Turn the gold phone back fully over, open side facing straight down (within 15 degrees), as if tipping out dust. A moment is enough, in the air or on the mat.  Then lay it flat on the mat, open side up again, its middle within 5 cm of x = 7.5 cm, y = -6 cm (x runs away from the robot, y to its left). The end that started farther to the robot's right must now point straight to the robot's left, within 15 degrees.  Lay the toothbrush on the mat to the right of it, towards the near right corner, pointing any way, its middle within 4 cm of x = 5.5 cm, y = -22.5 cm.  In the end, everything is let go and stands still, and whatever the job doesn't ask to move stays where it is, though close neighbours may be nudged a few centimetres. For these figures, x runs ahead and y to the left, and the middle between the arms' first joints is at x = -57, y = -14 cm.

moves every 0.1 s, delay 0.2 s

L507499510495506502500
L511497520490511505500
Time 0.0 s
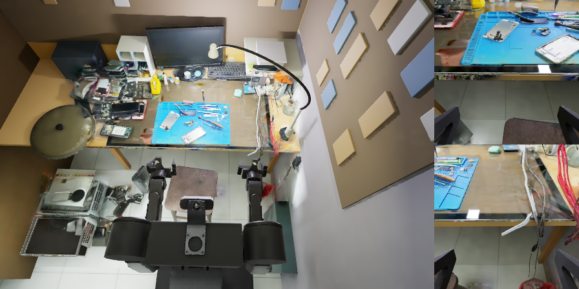C560 R548780389503537593600499497099e555778269 L433782391502538593600500498099e420778271

L513490531491514507495
L508489532492513508496
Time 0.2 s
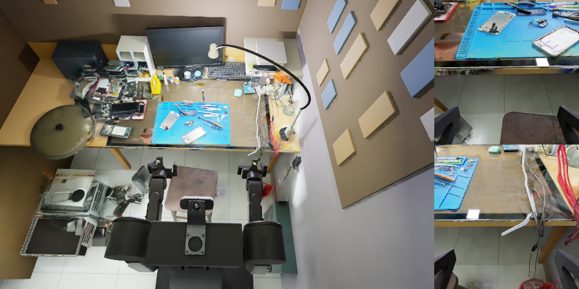C560 R548780389503537593600499497099e555778269 L436784391506545589600500493099e419778274

L509497528490513508495
L511500527489514507500
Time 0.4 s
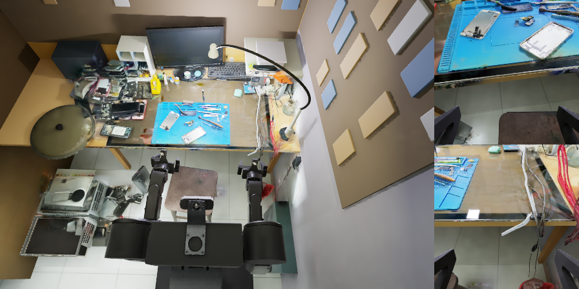C560 R548780389503537593600499497099e555778269 L440781399514552584598505481095e415777285

L510498528489513507495
L507497529489512508500
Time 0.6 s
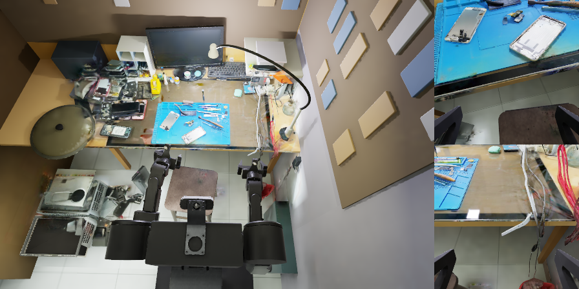C560 R548780389503537593600499497099e555778269 L445782403521560577595507469093e412775294

L509499528489513507500
L508501529489513507500
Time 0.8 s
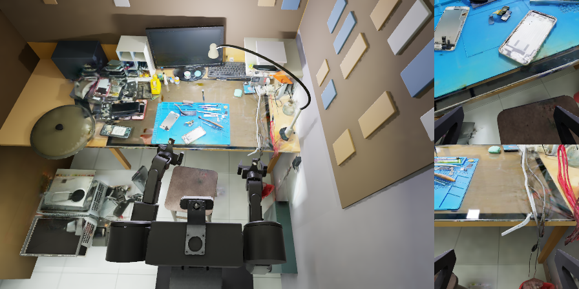C560 R548780389503537593600499497099e555778269 L448781408525567570591509460089e410772303

L506504529488512508500
L506505529488512508500
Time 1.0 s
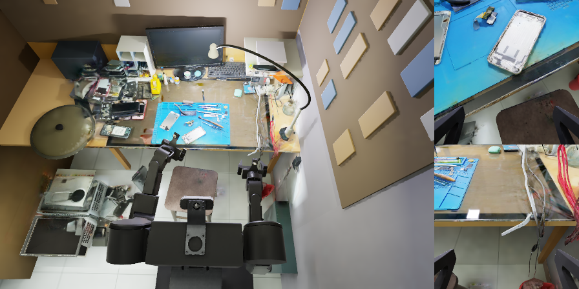C560 R548780389503537593600499497099e555778269 L451781411528571564587509452089e410770311

L507508529488512507495
L507511529487512507495
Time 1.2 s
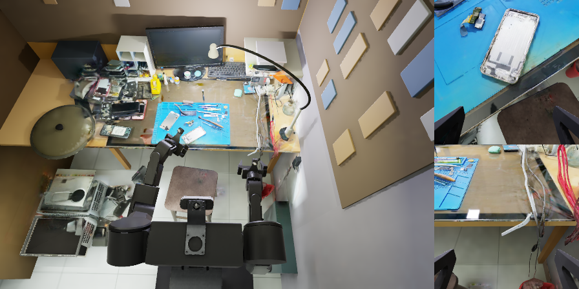C560 R548780389503537593600499497099e555778269 L456781417531579553580509440089e410763323

L509513527487511506500
L508513524489508505500
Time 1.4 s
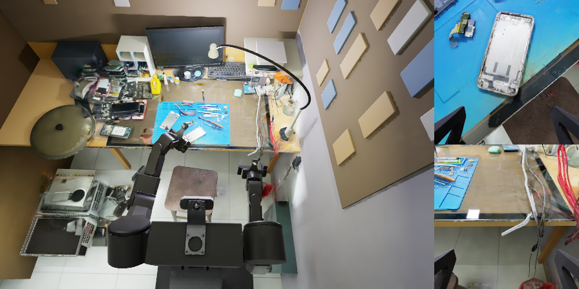C560 R548780389503537593600499497099e555778269 L457783423531584544573509432084e410757332

L512512518490507503500
L511509508493505502500
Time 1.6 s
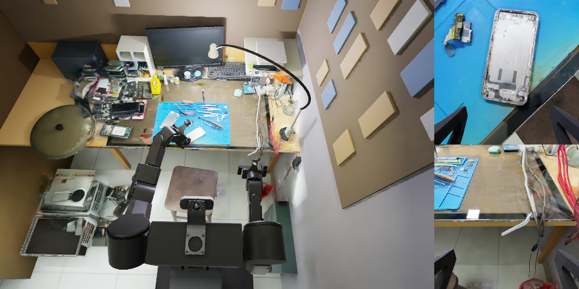C560 R548780389503537593600499497099e555778269 L457784428529589536569507428084e412751340

L507507508495503501500
L506505509496504501500
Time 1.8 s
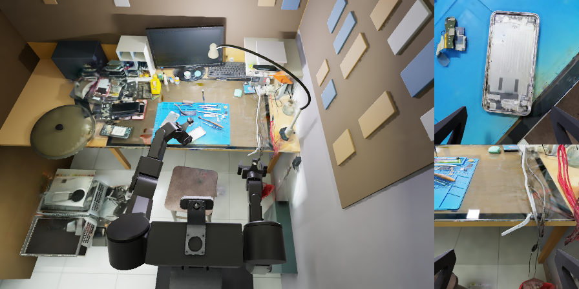C560 R548780389503537593600499497099e555778269 L459786430529590531566505425084e413747344

L507505509495504502500
L508500509497503501500
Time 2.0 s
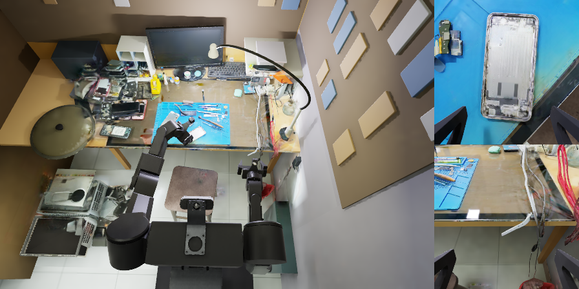C560 R548780389503537593600499497099e555778269 L460788431529592527563503422084e415744347

L507502507497502501500
L505505505496503502500
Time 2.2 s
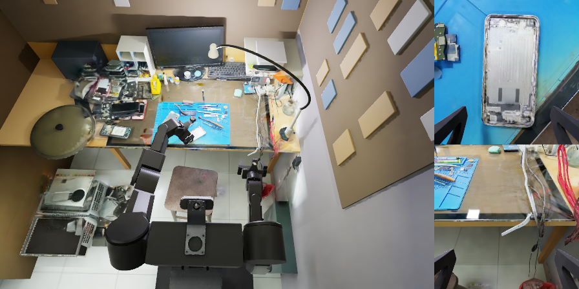C560 R548780389503537593600499497099e555778269 L462788433529592525561502421084e416740350

L506503506496503502500
L506500508497503501500
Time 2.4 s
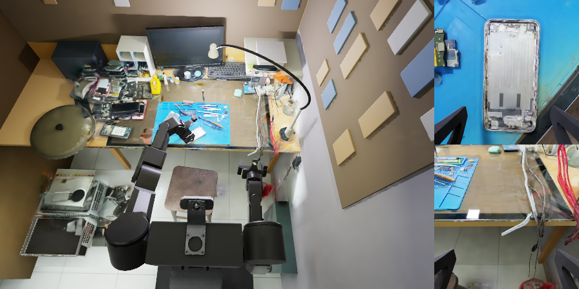C560 R548780389503537593600499497099e555778269 L462789433528593522560501420084e418737353

L505500505
L502501501
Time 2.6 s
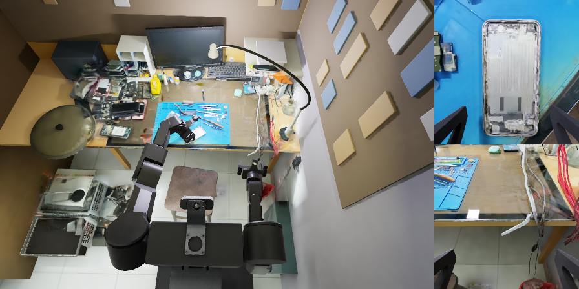C560 R548780389503537593600499497099e555778269 L463789434528594520558500419084e419734355

hold
hold
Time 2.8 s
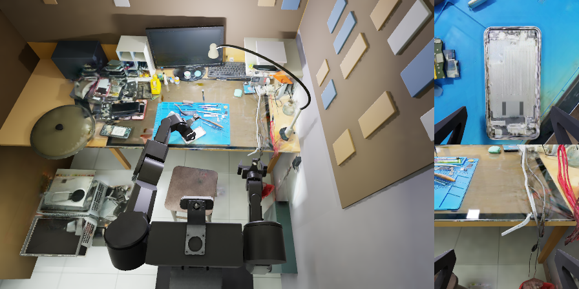C560 R548780389503537593600499497099e555778269 L464789436528594519558500418084e421732357

L502500500
L502500500
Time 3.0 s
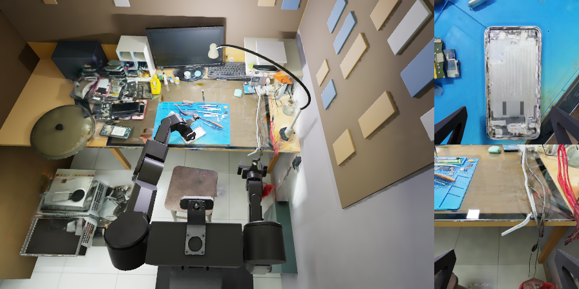C560 R548780389503537593600499497099e555778269 L464789436528594519558500418084e421731357

L502500499
L502500499
L502499501
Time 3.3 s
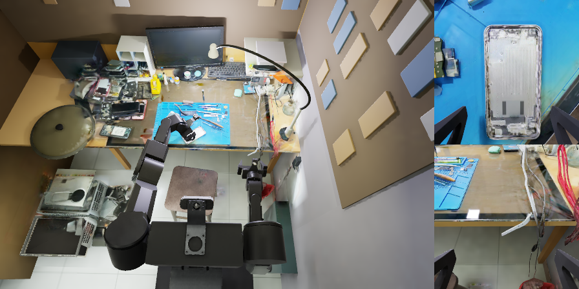C560 R548780389503537593600499497099e555778269 L464789435528594519558499418084e421731357

L502498501
hold
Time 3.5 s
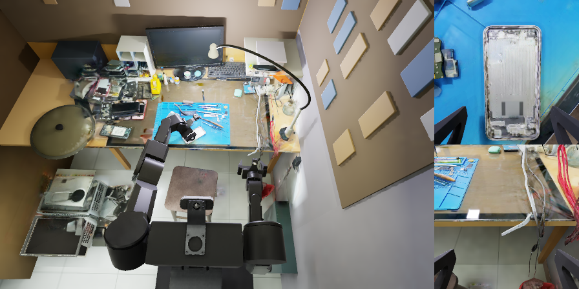C560 R548780389503537593600499497099e555778269 L464789435528594519557499418084e421732357

hold
hold
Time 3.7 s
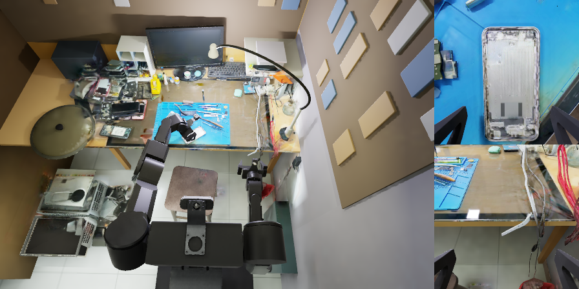C560 R548780389503537593600499497099e555778269 L464789435528594519557499418084e421732357

hold
L502503501
L505506501
L505508500500499501500
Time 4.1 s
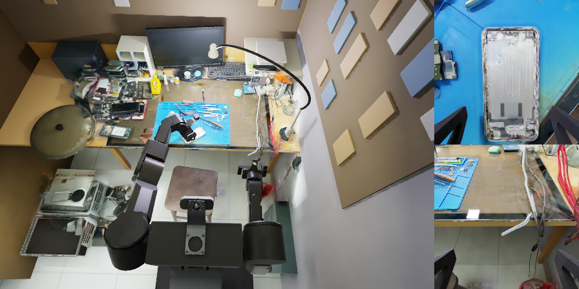C560 R548780389503537593600499497099e555778269 L465789436529594519557499418084e421731357

L506506501
L503503501
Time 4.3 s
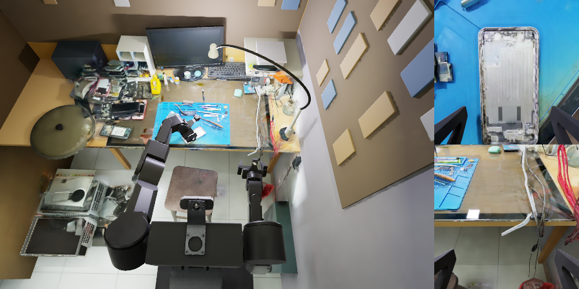C560 R548780389503537593600499497099e555778269 L466791435528594519558499418084e422731357

L501506500
L499506501
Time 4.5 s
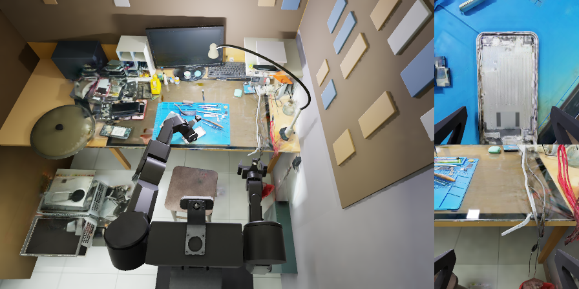C560 R548780389503537593600499497099e555778269 L467792435528594519557500418084e423731357

L498505501
L499504501
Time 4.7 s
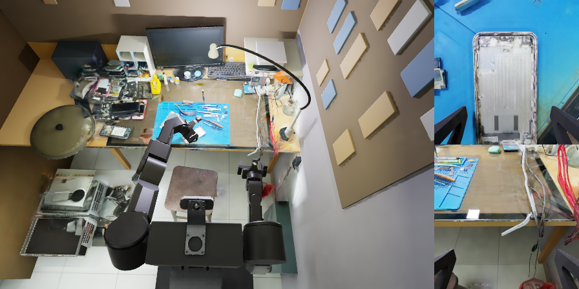C560 R548780389503537593600499497099e555778269 L467794435528594519558500418084e424731357

L499505501
L499504501
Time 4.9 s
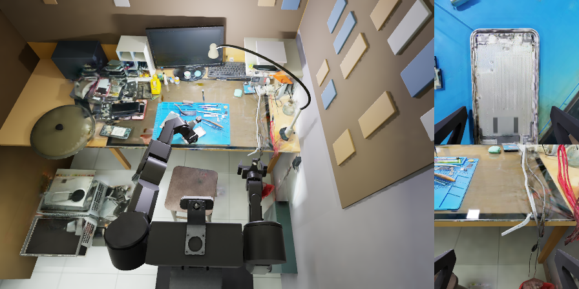C560 R548780389503537593600499497099e555778269 L467794435528594519558500418084e424731358

L498502501
L498501501
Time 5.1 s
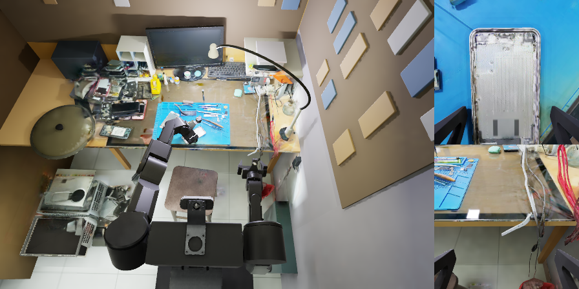C560 R548780389503537593600499497099e555778269 L467795435528594520558500418084e424731358

L498501501
L498501500
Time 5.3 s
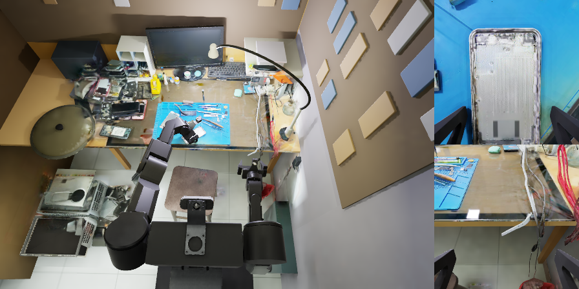C560 R548780389503537593600499497099e555778269 L467795435528594520558500418084e424730358

L498501500
hold
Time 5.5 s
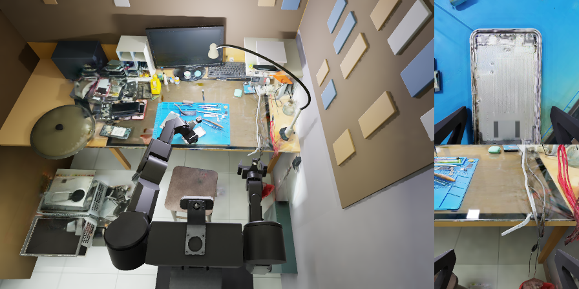C560 R548780389503537593600499497099e555778269 L467795436528594520558500418084e425730358

L499501500500500500494
L499501500500500500494
L499501499500500500488
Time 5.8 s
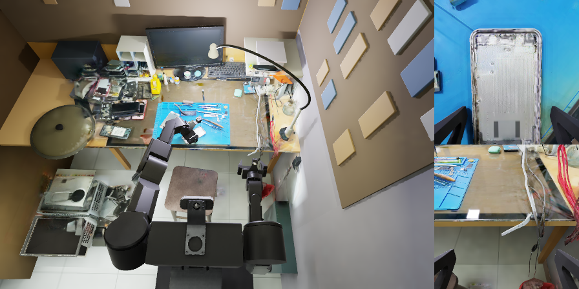C560 R548780389503537593600499497099e555778269 L467795436528594520558500418082e425730358

L499501499500500500488
L500499500500500500488
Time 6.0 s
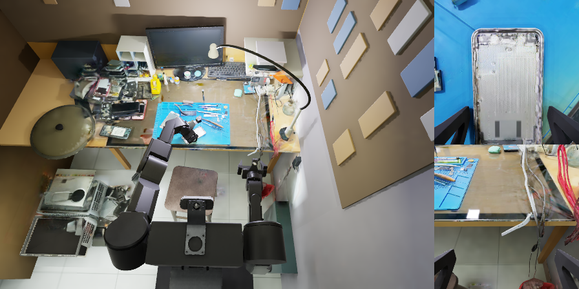C560 R548780389503537593600499497099e555778269 L467795436528594520558500418074e425730358

L500499501500500500488
L500499501500500500488
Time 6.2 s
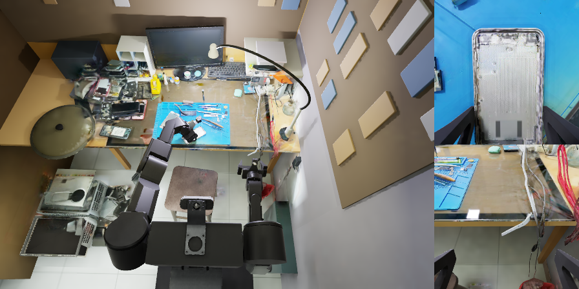C560 R548780389503537593600499497099e555778269 L467795436528594520558500418067e425730358

L499501499500500500488
L499501499500500500494
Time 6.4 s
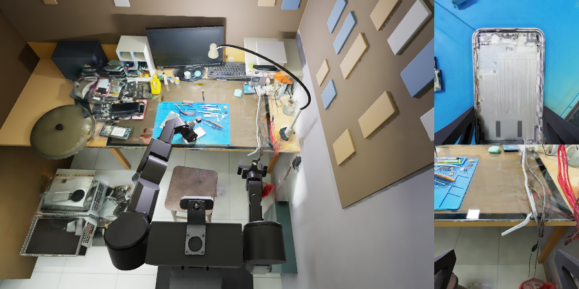C560 R548780389503537593600499497099e555778269 L467795436528594520558500418066e425730358

L500499501500500500494
L499500500500499500494
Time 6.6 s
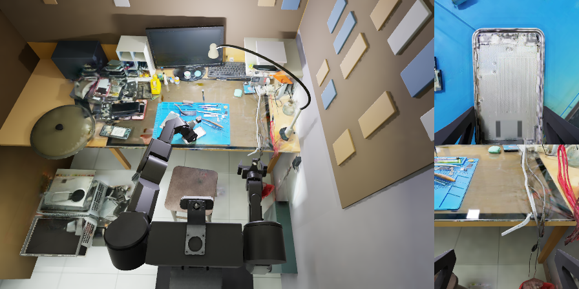C560 R548780389503537593600499497099e555778269 L467795436528594520558500418066e425730358

L499500500500500500504
hold
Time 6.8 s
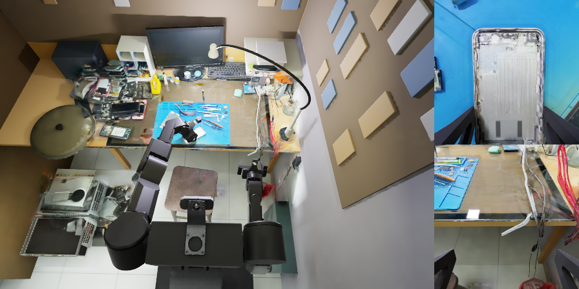C560 R548780389503537593600499497099e555778269 L467795436528594520558500418066e425730358

hold
hold
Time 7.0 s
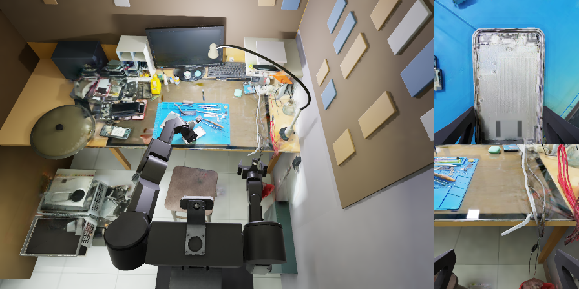C560 R548780389503537593600499497099e555778269 L467795436528594520558500418066e425729359

hold
L500492505501500500500
L501485510502500499500
L500475509510499496500
L500467508517499493500
L500467502522501489500
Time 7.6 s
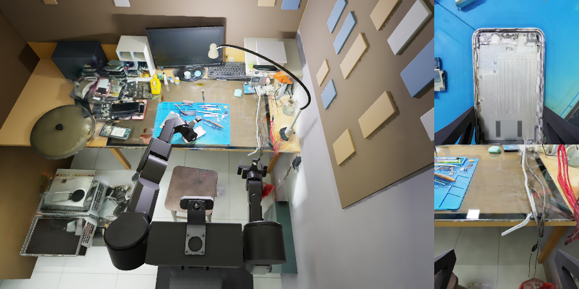C560 R548780389503537593600499497099e555778269 L467792438527594522558503419066e423732357

L488469501521499491500
L488463503521499491500
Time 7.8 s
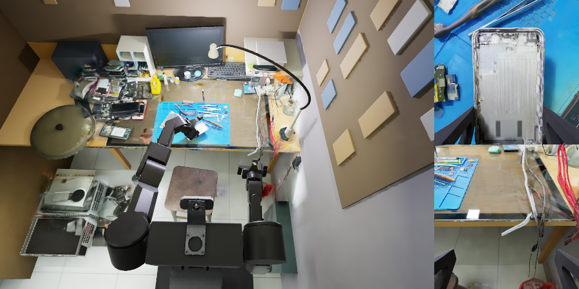C560 R548780389503537593600499497099e555778269 L470787437535587534557509419066e419738352

L494459502521500491500
L493461500521500492500
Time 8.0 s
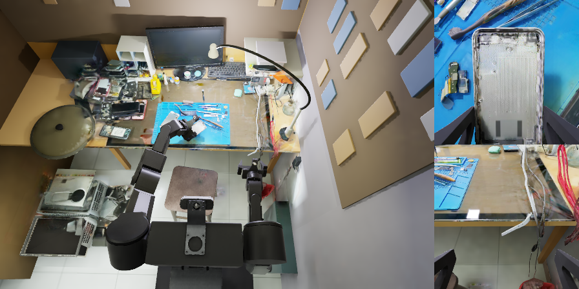C560 R548780389503537593600499497099e555778269 L468784437539582543559513420066e415742348

L488466498520499493500
L485470495519499493500
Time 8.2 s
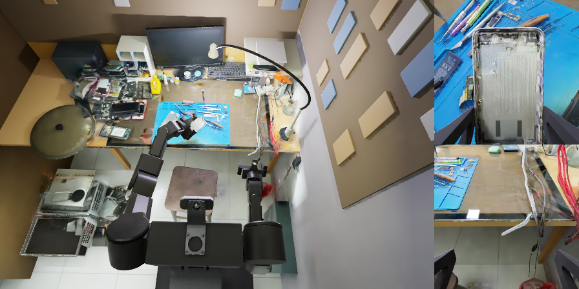C560 R548780389503537593600499497099e555778269 L469773439547568556560522423066e411747343

L485468495519499492500
L486467494519499492500
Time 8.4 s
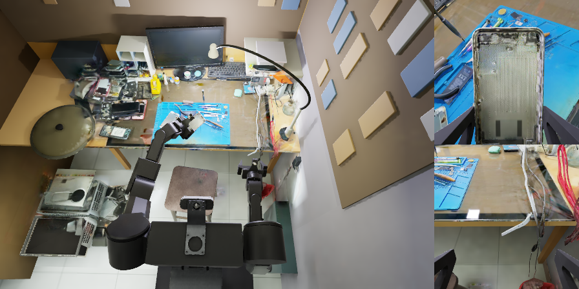C560 R548780389503537593600499497099e555778269 L467770438549561562562526426066e408749340

L485467494520499493500
L485469492519499493500
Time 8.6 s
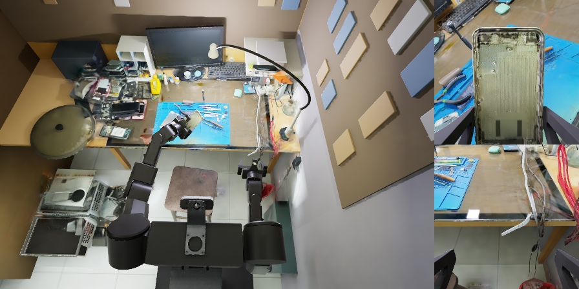C560 R548780389503537593600499497099e555778269 L465762437554545571564532431066e405752335

L484470491518498493500
L484471490519499493500
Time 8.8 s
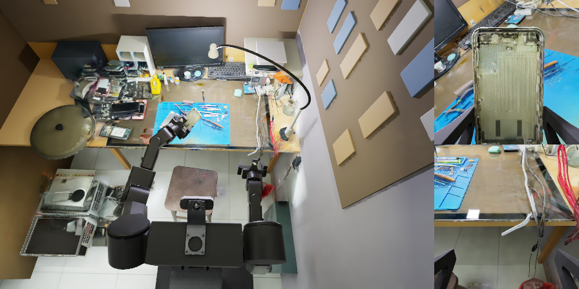C560 R548780389503537593600499497099e555778269 L464758436556535575566536434066e403754333

L484471488519499493500
L482472488518498493500
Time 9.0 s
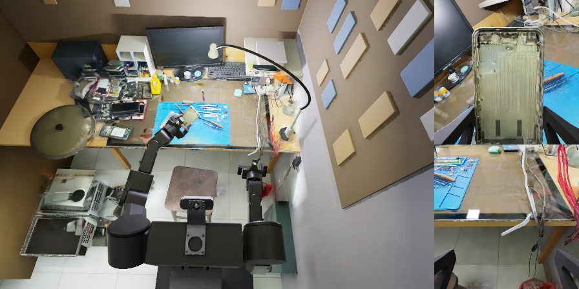C560 R548780389503537593600499497099e555778269 L462752435557521579569540440066e401756329

L483472487518499493500
L484472486518499493500
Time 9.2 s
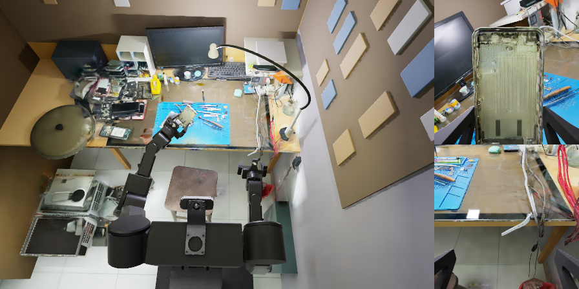C560 R548780389503537593600499497099e555778269 L460745433557503582573544447066e400758325

L483473486518498493500
L483474484519498493500
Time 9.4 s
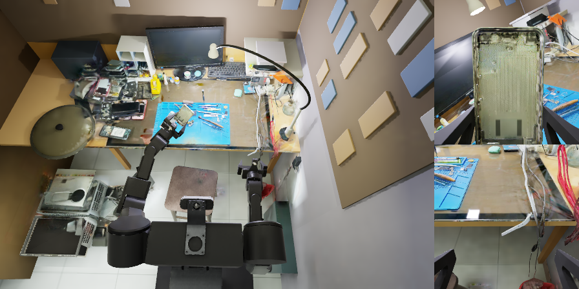C560 R548780389503537593600499497099e555778269 L458739430557489581576545453066e399759322

L484475483518499493500
L485475483518499492500
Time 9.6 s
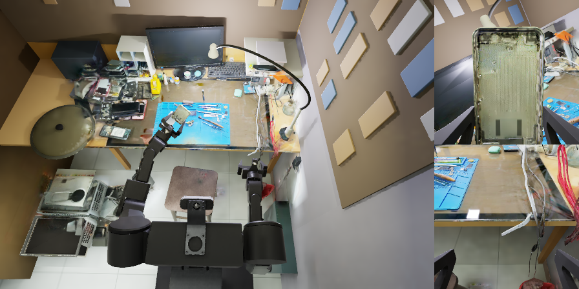C560 R548780389503537593600499497099e555778269 L455735428556478580578546458066e399760320

L486475482518499492500
L487477481517499492500
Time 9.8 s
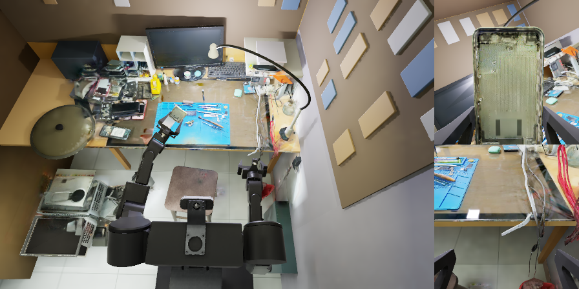C560 R548780389503537593600499497099e555778269 L453730425554464576581546464066e399762318

L488477480518499492500
L490477479518499491500
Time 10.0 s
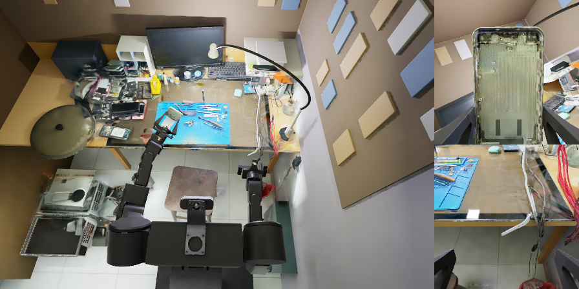C560 R548780389503537593600499497099e555778269 L448724421550449570585545472066e399763316

L493478479518500491500
L493479477518500491500
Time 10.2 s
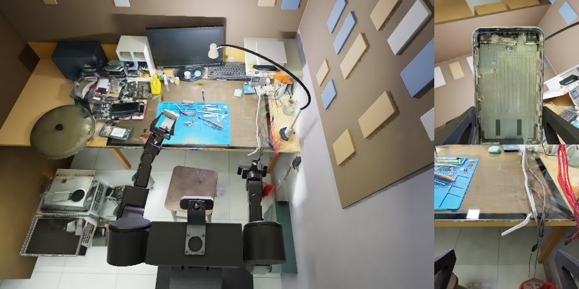C560 R548780389503537593600499497099e555778269 L445719417546437563588543479066e400764314

L492479477517499491500
L492480475517499491500
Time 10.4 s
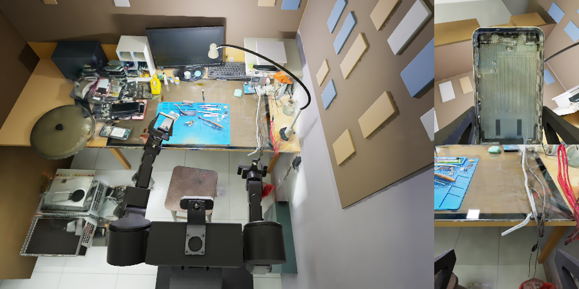C560 R548780389503537593600499497099e555778269 L444715413542427553590540484066e402765314

L493480473518500491500
L493481473518500490500
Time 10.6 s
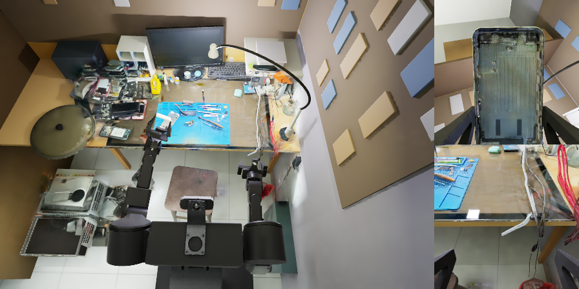C560 R548780389503537593600499497099e555778269 L442711408537418544592537489066e403766313

L493482473518500490500
L494483471518500490500
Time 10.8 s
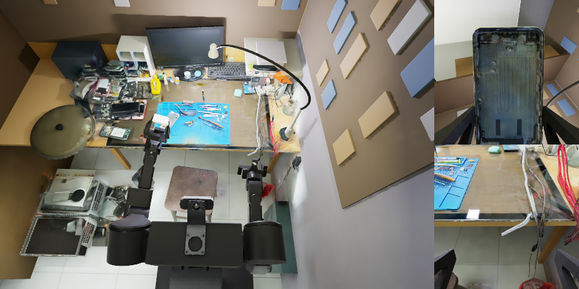C560 R548780389503537593600499497099e555778269 L440707403533411532594533494066e406767313

L493483470518499490500
L493483469518500490500
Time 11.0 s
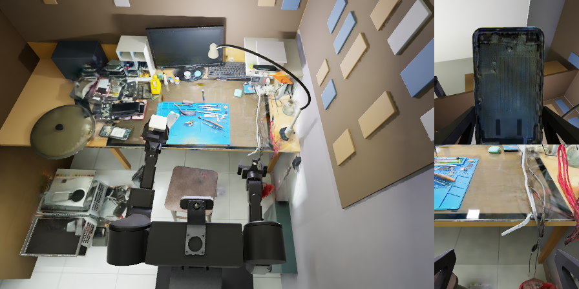C560 R548780389503537593600499497099e555778269 L439704397527406520596527498066e408768313

L494484468518500490500
L495486469517500490500
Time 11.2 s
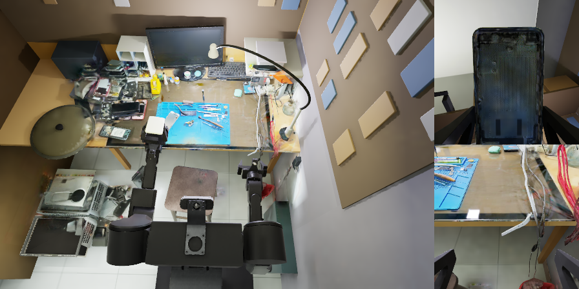C560 R548780389503537593600499497099e555778269 L437701391521403508598521501066e411769313

L496487472515500491500
L498489477512500493500
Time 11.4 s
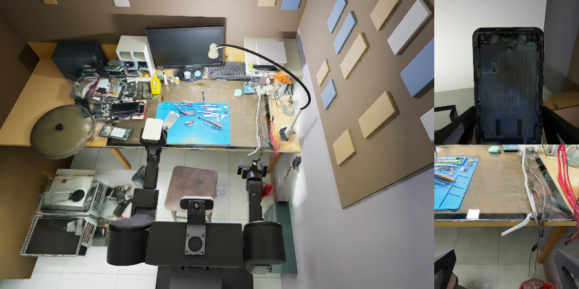C560 R548780389503537593600499497099e555778269 L436699387516401499599516502066e413770313

L498492486507500496500
L498494488506500496500
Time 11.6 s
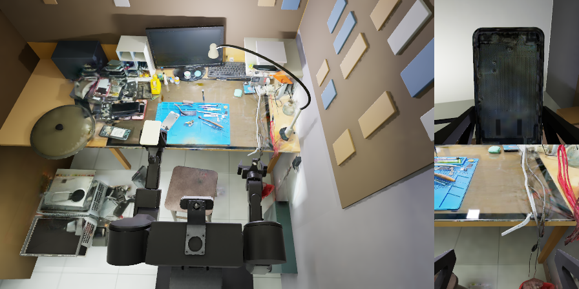C560 R548780389503537593600499497099e555778269 L436697382512401490599511503066e415770313

L498495487507500496500
L498494487507500495500
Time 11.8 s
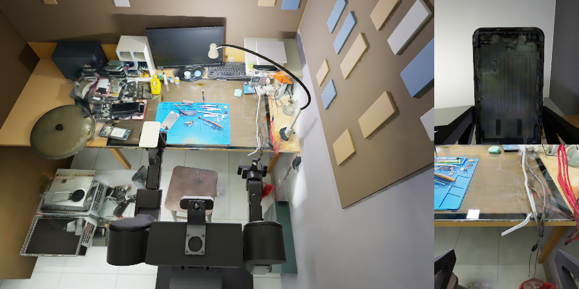C560 R548780389503537593600499497099e555778269 L436696380510401486599509504066e417770313

L499494489506500496500
L499495490505499496500
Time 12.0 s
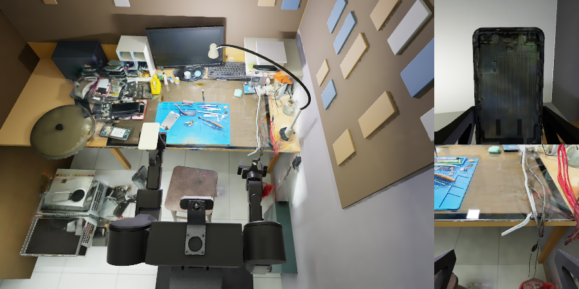C560 R548780389503537593600499497099e555778269 L435696377507402481600507504066e418771313

L498495490505500497500
L498495489505500497500
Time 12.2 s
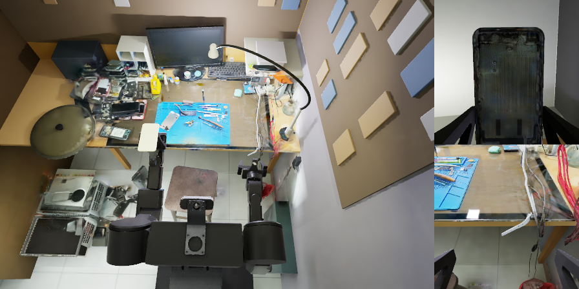C560 R548780389503537593600499497099e555778269 L435695376506402479600505505066e419771313

L498495490505500497500
L499496492504500497500
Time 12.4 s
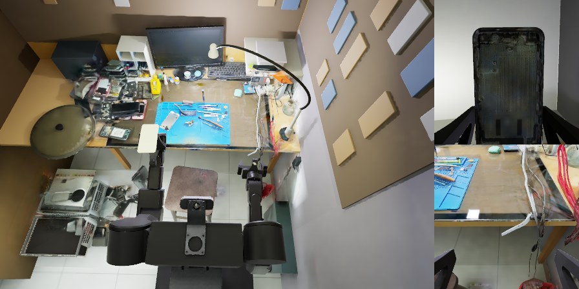C560 R548780389503537593600499497099e555778269 L435695374505403476600504505066e419771313

L499497496502500497500
L499497497
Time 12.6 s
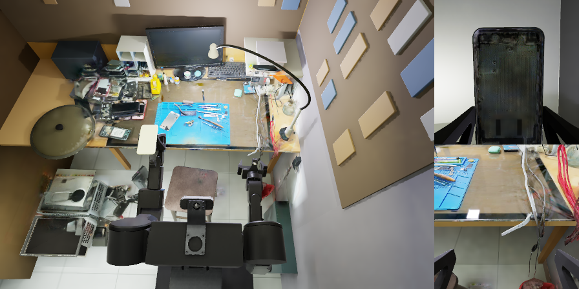C560 R548780389503537593600499497099e555778269 L435695373504403475600503505066e419771313

L499497497
L499497497
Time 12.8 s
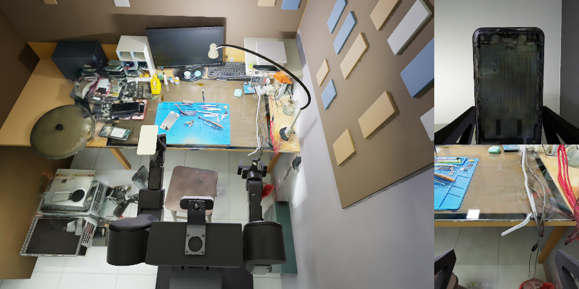C560 R548780389503537593600499497099e555778269 L435695373504403474600503505066e420771313

L499497497
L499498498
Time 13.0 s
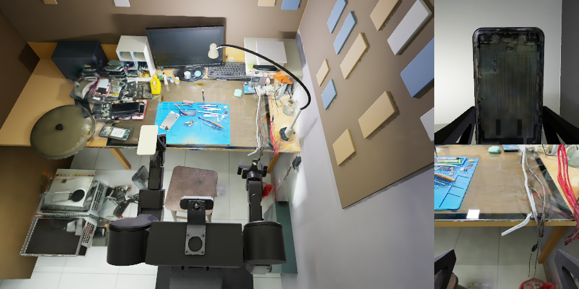C560 R548780389503537593600499497099e555778269 L435694373503404474600502505066e420771313

L499498499
hold
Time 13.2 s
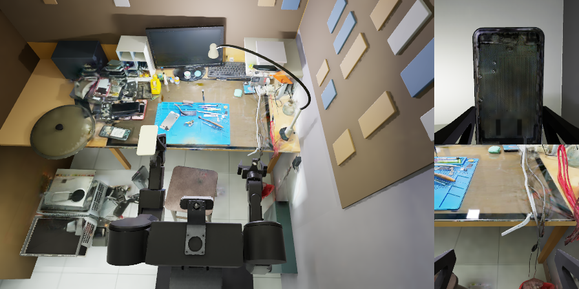C560 R548780389503537593600499497099e555778269 L435694373502404473600501505066e420771314

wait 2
L499499501e500500501
L496500505499500497500e500499503
L492501512497501494500e502498505
L490502520494501491500e503497508
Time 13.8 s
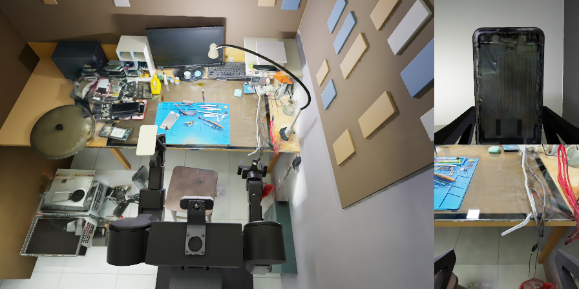C560 R548780389503537593600499497099e555778269 L433693373500404473600498505066e421771314

L486505529492501487500e504495511
L484509535490502486500e504494514
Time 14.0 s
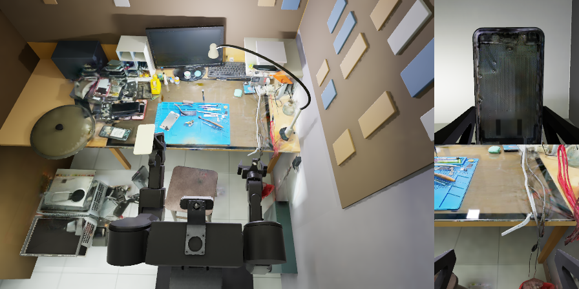C560 R548780389503537593600499497099e555778269 L430693375493403475599491505066e421771315

L484512541488503484500e506493516
L482516546486503482500e507492518
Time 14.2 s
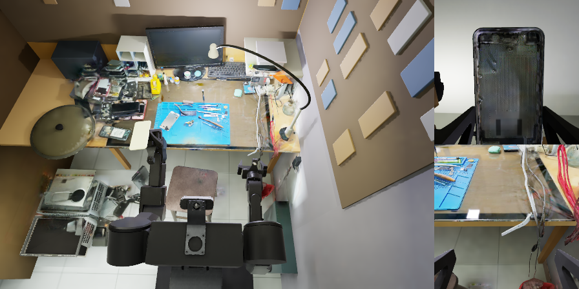C560 R548780389503537593600499497099e555778269 L426693381481404481598480505066e422769318

L483520551484503480500e508490520
L483526555483504479500e508489521
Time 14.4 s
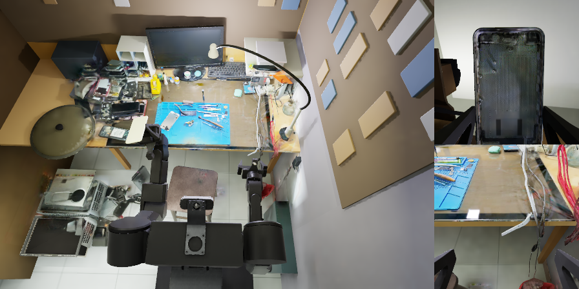C560 R548780389503537593600499497099e555778269 L422695387471405487595470505066e423768320

L486532558481505478500e509487522
L488539560478505477500e509486523
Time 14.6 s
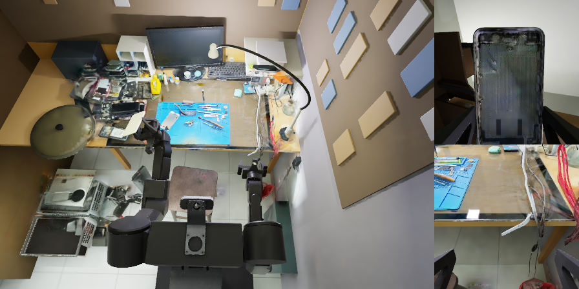C560 R548780389503537593600499497099e555778269 L416700399451413500587451508066e425766325

L494544560477505478500e509485523
L499549559476506477500e510483524
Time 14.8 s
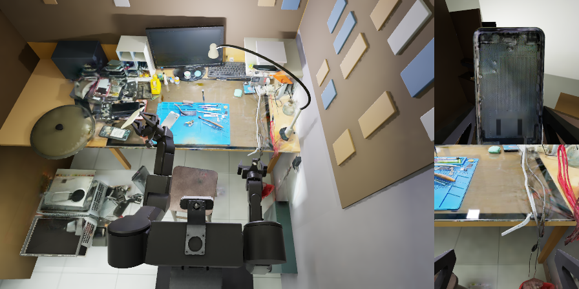C560 R548780389503537593600499497099e555778269 L413705407439421511579440512066e427764329

L505555557475507477500e510482524
L513559552474508477500e510481523
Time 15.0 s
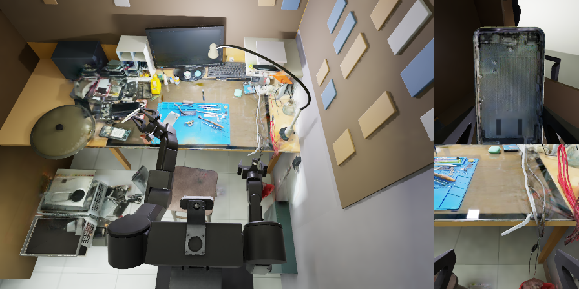C560 R548780389503537593600499497099e555778269 L410714419427437525568429520066e429761333

L518563547472508477500e510480523
L525562540473509479500e511479522
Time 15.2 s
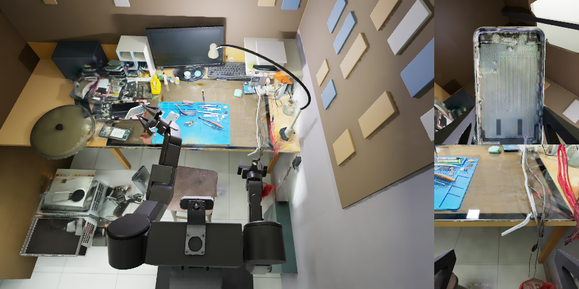C560 R548780389503537593600499497099e555778269 L411726430418458539554421529066e431757338

L530561532473509479500e511478521
L535561523472509479500e510478520
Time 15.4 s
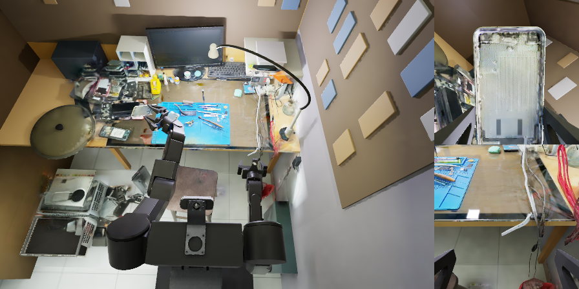C560 R548780389503537593600499497099e555778269 L415738439415482550542419542066e433753342

L538558516473509480500e510477519
L540552508475509482500e510477518
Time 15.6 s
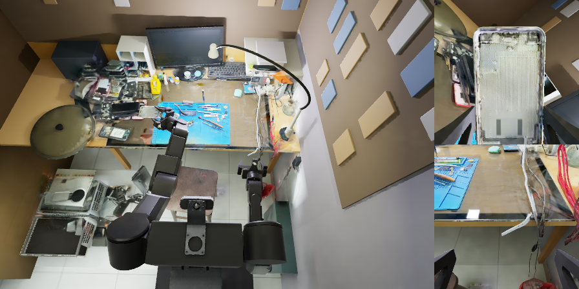C560 R548780389503537593600499497099e555778269 L423754445419514557528424559066e436748347

L541549501475508483500e509477517
L540543494476508484500e509478515
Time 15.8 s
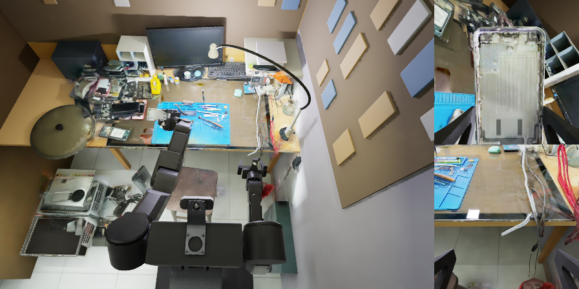C560 R548780389503537593600499497099e555778269 L429762447425532558522429567066e437744350

L540538489477508484500e509479514
L537530486479507486500e508480512
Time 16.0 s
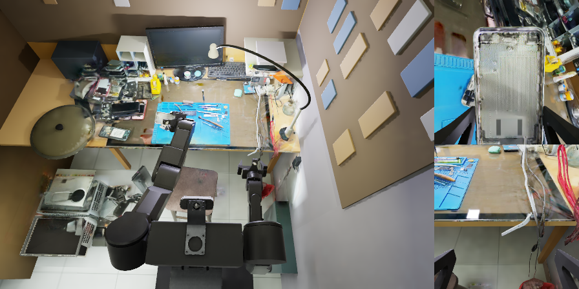C560 R548780389503537593600499497099e555778269 L439771447435552555517439577066e439740353

L534525484481506488500e508480511
L531520483483505489500e507482509
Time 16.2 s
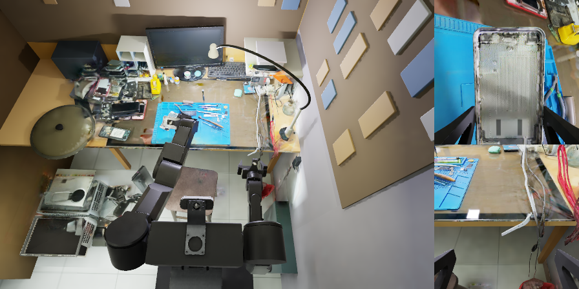C560 R548780389503537593600499497099e555778269 L450780443448571547514453587066e441735356

L525517482485504491500e506485507
L520514483487503492500e504488506
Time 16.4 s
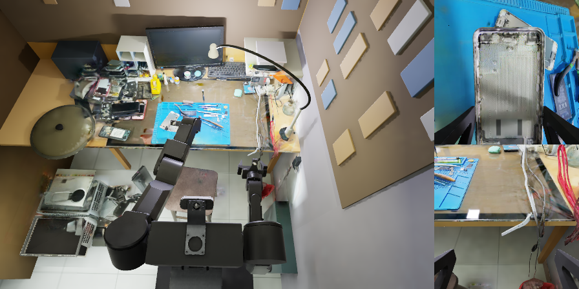C560 R548780389503537593600499497099e555778269 L457783440458581541514462591066e442732358

L514510486490503495500e503490505
L510508489492502496500e503492503
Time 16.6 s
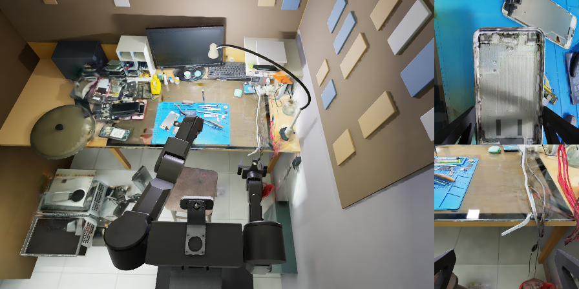C560 R548780389503537593600499497099e555778269 L463785437465587534513469594066e443729359

L504506493495501499500e502495502
L500505495e501498501
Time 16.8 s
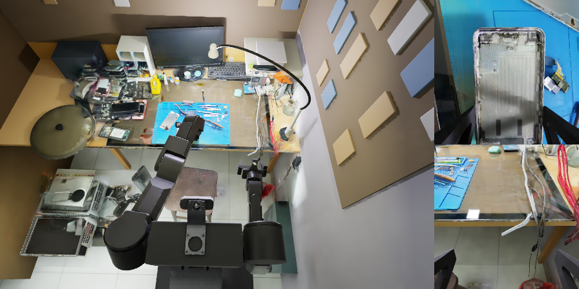C560 R548780389503537593600499497099e555778269 L465786435469590531514472595066e444728360

L496504497
L496504498
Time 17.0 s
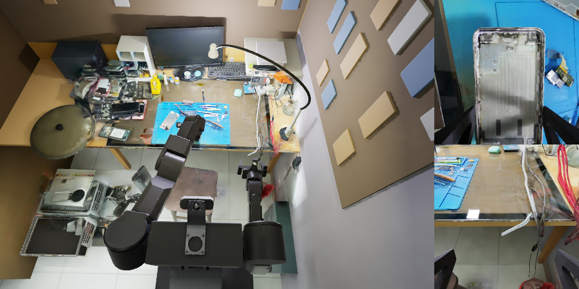C560 R548780389503537593600499497099e555778269 L466786435470591529514474596066e444727360

L496504498
L496504498
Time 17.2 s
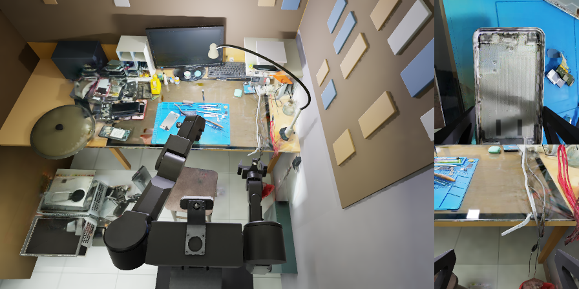C560 R548780389503537593600499497099e555778269 L466786435470591529514474596066e445727360

L497503498
L497502499
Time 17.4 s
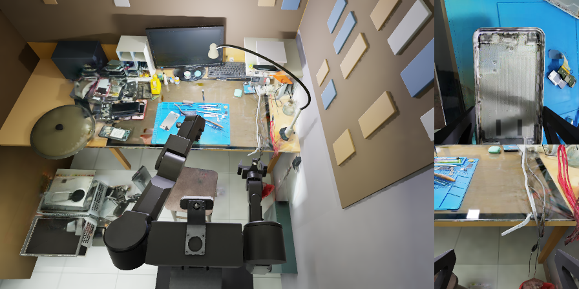C560 R548780389503537593600499497099e555778269 L466786434469591528514475596066e445726360

L498502500
L498502499
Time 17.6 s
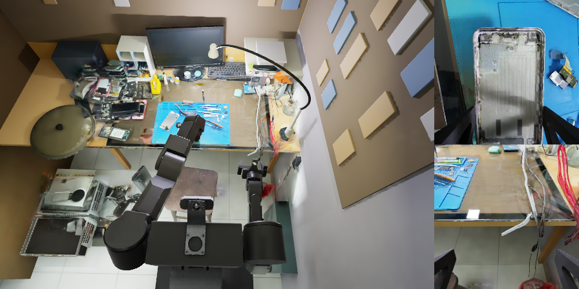C560 R548780389503537593600499497099e555778269 L466787434469591528514475596066e445726360

L498501499
hold
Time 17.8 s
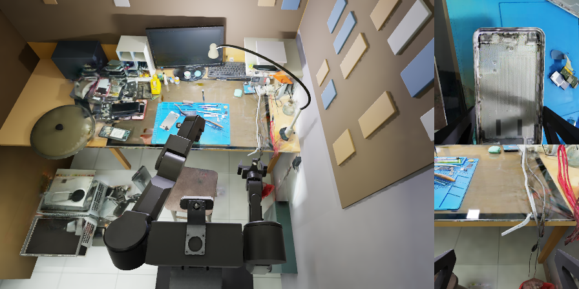C560 R548780389503537593600499497099e555778269 L466787434469591527514476596066e445726360

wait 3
L499505500
L499508501
L499510499
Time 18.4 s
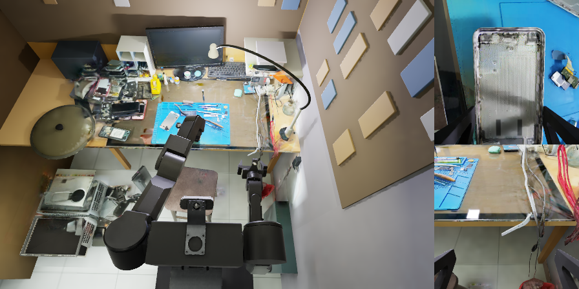C560 R548780389503537593600499497099e555778269 L466787434470591528514475596066e445726360

L497511497e506502499
L499507500e507501499
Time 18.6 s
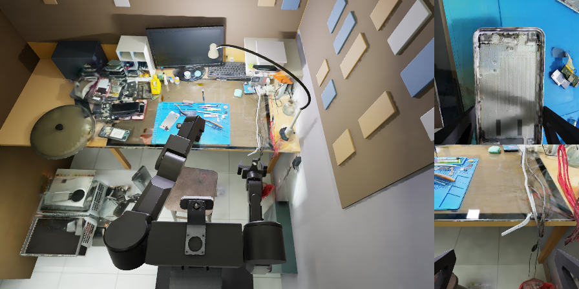C560 R548780389503537593600499497099e555778269 L466790434470591527513476596066e445726360

L511507496498499496500
L511505497
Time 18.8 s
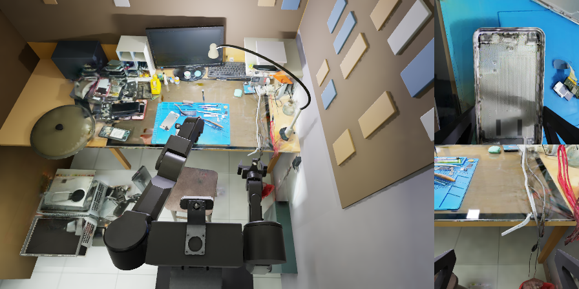C560 R548780389503537593600499497099e555778269 L463790435466590529515475596066e445727360

L507503500
L504501500
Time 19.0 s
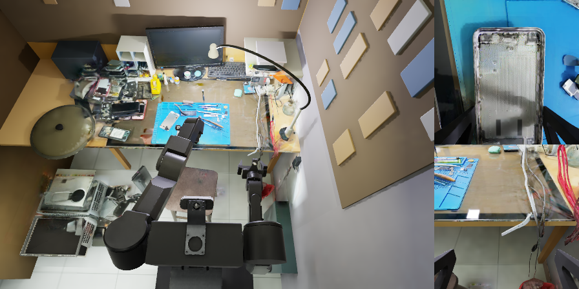C560 R548780389503537593600499497099e555778269 L464792434469591527513476596066e446727360

L504500499
L505498499500501500517
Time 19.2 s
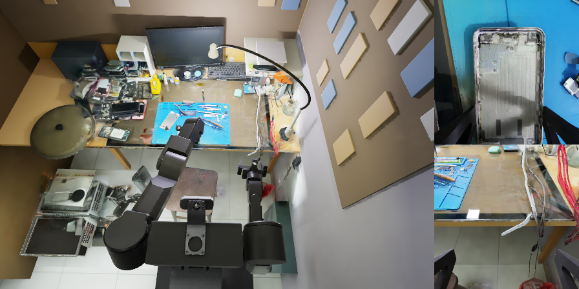C560 R548780389503537593600499497099e555778269 L464793434469591527513476596066e446726361

L506498501501501500517
L505498501501501500512
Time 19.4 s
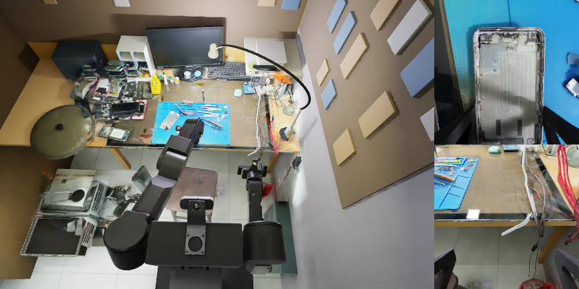C560 R548780389503537593600499497099e555778269 L464793434469591526513476596068e446726361

L505500499
L505500499
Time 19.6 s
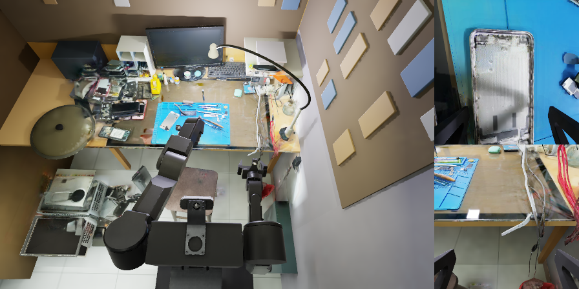C560 R548780389503537593600499497099e555778269 L465793434469591527513475596081e446726361

L504500499
hold
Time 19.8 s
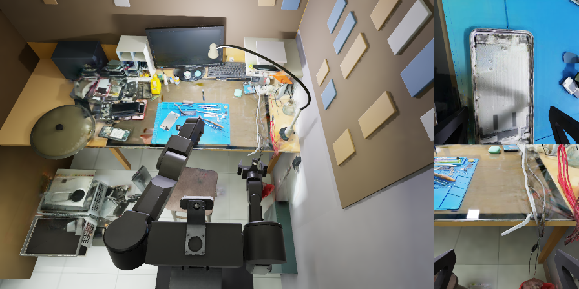C560 R548780389503537593600499497099e555778269 L465793434469591527513476596081e447726361

hold
hold
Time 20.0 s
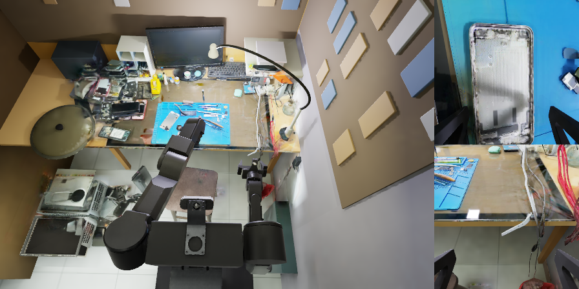C560 R548780389503537593600499497099e555778269 L466792434469591528514476596081e447726360

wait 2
R492500512498496499494 L495493506502500501500
R484500523496493498494 L492485512505500503500
R479497533496491497489 L488477518509500503500
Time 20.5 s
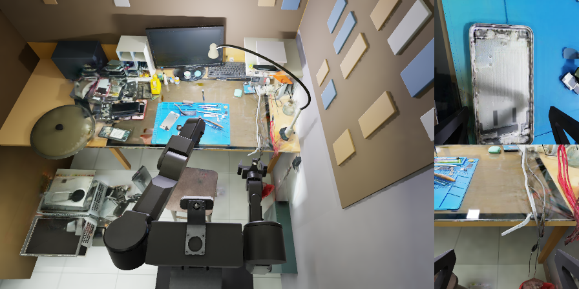C560 R547781389503538592600499498097e555778271 L466792434469591528514476596081e447726360

R481497534495490497493 L483473521511500503500
R486501529495492497490 L479473522513499504500
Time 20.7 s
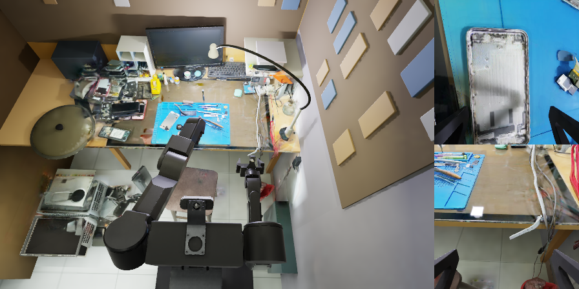C560 R542779396497541591600498504090e555778277 L466789437468589532515472595081e447726360

R488502526496493497494 L467475523514498505500
R489503521496494497500 L465477522514498504500
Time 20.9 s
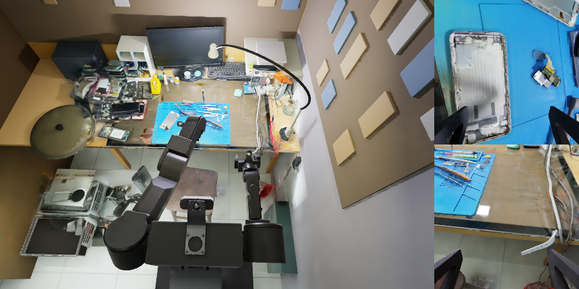C560 R539779400493543590600497509085e556778282 L466785439467587538517466593081e446728360

R489502522495493498493 L463477520516499504514
R487501525495492498493 L464477519517500504514
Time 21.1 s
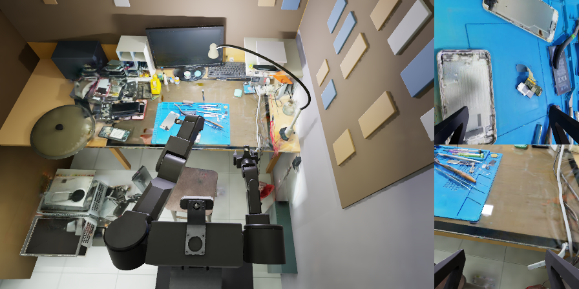C560 R536780405489546588599495515080e557777289 L460779444464581547517457588081e443730359

R491499523497495497500 L469483515514500503508
R489501523496494497493 L465481513514501504507
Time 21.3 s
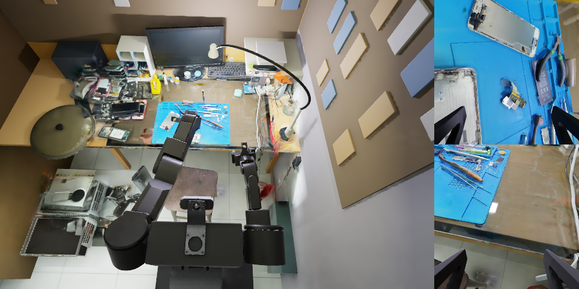C560 R534780408486549586598495519075e558776293 L457776447463576553518450585090e440732358

R485504525494492497493 L464478514517504505506
R491501521496495498500 L469485508512502504500
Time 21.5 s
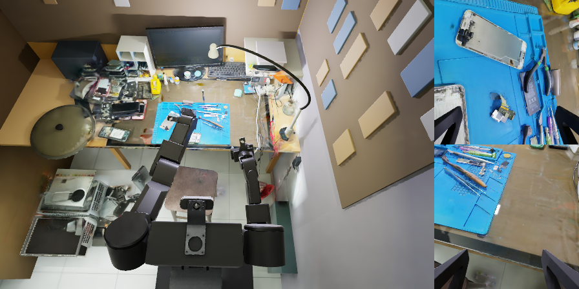C560 R531780413482552584597494524070e558774300 L452773451463569562520441578096e435736356

R492499522497495498494 L467487504511503506500
R487504524495492497494 L472481506515507506500
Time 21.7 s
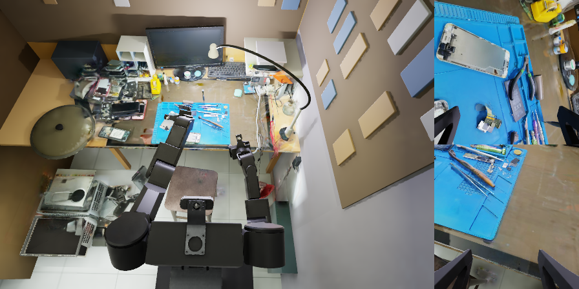C560 R528779418479554582596493529066e559772305 L446770453463562569523434572099e430738354

R484504531493491497490 L467479501516510509500
R485499534494492497494 L462483496513510512500e448505482
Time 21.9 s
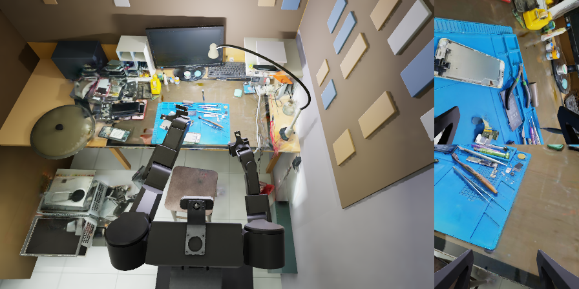C560 R526780420477556579594493533061e559771309 L445768454465557575527430566099e426740353

R485503532494492497492 L471485492511512513500e451500483
R483510529493492497500 L480485490508514513500
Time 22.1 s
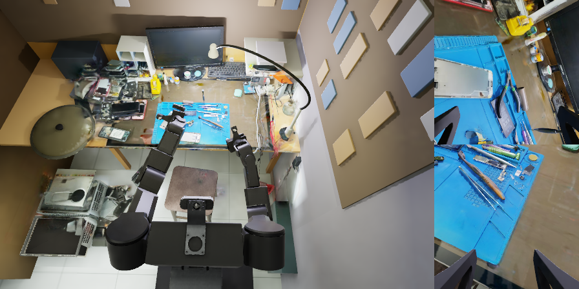C560 R522779428472560575591492540053e559766319 L437764454468544584539425554099e416742349

R486512529493493497495 L488489486505515513500
R484511528494493498500 L489493485504514514500
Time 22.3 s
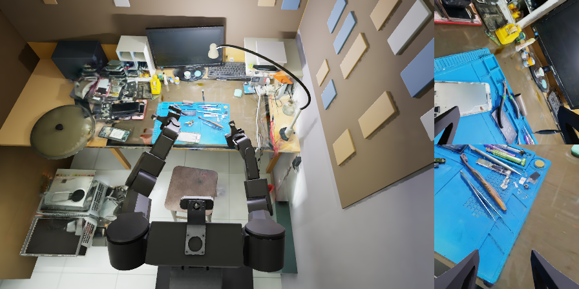C560 R520780434470564571588491546049e559761327 L434762453474537589550426545099e408742346

R487508517496496500500 L489495489502508510500
R489510513496497499500 L491499488500507509500
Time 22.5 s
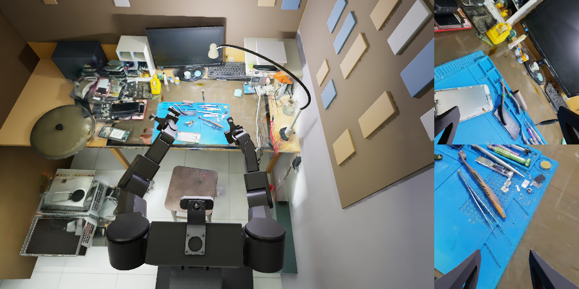C560 R518781440467566567586491550047e558756333 L433761450480532593560430538099e402741344

R489513512496496499500 L496499488499508509500
R489511515496496499500 L492500487499508510500
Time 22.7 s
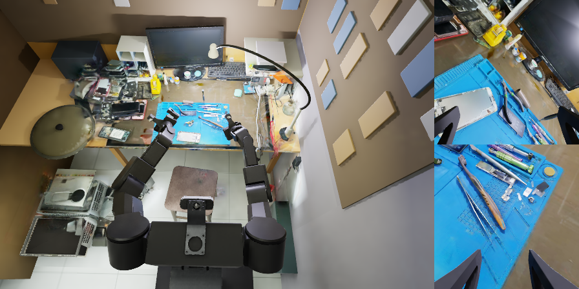C560 R516783442466567566585492552047e557753337 L433761449483531593565433535099e398740343

R493503511498498499500 L489500492500504507500
R495505508497498498500 L490501492500503505500
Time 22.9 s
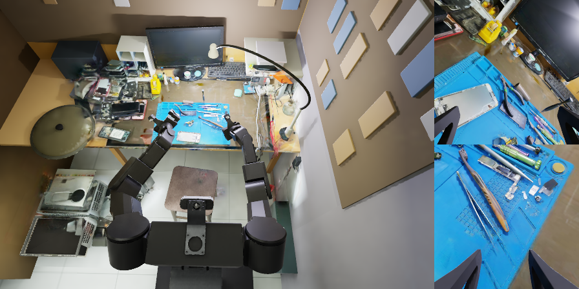C560 R515785444465569564584493554047e557751339 L433761447486531594570436532099e396739342

R494507506498497499500 L494502492499504505500
R493504508498498499500 L493503491498504506500
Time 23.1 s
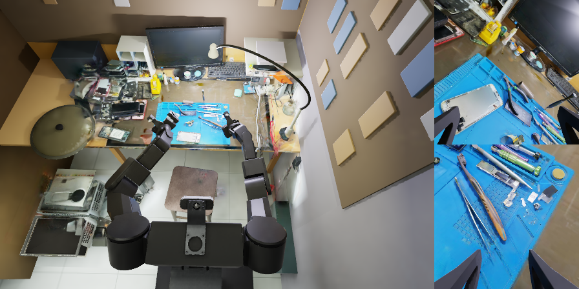C560 R515785446464570562583493555047e556747343 L432761445487531594574439530099e393738341

R493502508 L490502492499503506500
R492504507498498499500 L491500493499502505500
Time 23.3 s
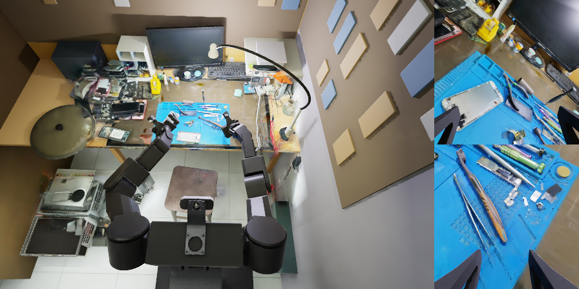C560 R514786447463570561582494556047e555746344 L433762444490532594576441528099e392738341

R492505506498497499500 L492500493499502505500
R494504507498498498500 L492500494499503505500
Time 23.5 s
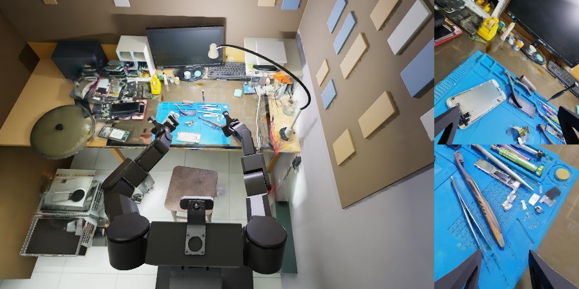C560 R513787449463571560582494557047e554743347 L433762443491532594579444527099e390737340

R496502504 L492499496499502504500
R495501501 L490497498
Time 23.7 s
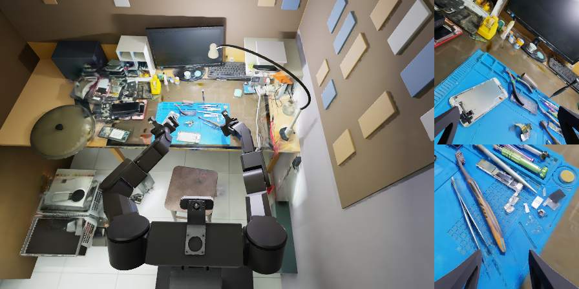C560 R513787450463571560581494558047e554741349 L433763442492533594580446526099e390736340

R496500499 L492497499
R496500500 L493496500
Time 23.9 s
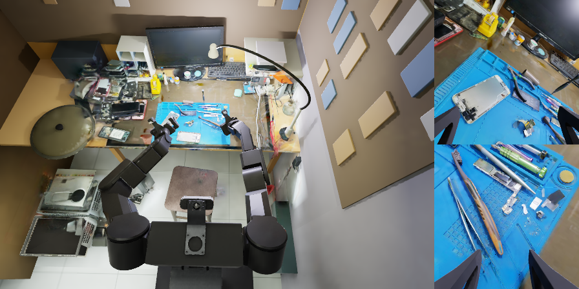C560 R513788451463572559581494558047e553739350 L433764441492534594581448525099e389736340

R495500500 L492497500
R496500500 L492497500
R496499500 L492496500
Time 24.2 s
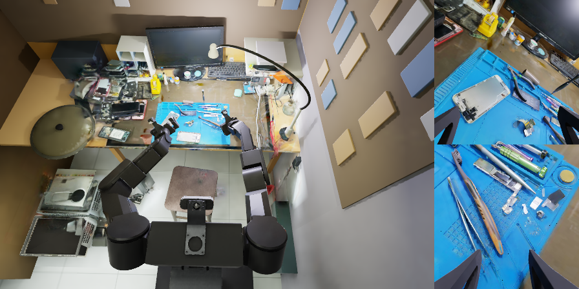C560 R513788451463572559581494558047e553739350 L433764441492534594582448525099e388736340

R498498501 L496497500
R499498501 L499497501
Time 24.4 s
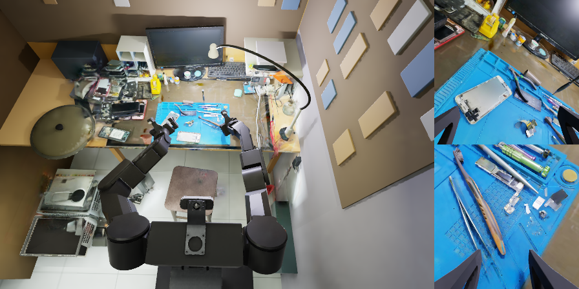C560 R512788450463572558581494559047e553739350 L431764441492534594582449526099e388735339

L501498501
hold
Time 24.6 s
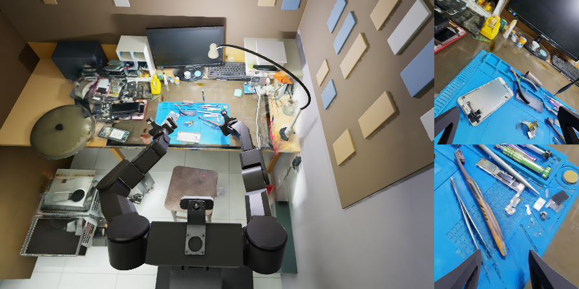C560 R512788451463572558581494559047e553739350 L431763441492533594582449525099e387735339

hold
hold
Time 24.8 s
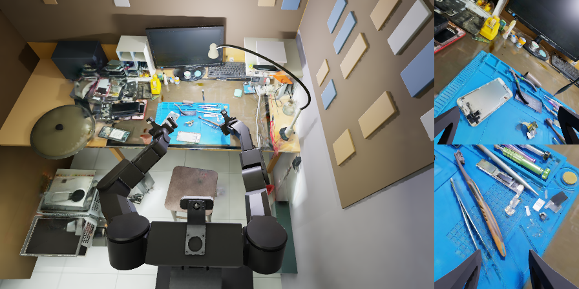C560 R512788451463572558581494559047e553739350 L431763441492533594582449525099e387735339

hold
R497503501500499501486
R495506502501499501487
R495509502500500500481
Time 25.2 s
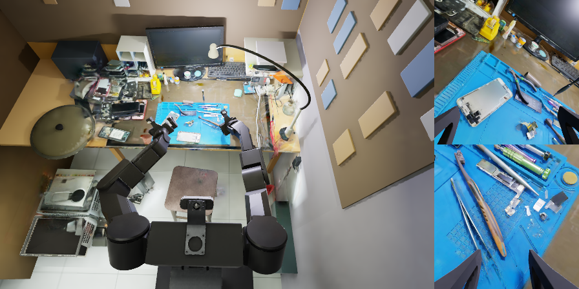C560 R511788451463572559581494559043e552739350 L431763441492533594582449525099e387735339

R495510501499500500488
R497511500499500500494
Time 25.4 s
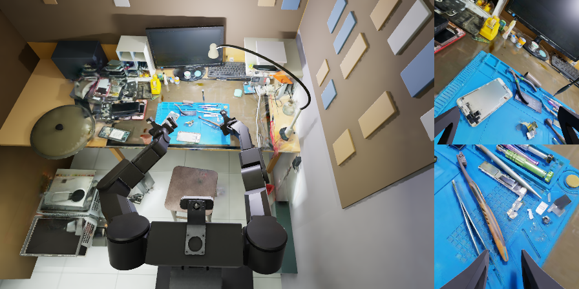C560 R510789451461571559580494560027e551737352 L431763441492533594582449525099e387735339

R500510500
R502513499
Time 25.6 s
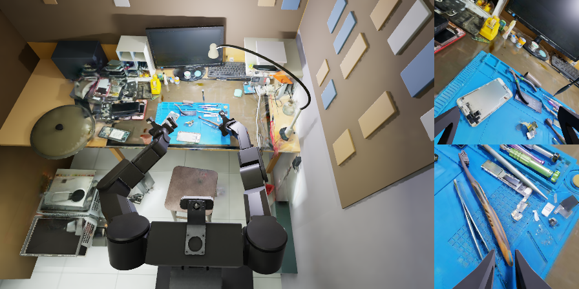C560 R508791452461571559580494560020e550736353 L431763441492533594582449525099e387735339

R503515499
R500511496498497499500
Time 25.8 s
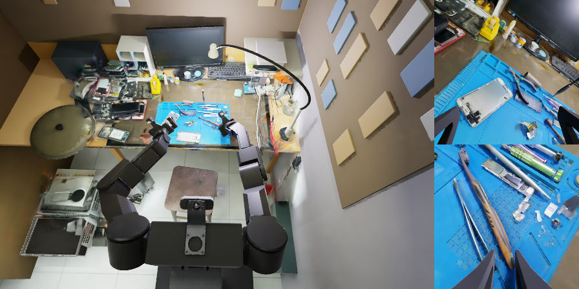C560 R508793452461571559580494560020e549734354 L431763441492533594582449525099e387735339

R498509491498493499500
R498509489496494497500
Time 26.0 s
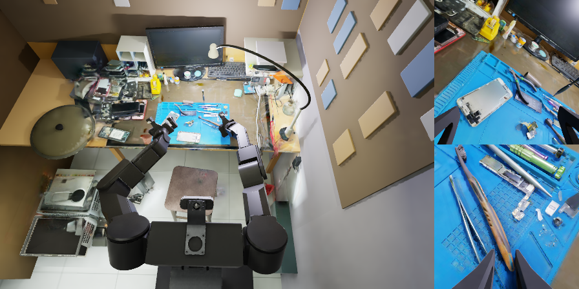C560 R508794452460570559579493561020e549732355 L431763441492533594582449525099e387735339

R499510488494496495500
R498509488495494496500
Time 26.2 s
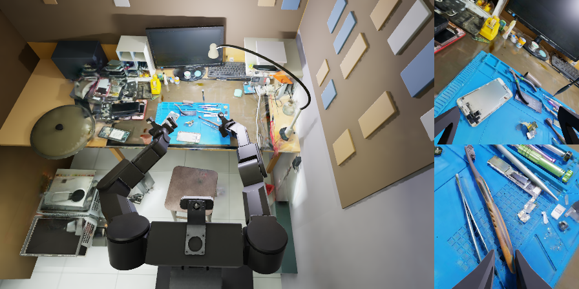C560 R507793451458571556575493565020e548731356 L431763441492533594582449525099e387735339

R496506489497493498500
R497506489497493498500
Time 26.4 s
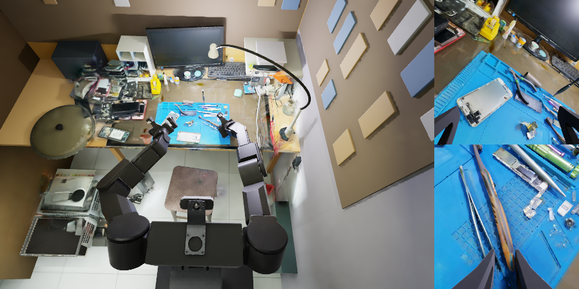C560 R506794449458574552572493569020e548730356 L431763441492533594582449525099e387735339

R498504491499493499500
R502504497499496500500
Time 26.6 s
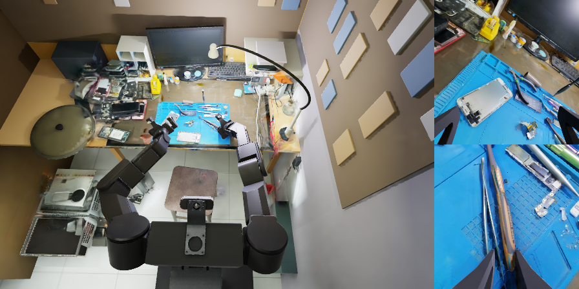C560 R505795447456576548568493573020e548730356 L431763441492533594582449525099e387735339

R507503503
R507499503501502497500e506506496
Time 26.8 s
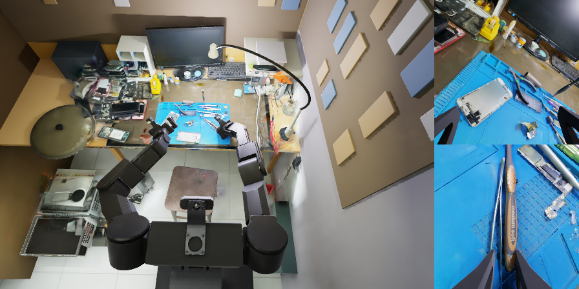C560 R504795446454575547566493575020e547728357 L431763441492533594582449525099e387735339

R504497500504503498500
R497495503507506507500e519539479
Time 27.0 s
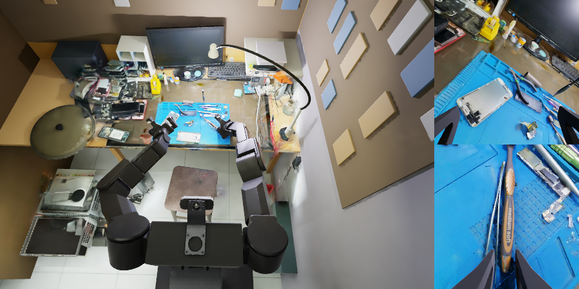C560 R505794447456577546563490577020e546725359 L431763441492533594582449525099e387735339

R503501503509502501500e515517489
R515502504506499492500
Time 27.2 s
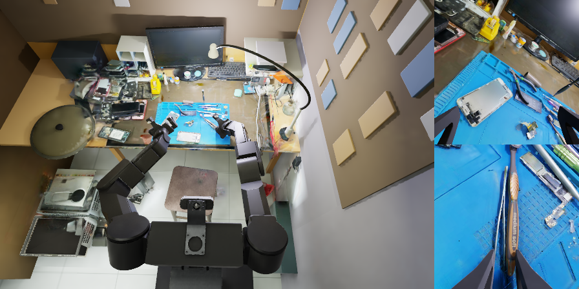C560 R501793447453574549566492575020e546730356 L431763441492533594582449525099e387735339

R508501503504502498500
R501501504506502500500
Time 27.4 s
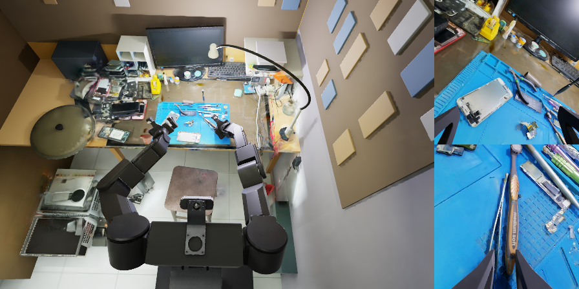C560 R502793448456572553566486574020e548733355 L431763441492533594582449525099e387735339

R501506499504501500500
R502508496
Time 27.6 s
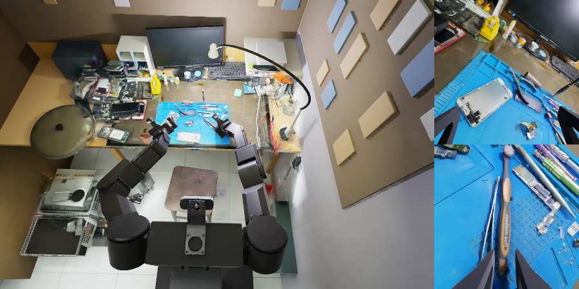C560 R502791450457570557567482572020e548734354 L431763441492533594582449525099e387735339

R504506497
R504504498
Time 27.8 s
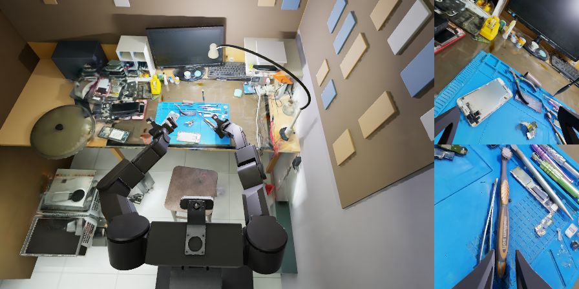C560 R502792450457570558567482572020e548734354 L431763441492533594582449525099e387735339

R505504498
R504504498
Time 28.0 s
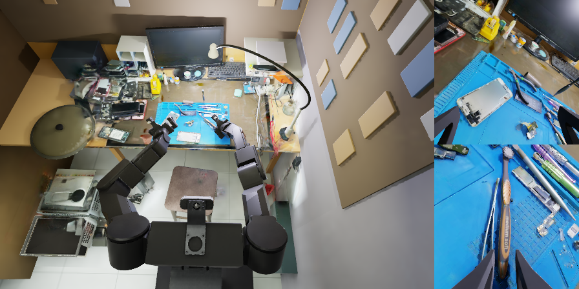C560 R501792450457569558567482572020e548735354 L431763441492533594582449525099e387735339

R504504498
R505504499
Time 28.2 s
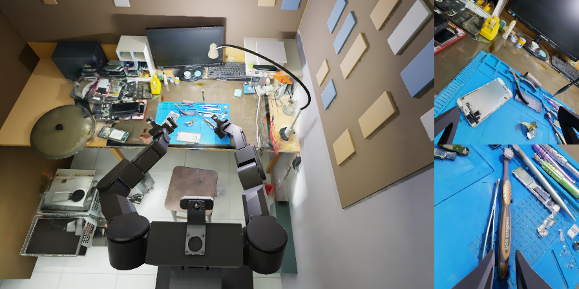C560 R501792449457569558567482572020e548735354 L431763441492533594582449525099e387735339

R505502500
R504503499
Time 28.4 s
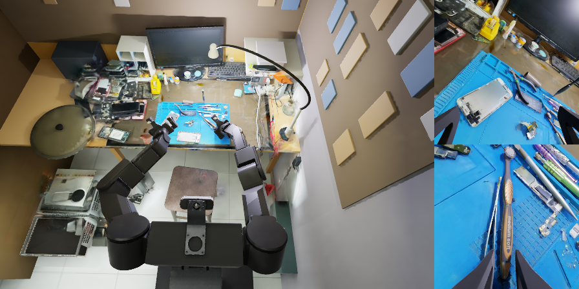C560 R501793449457569558567482572020e548735353 L431763441492533594582449525099e387735339

R503502499
hold
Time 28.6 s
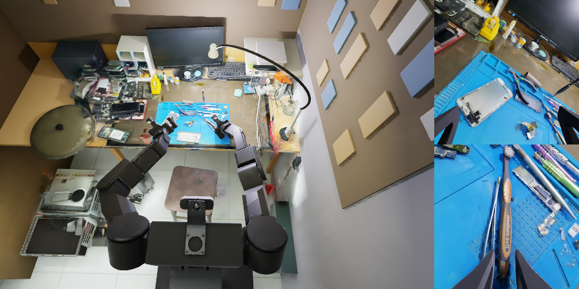C560 R502793449457569558567481572020e548735353 L431763441492533594582449525099e387735339

hold
hold
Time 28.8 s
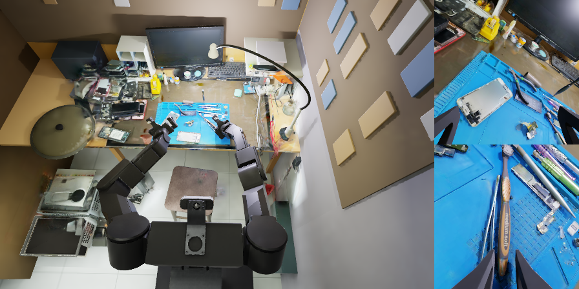C560 R502793449457569558567481572020e548735353 L431763441492533594582449525099e387735339

R498501501499503500500
R496501502499505500500
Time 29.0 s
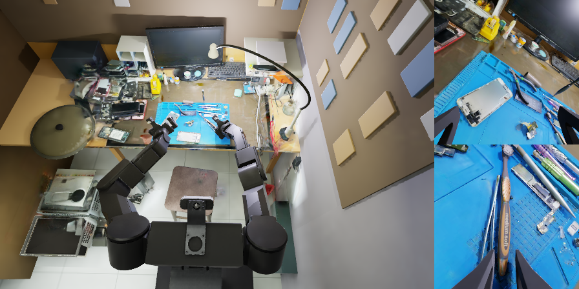C560 R502793449457569558567481572020e548735353 L431763441492533594582449525099e387735339

R490499502499506502496
R487497503499507503500
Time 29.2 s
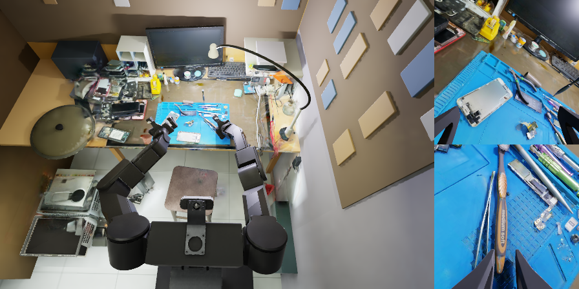C560 R504794450461571559570480569021e548736353 L431763441492533594582449525099e387735339

R483499501500503503500
R483502499500499503500
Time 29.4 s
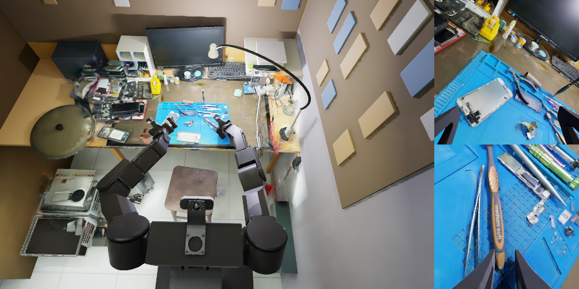C560 R506794451465571561574481565017e548737352 L431763441492533594582449525099e387735339

R487503499
R492503499499500501495
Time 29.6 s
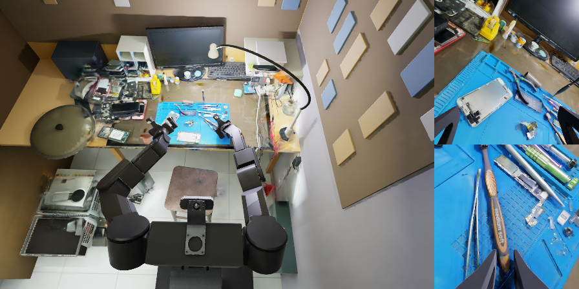C560 R503794451464569562574481564017e547737352 L431763441492533594582449525099e387735339

R492503499499500500495
R491501499499499500494
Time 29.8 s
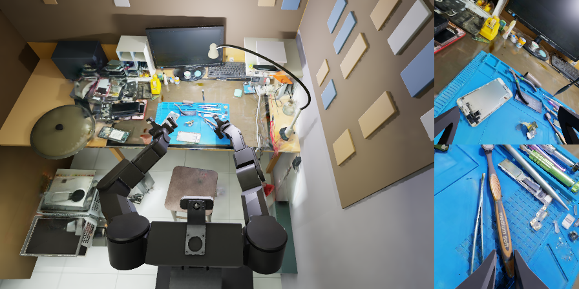C560 R503794451463569562574482564016e547737353 L431763441492533594582449525099e387735339

R491501498499499500495
R491501499499499500495
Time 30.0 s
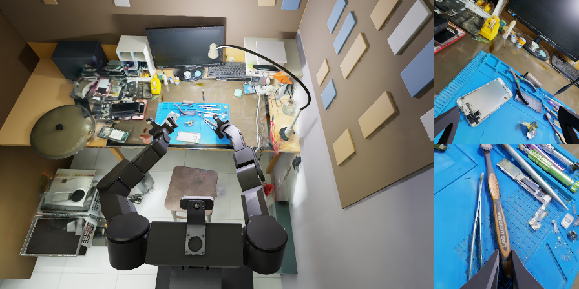C560 R503794451463569562575482564012e546737353 L431763441492533594582449525099e387735339

R491501499499499500495
R491501499499499500495
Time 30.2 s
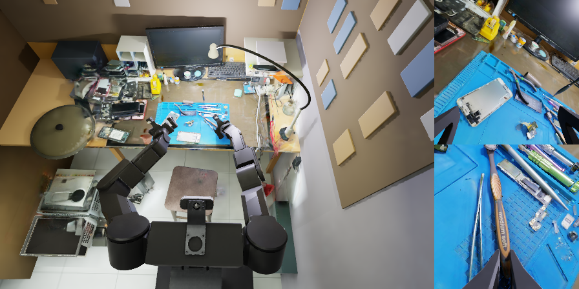C560 R503794451463569562575482564010e546736353 L431763441492533594582449525099e387735339

R493501498499499500495
R497500499499499500506
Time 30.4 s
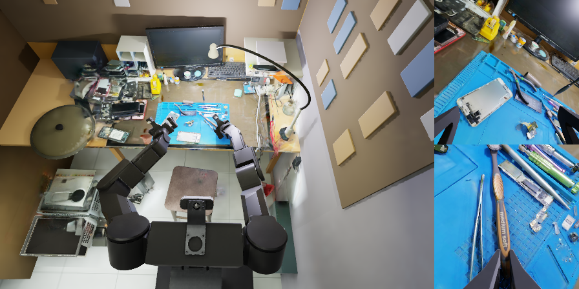C560 R502794452463569562575482564009e546736353 L431763441492533594582449525099e387735339

hold
hold
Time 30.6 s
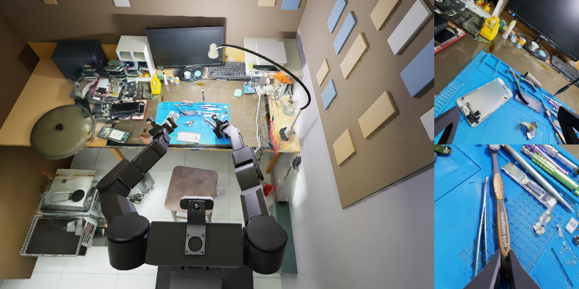C560 R501794451463569562574482564009e545736353 L431763441492533594582449525099e387735339

hold
hold
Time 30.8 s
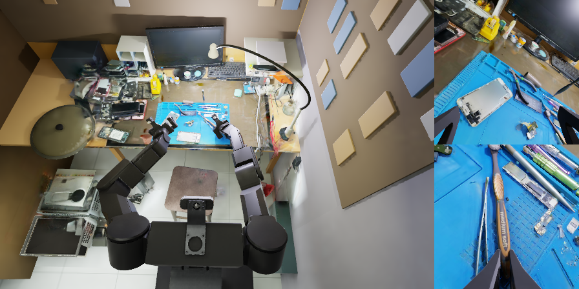C560 R501794451463569562574483565009e545735354 L431763441492533594582449525099e387735339

R499497502
R499494503501500500500
R502487497
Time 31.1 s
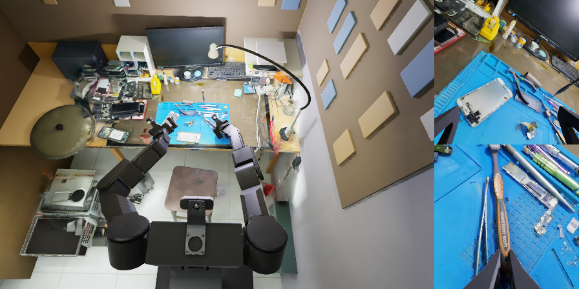C560 R501794451462569561574483565009e545735354 L431763441492533594582449525099e387735339

R505478492
R512479481503497503500
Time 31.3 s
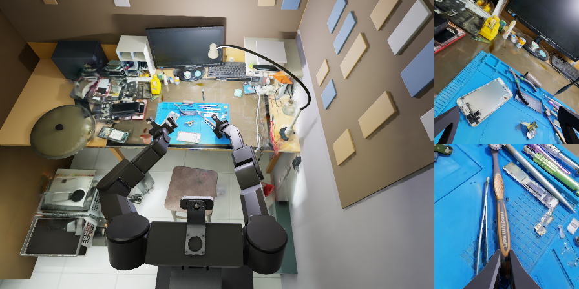C560 R501794451465572559573482565009e545737352 L431763441492533594582449525099e387735339

R527481478503496502500
R524482490505499502500
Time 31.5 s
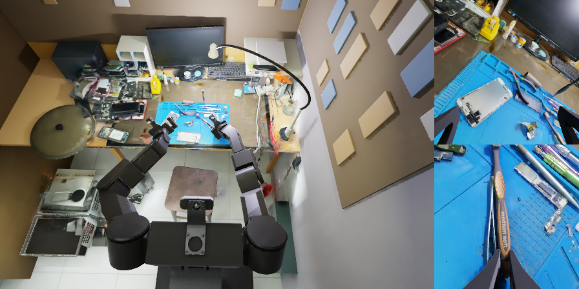C560 R500793445462573557571484568009e549742348 L431763441492533594582449525099e387735339

R520483489505498502500
R518485480503495502500
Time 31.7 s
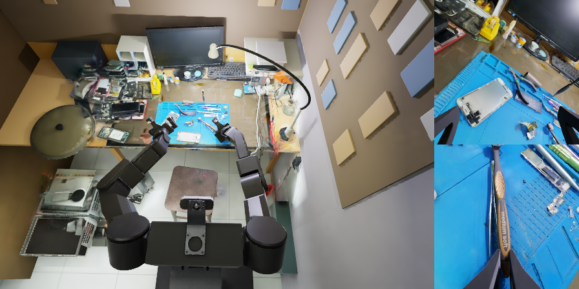C560 R505793442461573556570484569009e552746345 L431763441492533594582449525099e387735339

R519488482504496502500
R529493481503497501500
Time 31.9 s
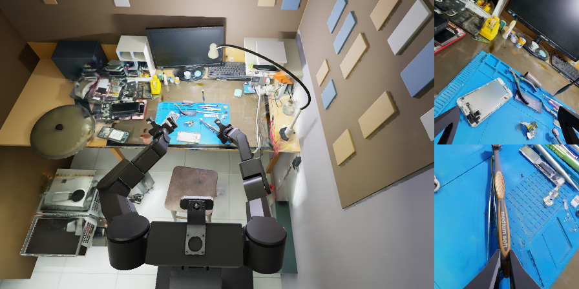C560 R506790439459572555568484571009e556749341 L431763441492533594582449525099e387735339

R525489478503496501500
R521487482504497501500
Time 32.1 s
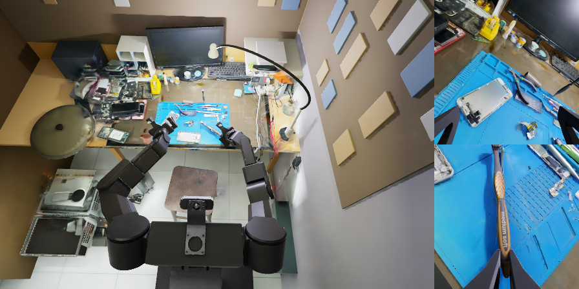C560 R510791433456572553565485574009e561752336 L431763441492533594582449525099e387735339

R518493485503498501500
R515496488503498501500
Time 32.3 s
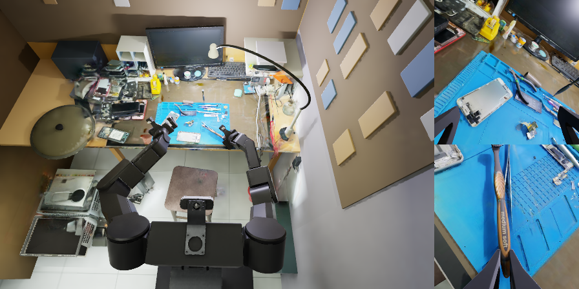C560 R513791428455572553563484576009e564754333 L431763441492533594582449525099e387735339

R515497489503498501500
R515498491
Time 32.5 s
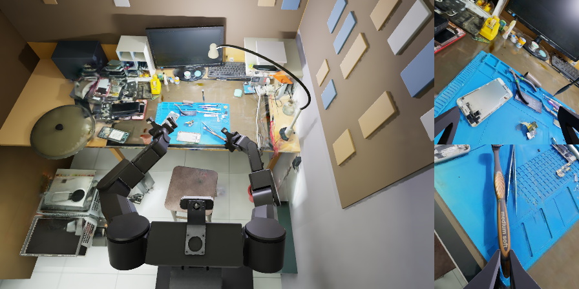C560 R515792426454572552561484577009e567756330 L431763441492533594582449525099e387735339

R511495496
R507495498503500502500
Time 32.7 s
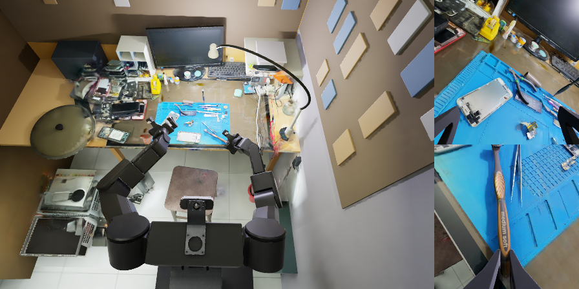C560 R517793423454572551561484578009e568756328 L431763441492533594582449525099e387735339

R507496499503500502500
R509500498
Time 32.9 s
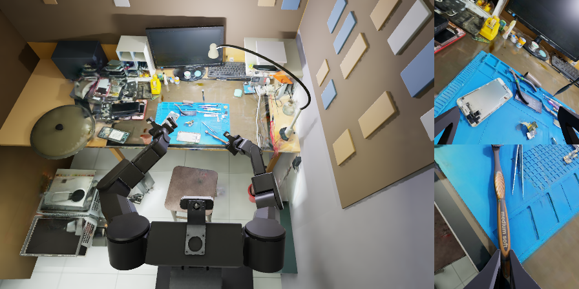C560 R517794423453572551560484578009e569757328 L431763441492533594582449525099e387735339

R510502498
R510503498
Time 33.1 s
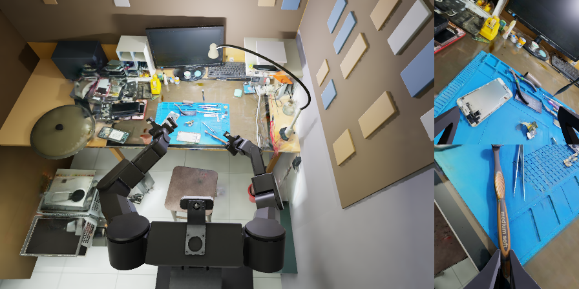C560 R517794423452571552560484578009e569757327 L431763441492533594582449525099e387735339

R510503498
R510502498
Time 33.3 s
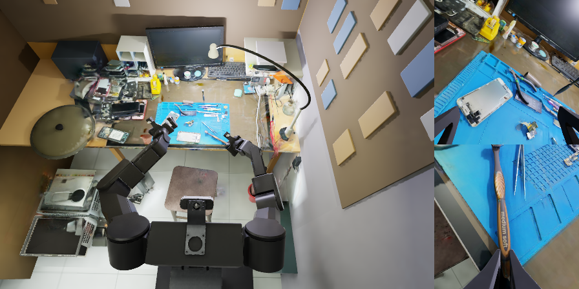C560 R517794422451569553560484578009e569757327 L431763441492533594582449525099e387735339

R509501498
R509501498
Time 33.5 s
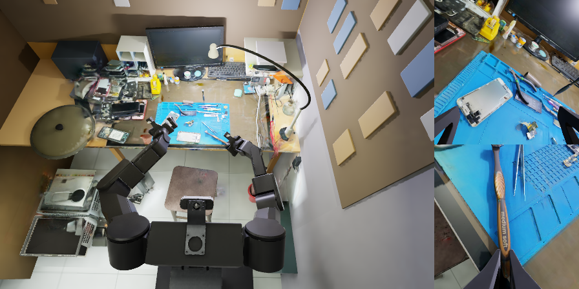C560 R517794422451569553560483578009e569757327 L431763441492533594582449525099e387735339

R509501498
R509501498
R508501498
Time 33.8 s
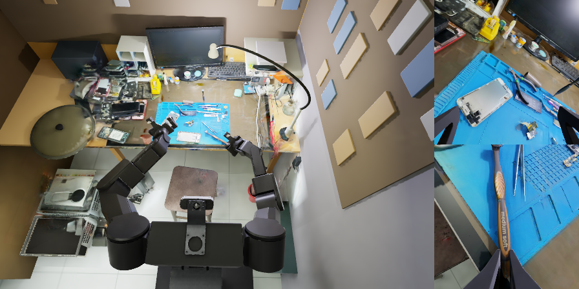C560 R517794422451569553560483578009e569757326 L431763441492533594582449525099e387735339

R504501498
R502501499
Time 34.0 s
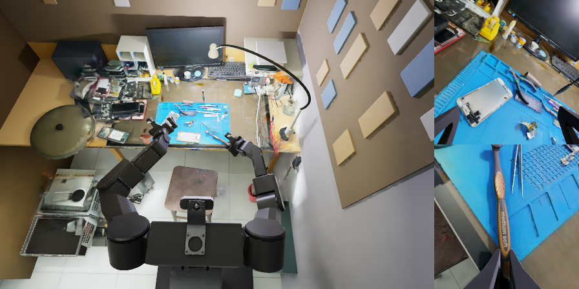C560 R518794422451569553561483578009e570757326 L431763441492533594582449525099e387735339

hold
hold
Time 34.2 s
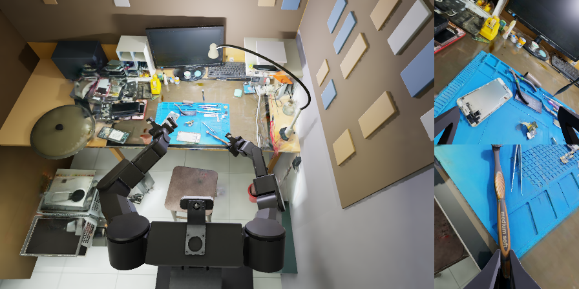C560 R519794422451569553560482578009e570757326 L431763441492533594582449525099e387735339

R501502500
R500503500
R501503500499500500521
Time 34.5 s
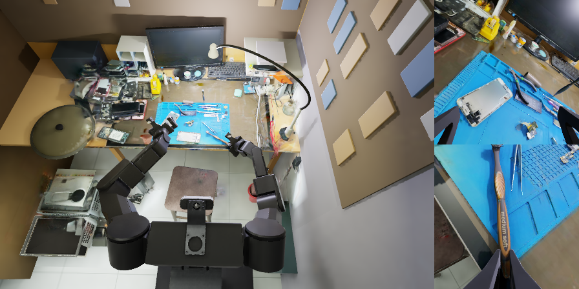C560 R519794422451569554560482578009e571757326 L431763441492533594582449525099e387735339

R500503499499500500521
R500502501499501500514
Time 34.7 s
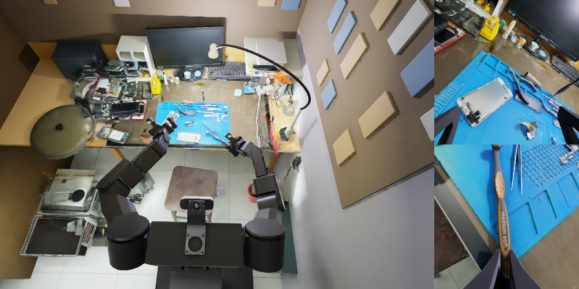C560 R519794422451569554560482578015e571757325 L431763441492533594582449525099e387735339

hold
R498501500
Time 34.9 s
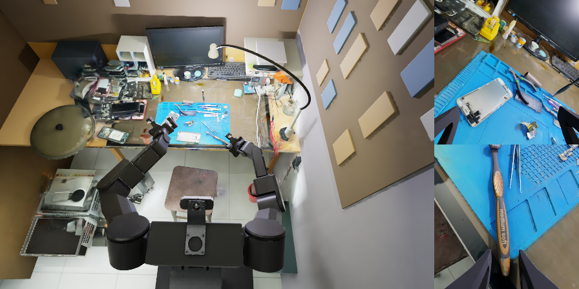C560 R519795422452569554561482577028e571757325 L431763441492533594582449525099e387735339

hold
hold
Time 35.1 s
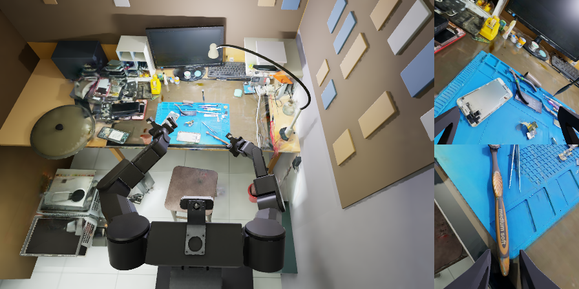C560 R519795422452569554561482577028e571757325 L431763441492533594582449525099e387735339

R500491498500500500506
R503481496500500500506
R503469495502499501520
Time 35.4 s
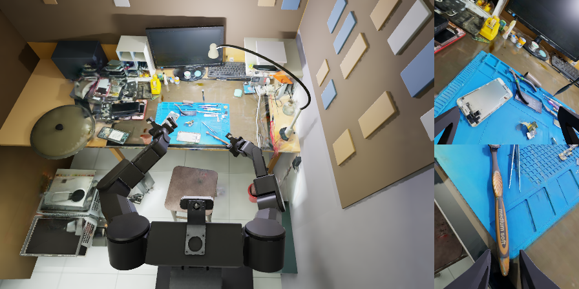C560 R520795422453571553561483577030e571757325 L431763441492533594582449525099e387735339

R504460497503499502518
R506448501505500502539
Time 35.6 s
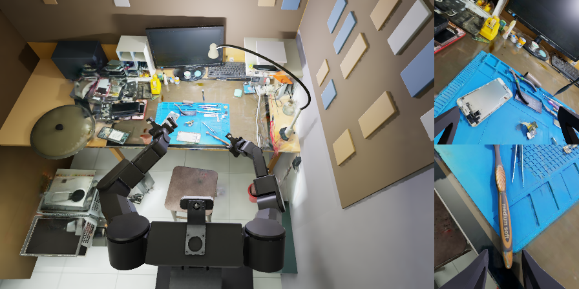C560 R520793419453573550561485578041e571758324 L431763441492533594582449525099e387735339

R505443502506500502530
R502456504506500502517
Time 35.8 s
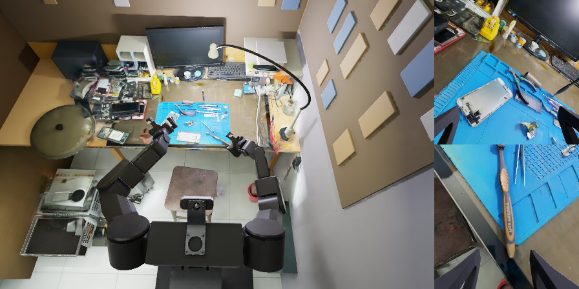C560 R522787418453574549561486578063e572758323 L431763441492533594582449525099e387735339

R500473506506500501500
R500484506504500501500
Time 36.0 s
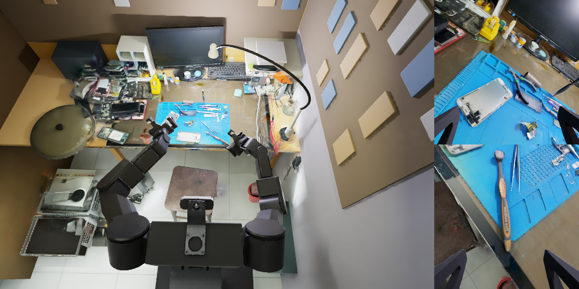C560 R522781417453573550561485578079e573758323 L431763441492533594582449525099e387735339

R500484505504500501500
R500484506504500501500
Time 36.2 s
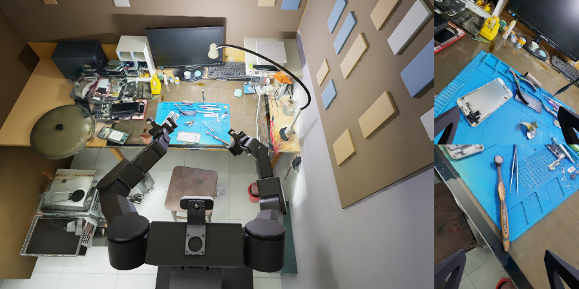C560 R522781417453573550561485578079e573758323 L431763441492533594582449525099e387735339

R499484506505499502500
R500486505504500501500
R502490504
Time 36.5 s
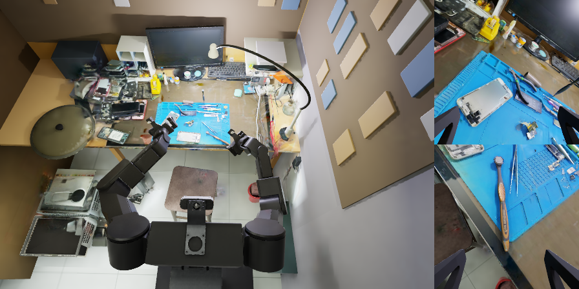C560 R522779417452571551561485578079e573757323 L431763441492533594582449525099e387735339

R500494502
R500498501
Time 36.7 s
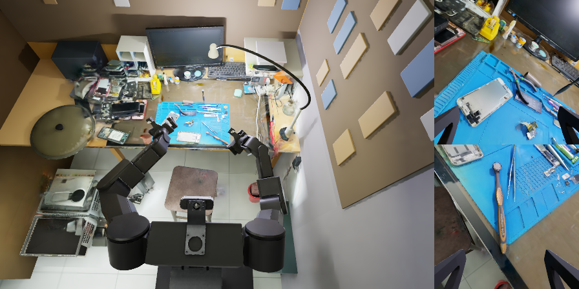C560 R522777418452571552561483578079e573757323 L431763441492533594582449525099e387735339

hold
hold
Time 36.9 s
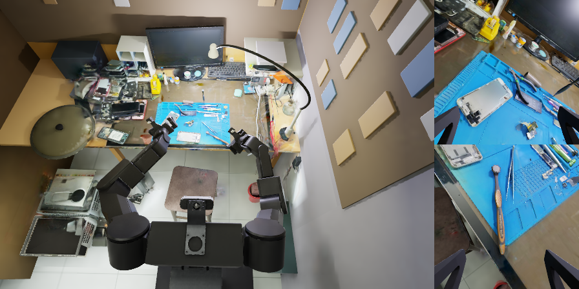C560 R522777418452570553561483578079e573757324 L431763441492533594582449525099e387735339

hold
hold
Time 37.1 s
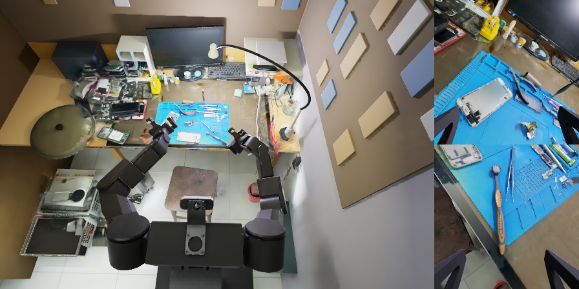C560 R522777418452570553560483578079e573757324 L431763441492533594582449525099e387735339

hold
hold
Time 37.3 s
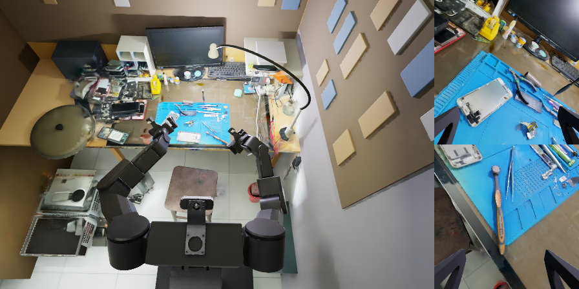C560 R522777418452570553561483578079e573757324 L431763441492533594582449525099e387735339

hold
hold
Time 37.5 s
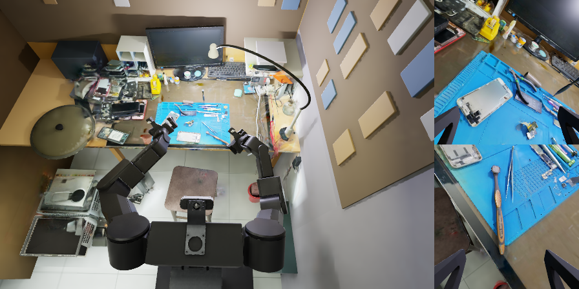C560 R522777418452570553561483578079e573757324 L431763441492533594582449525099e387735339

hold
hold
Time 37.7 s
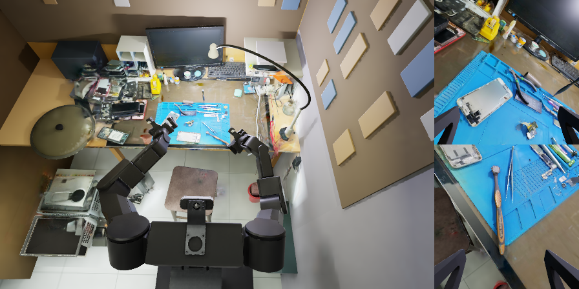C560 R522777418452570553561483578079e573757324 L431763441492533594582449525099e387735339

hold
hold
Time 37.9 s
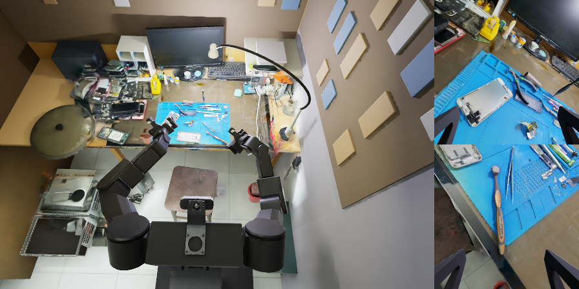C560 R522777418452570553561483578079e573757324 L431763441492533594582449525099e387735339

done
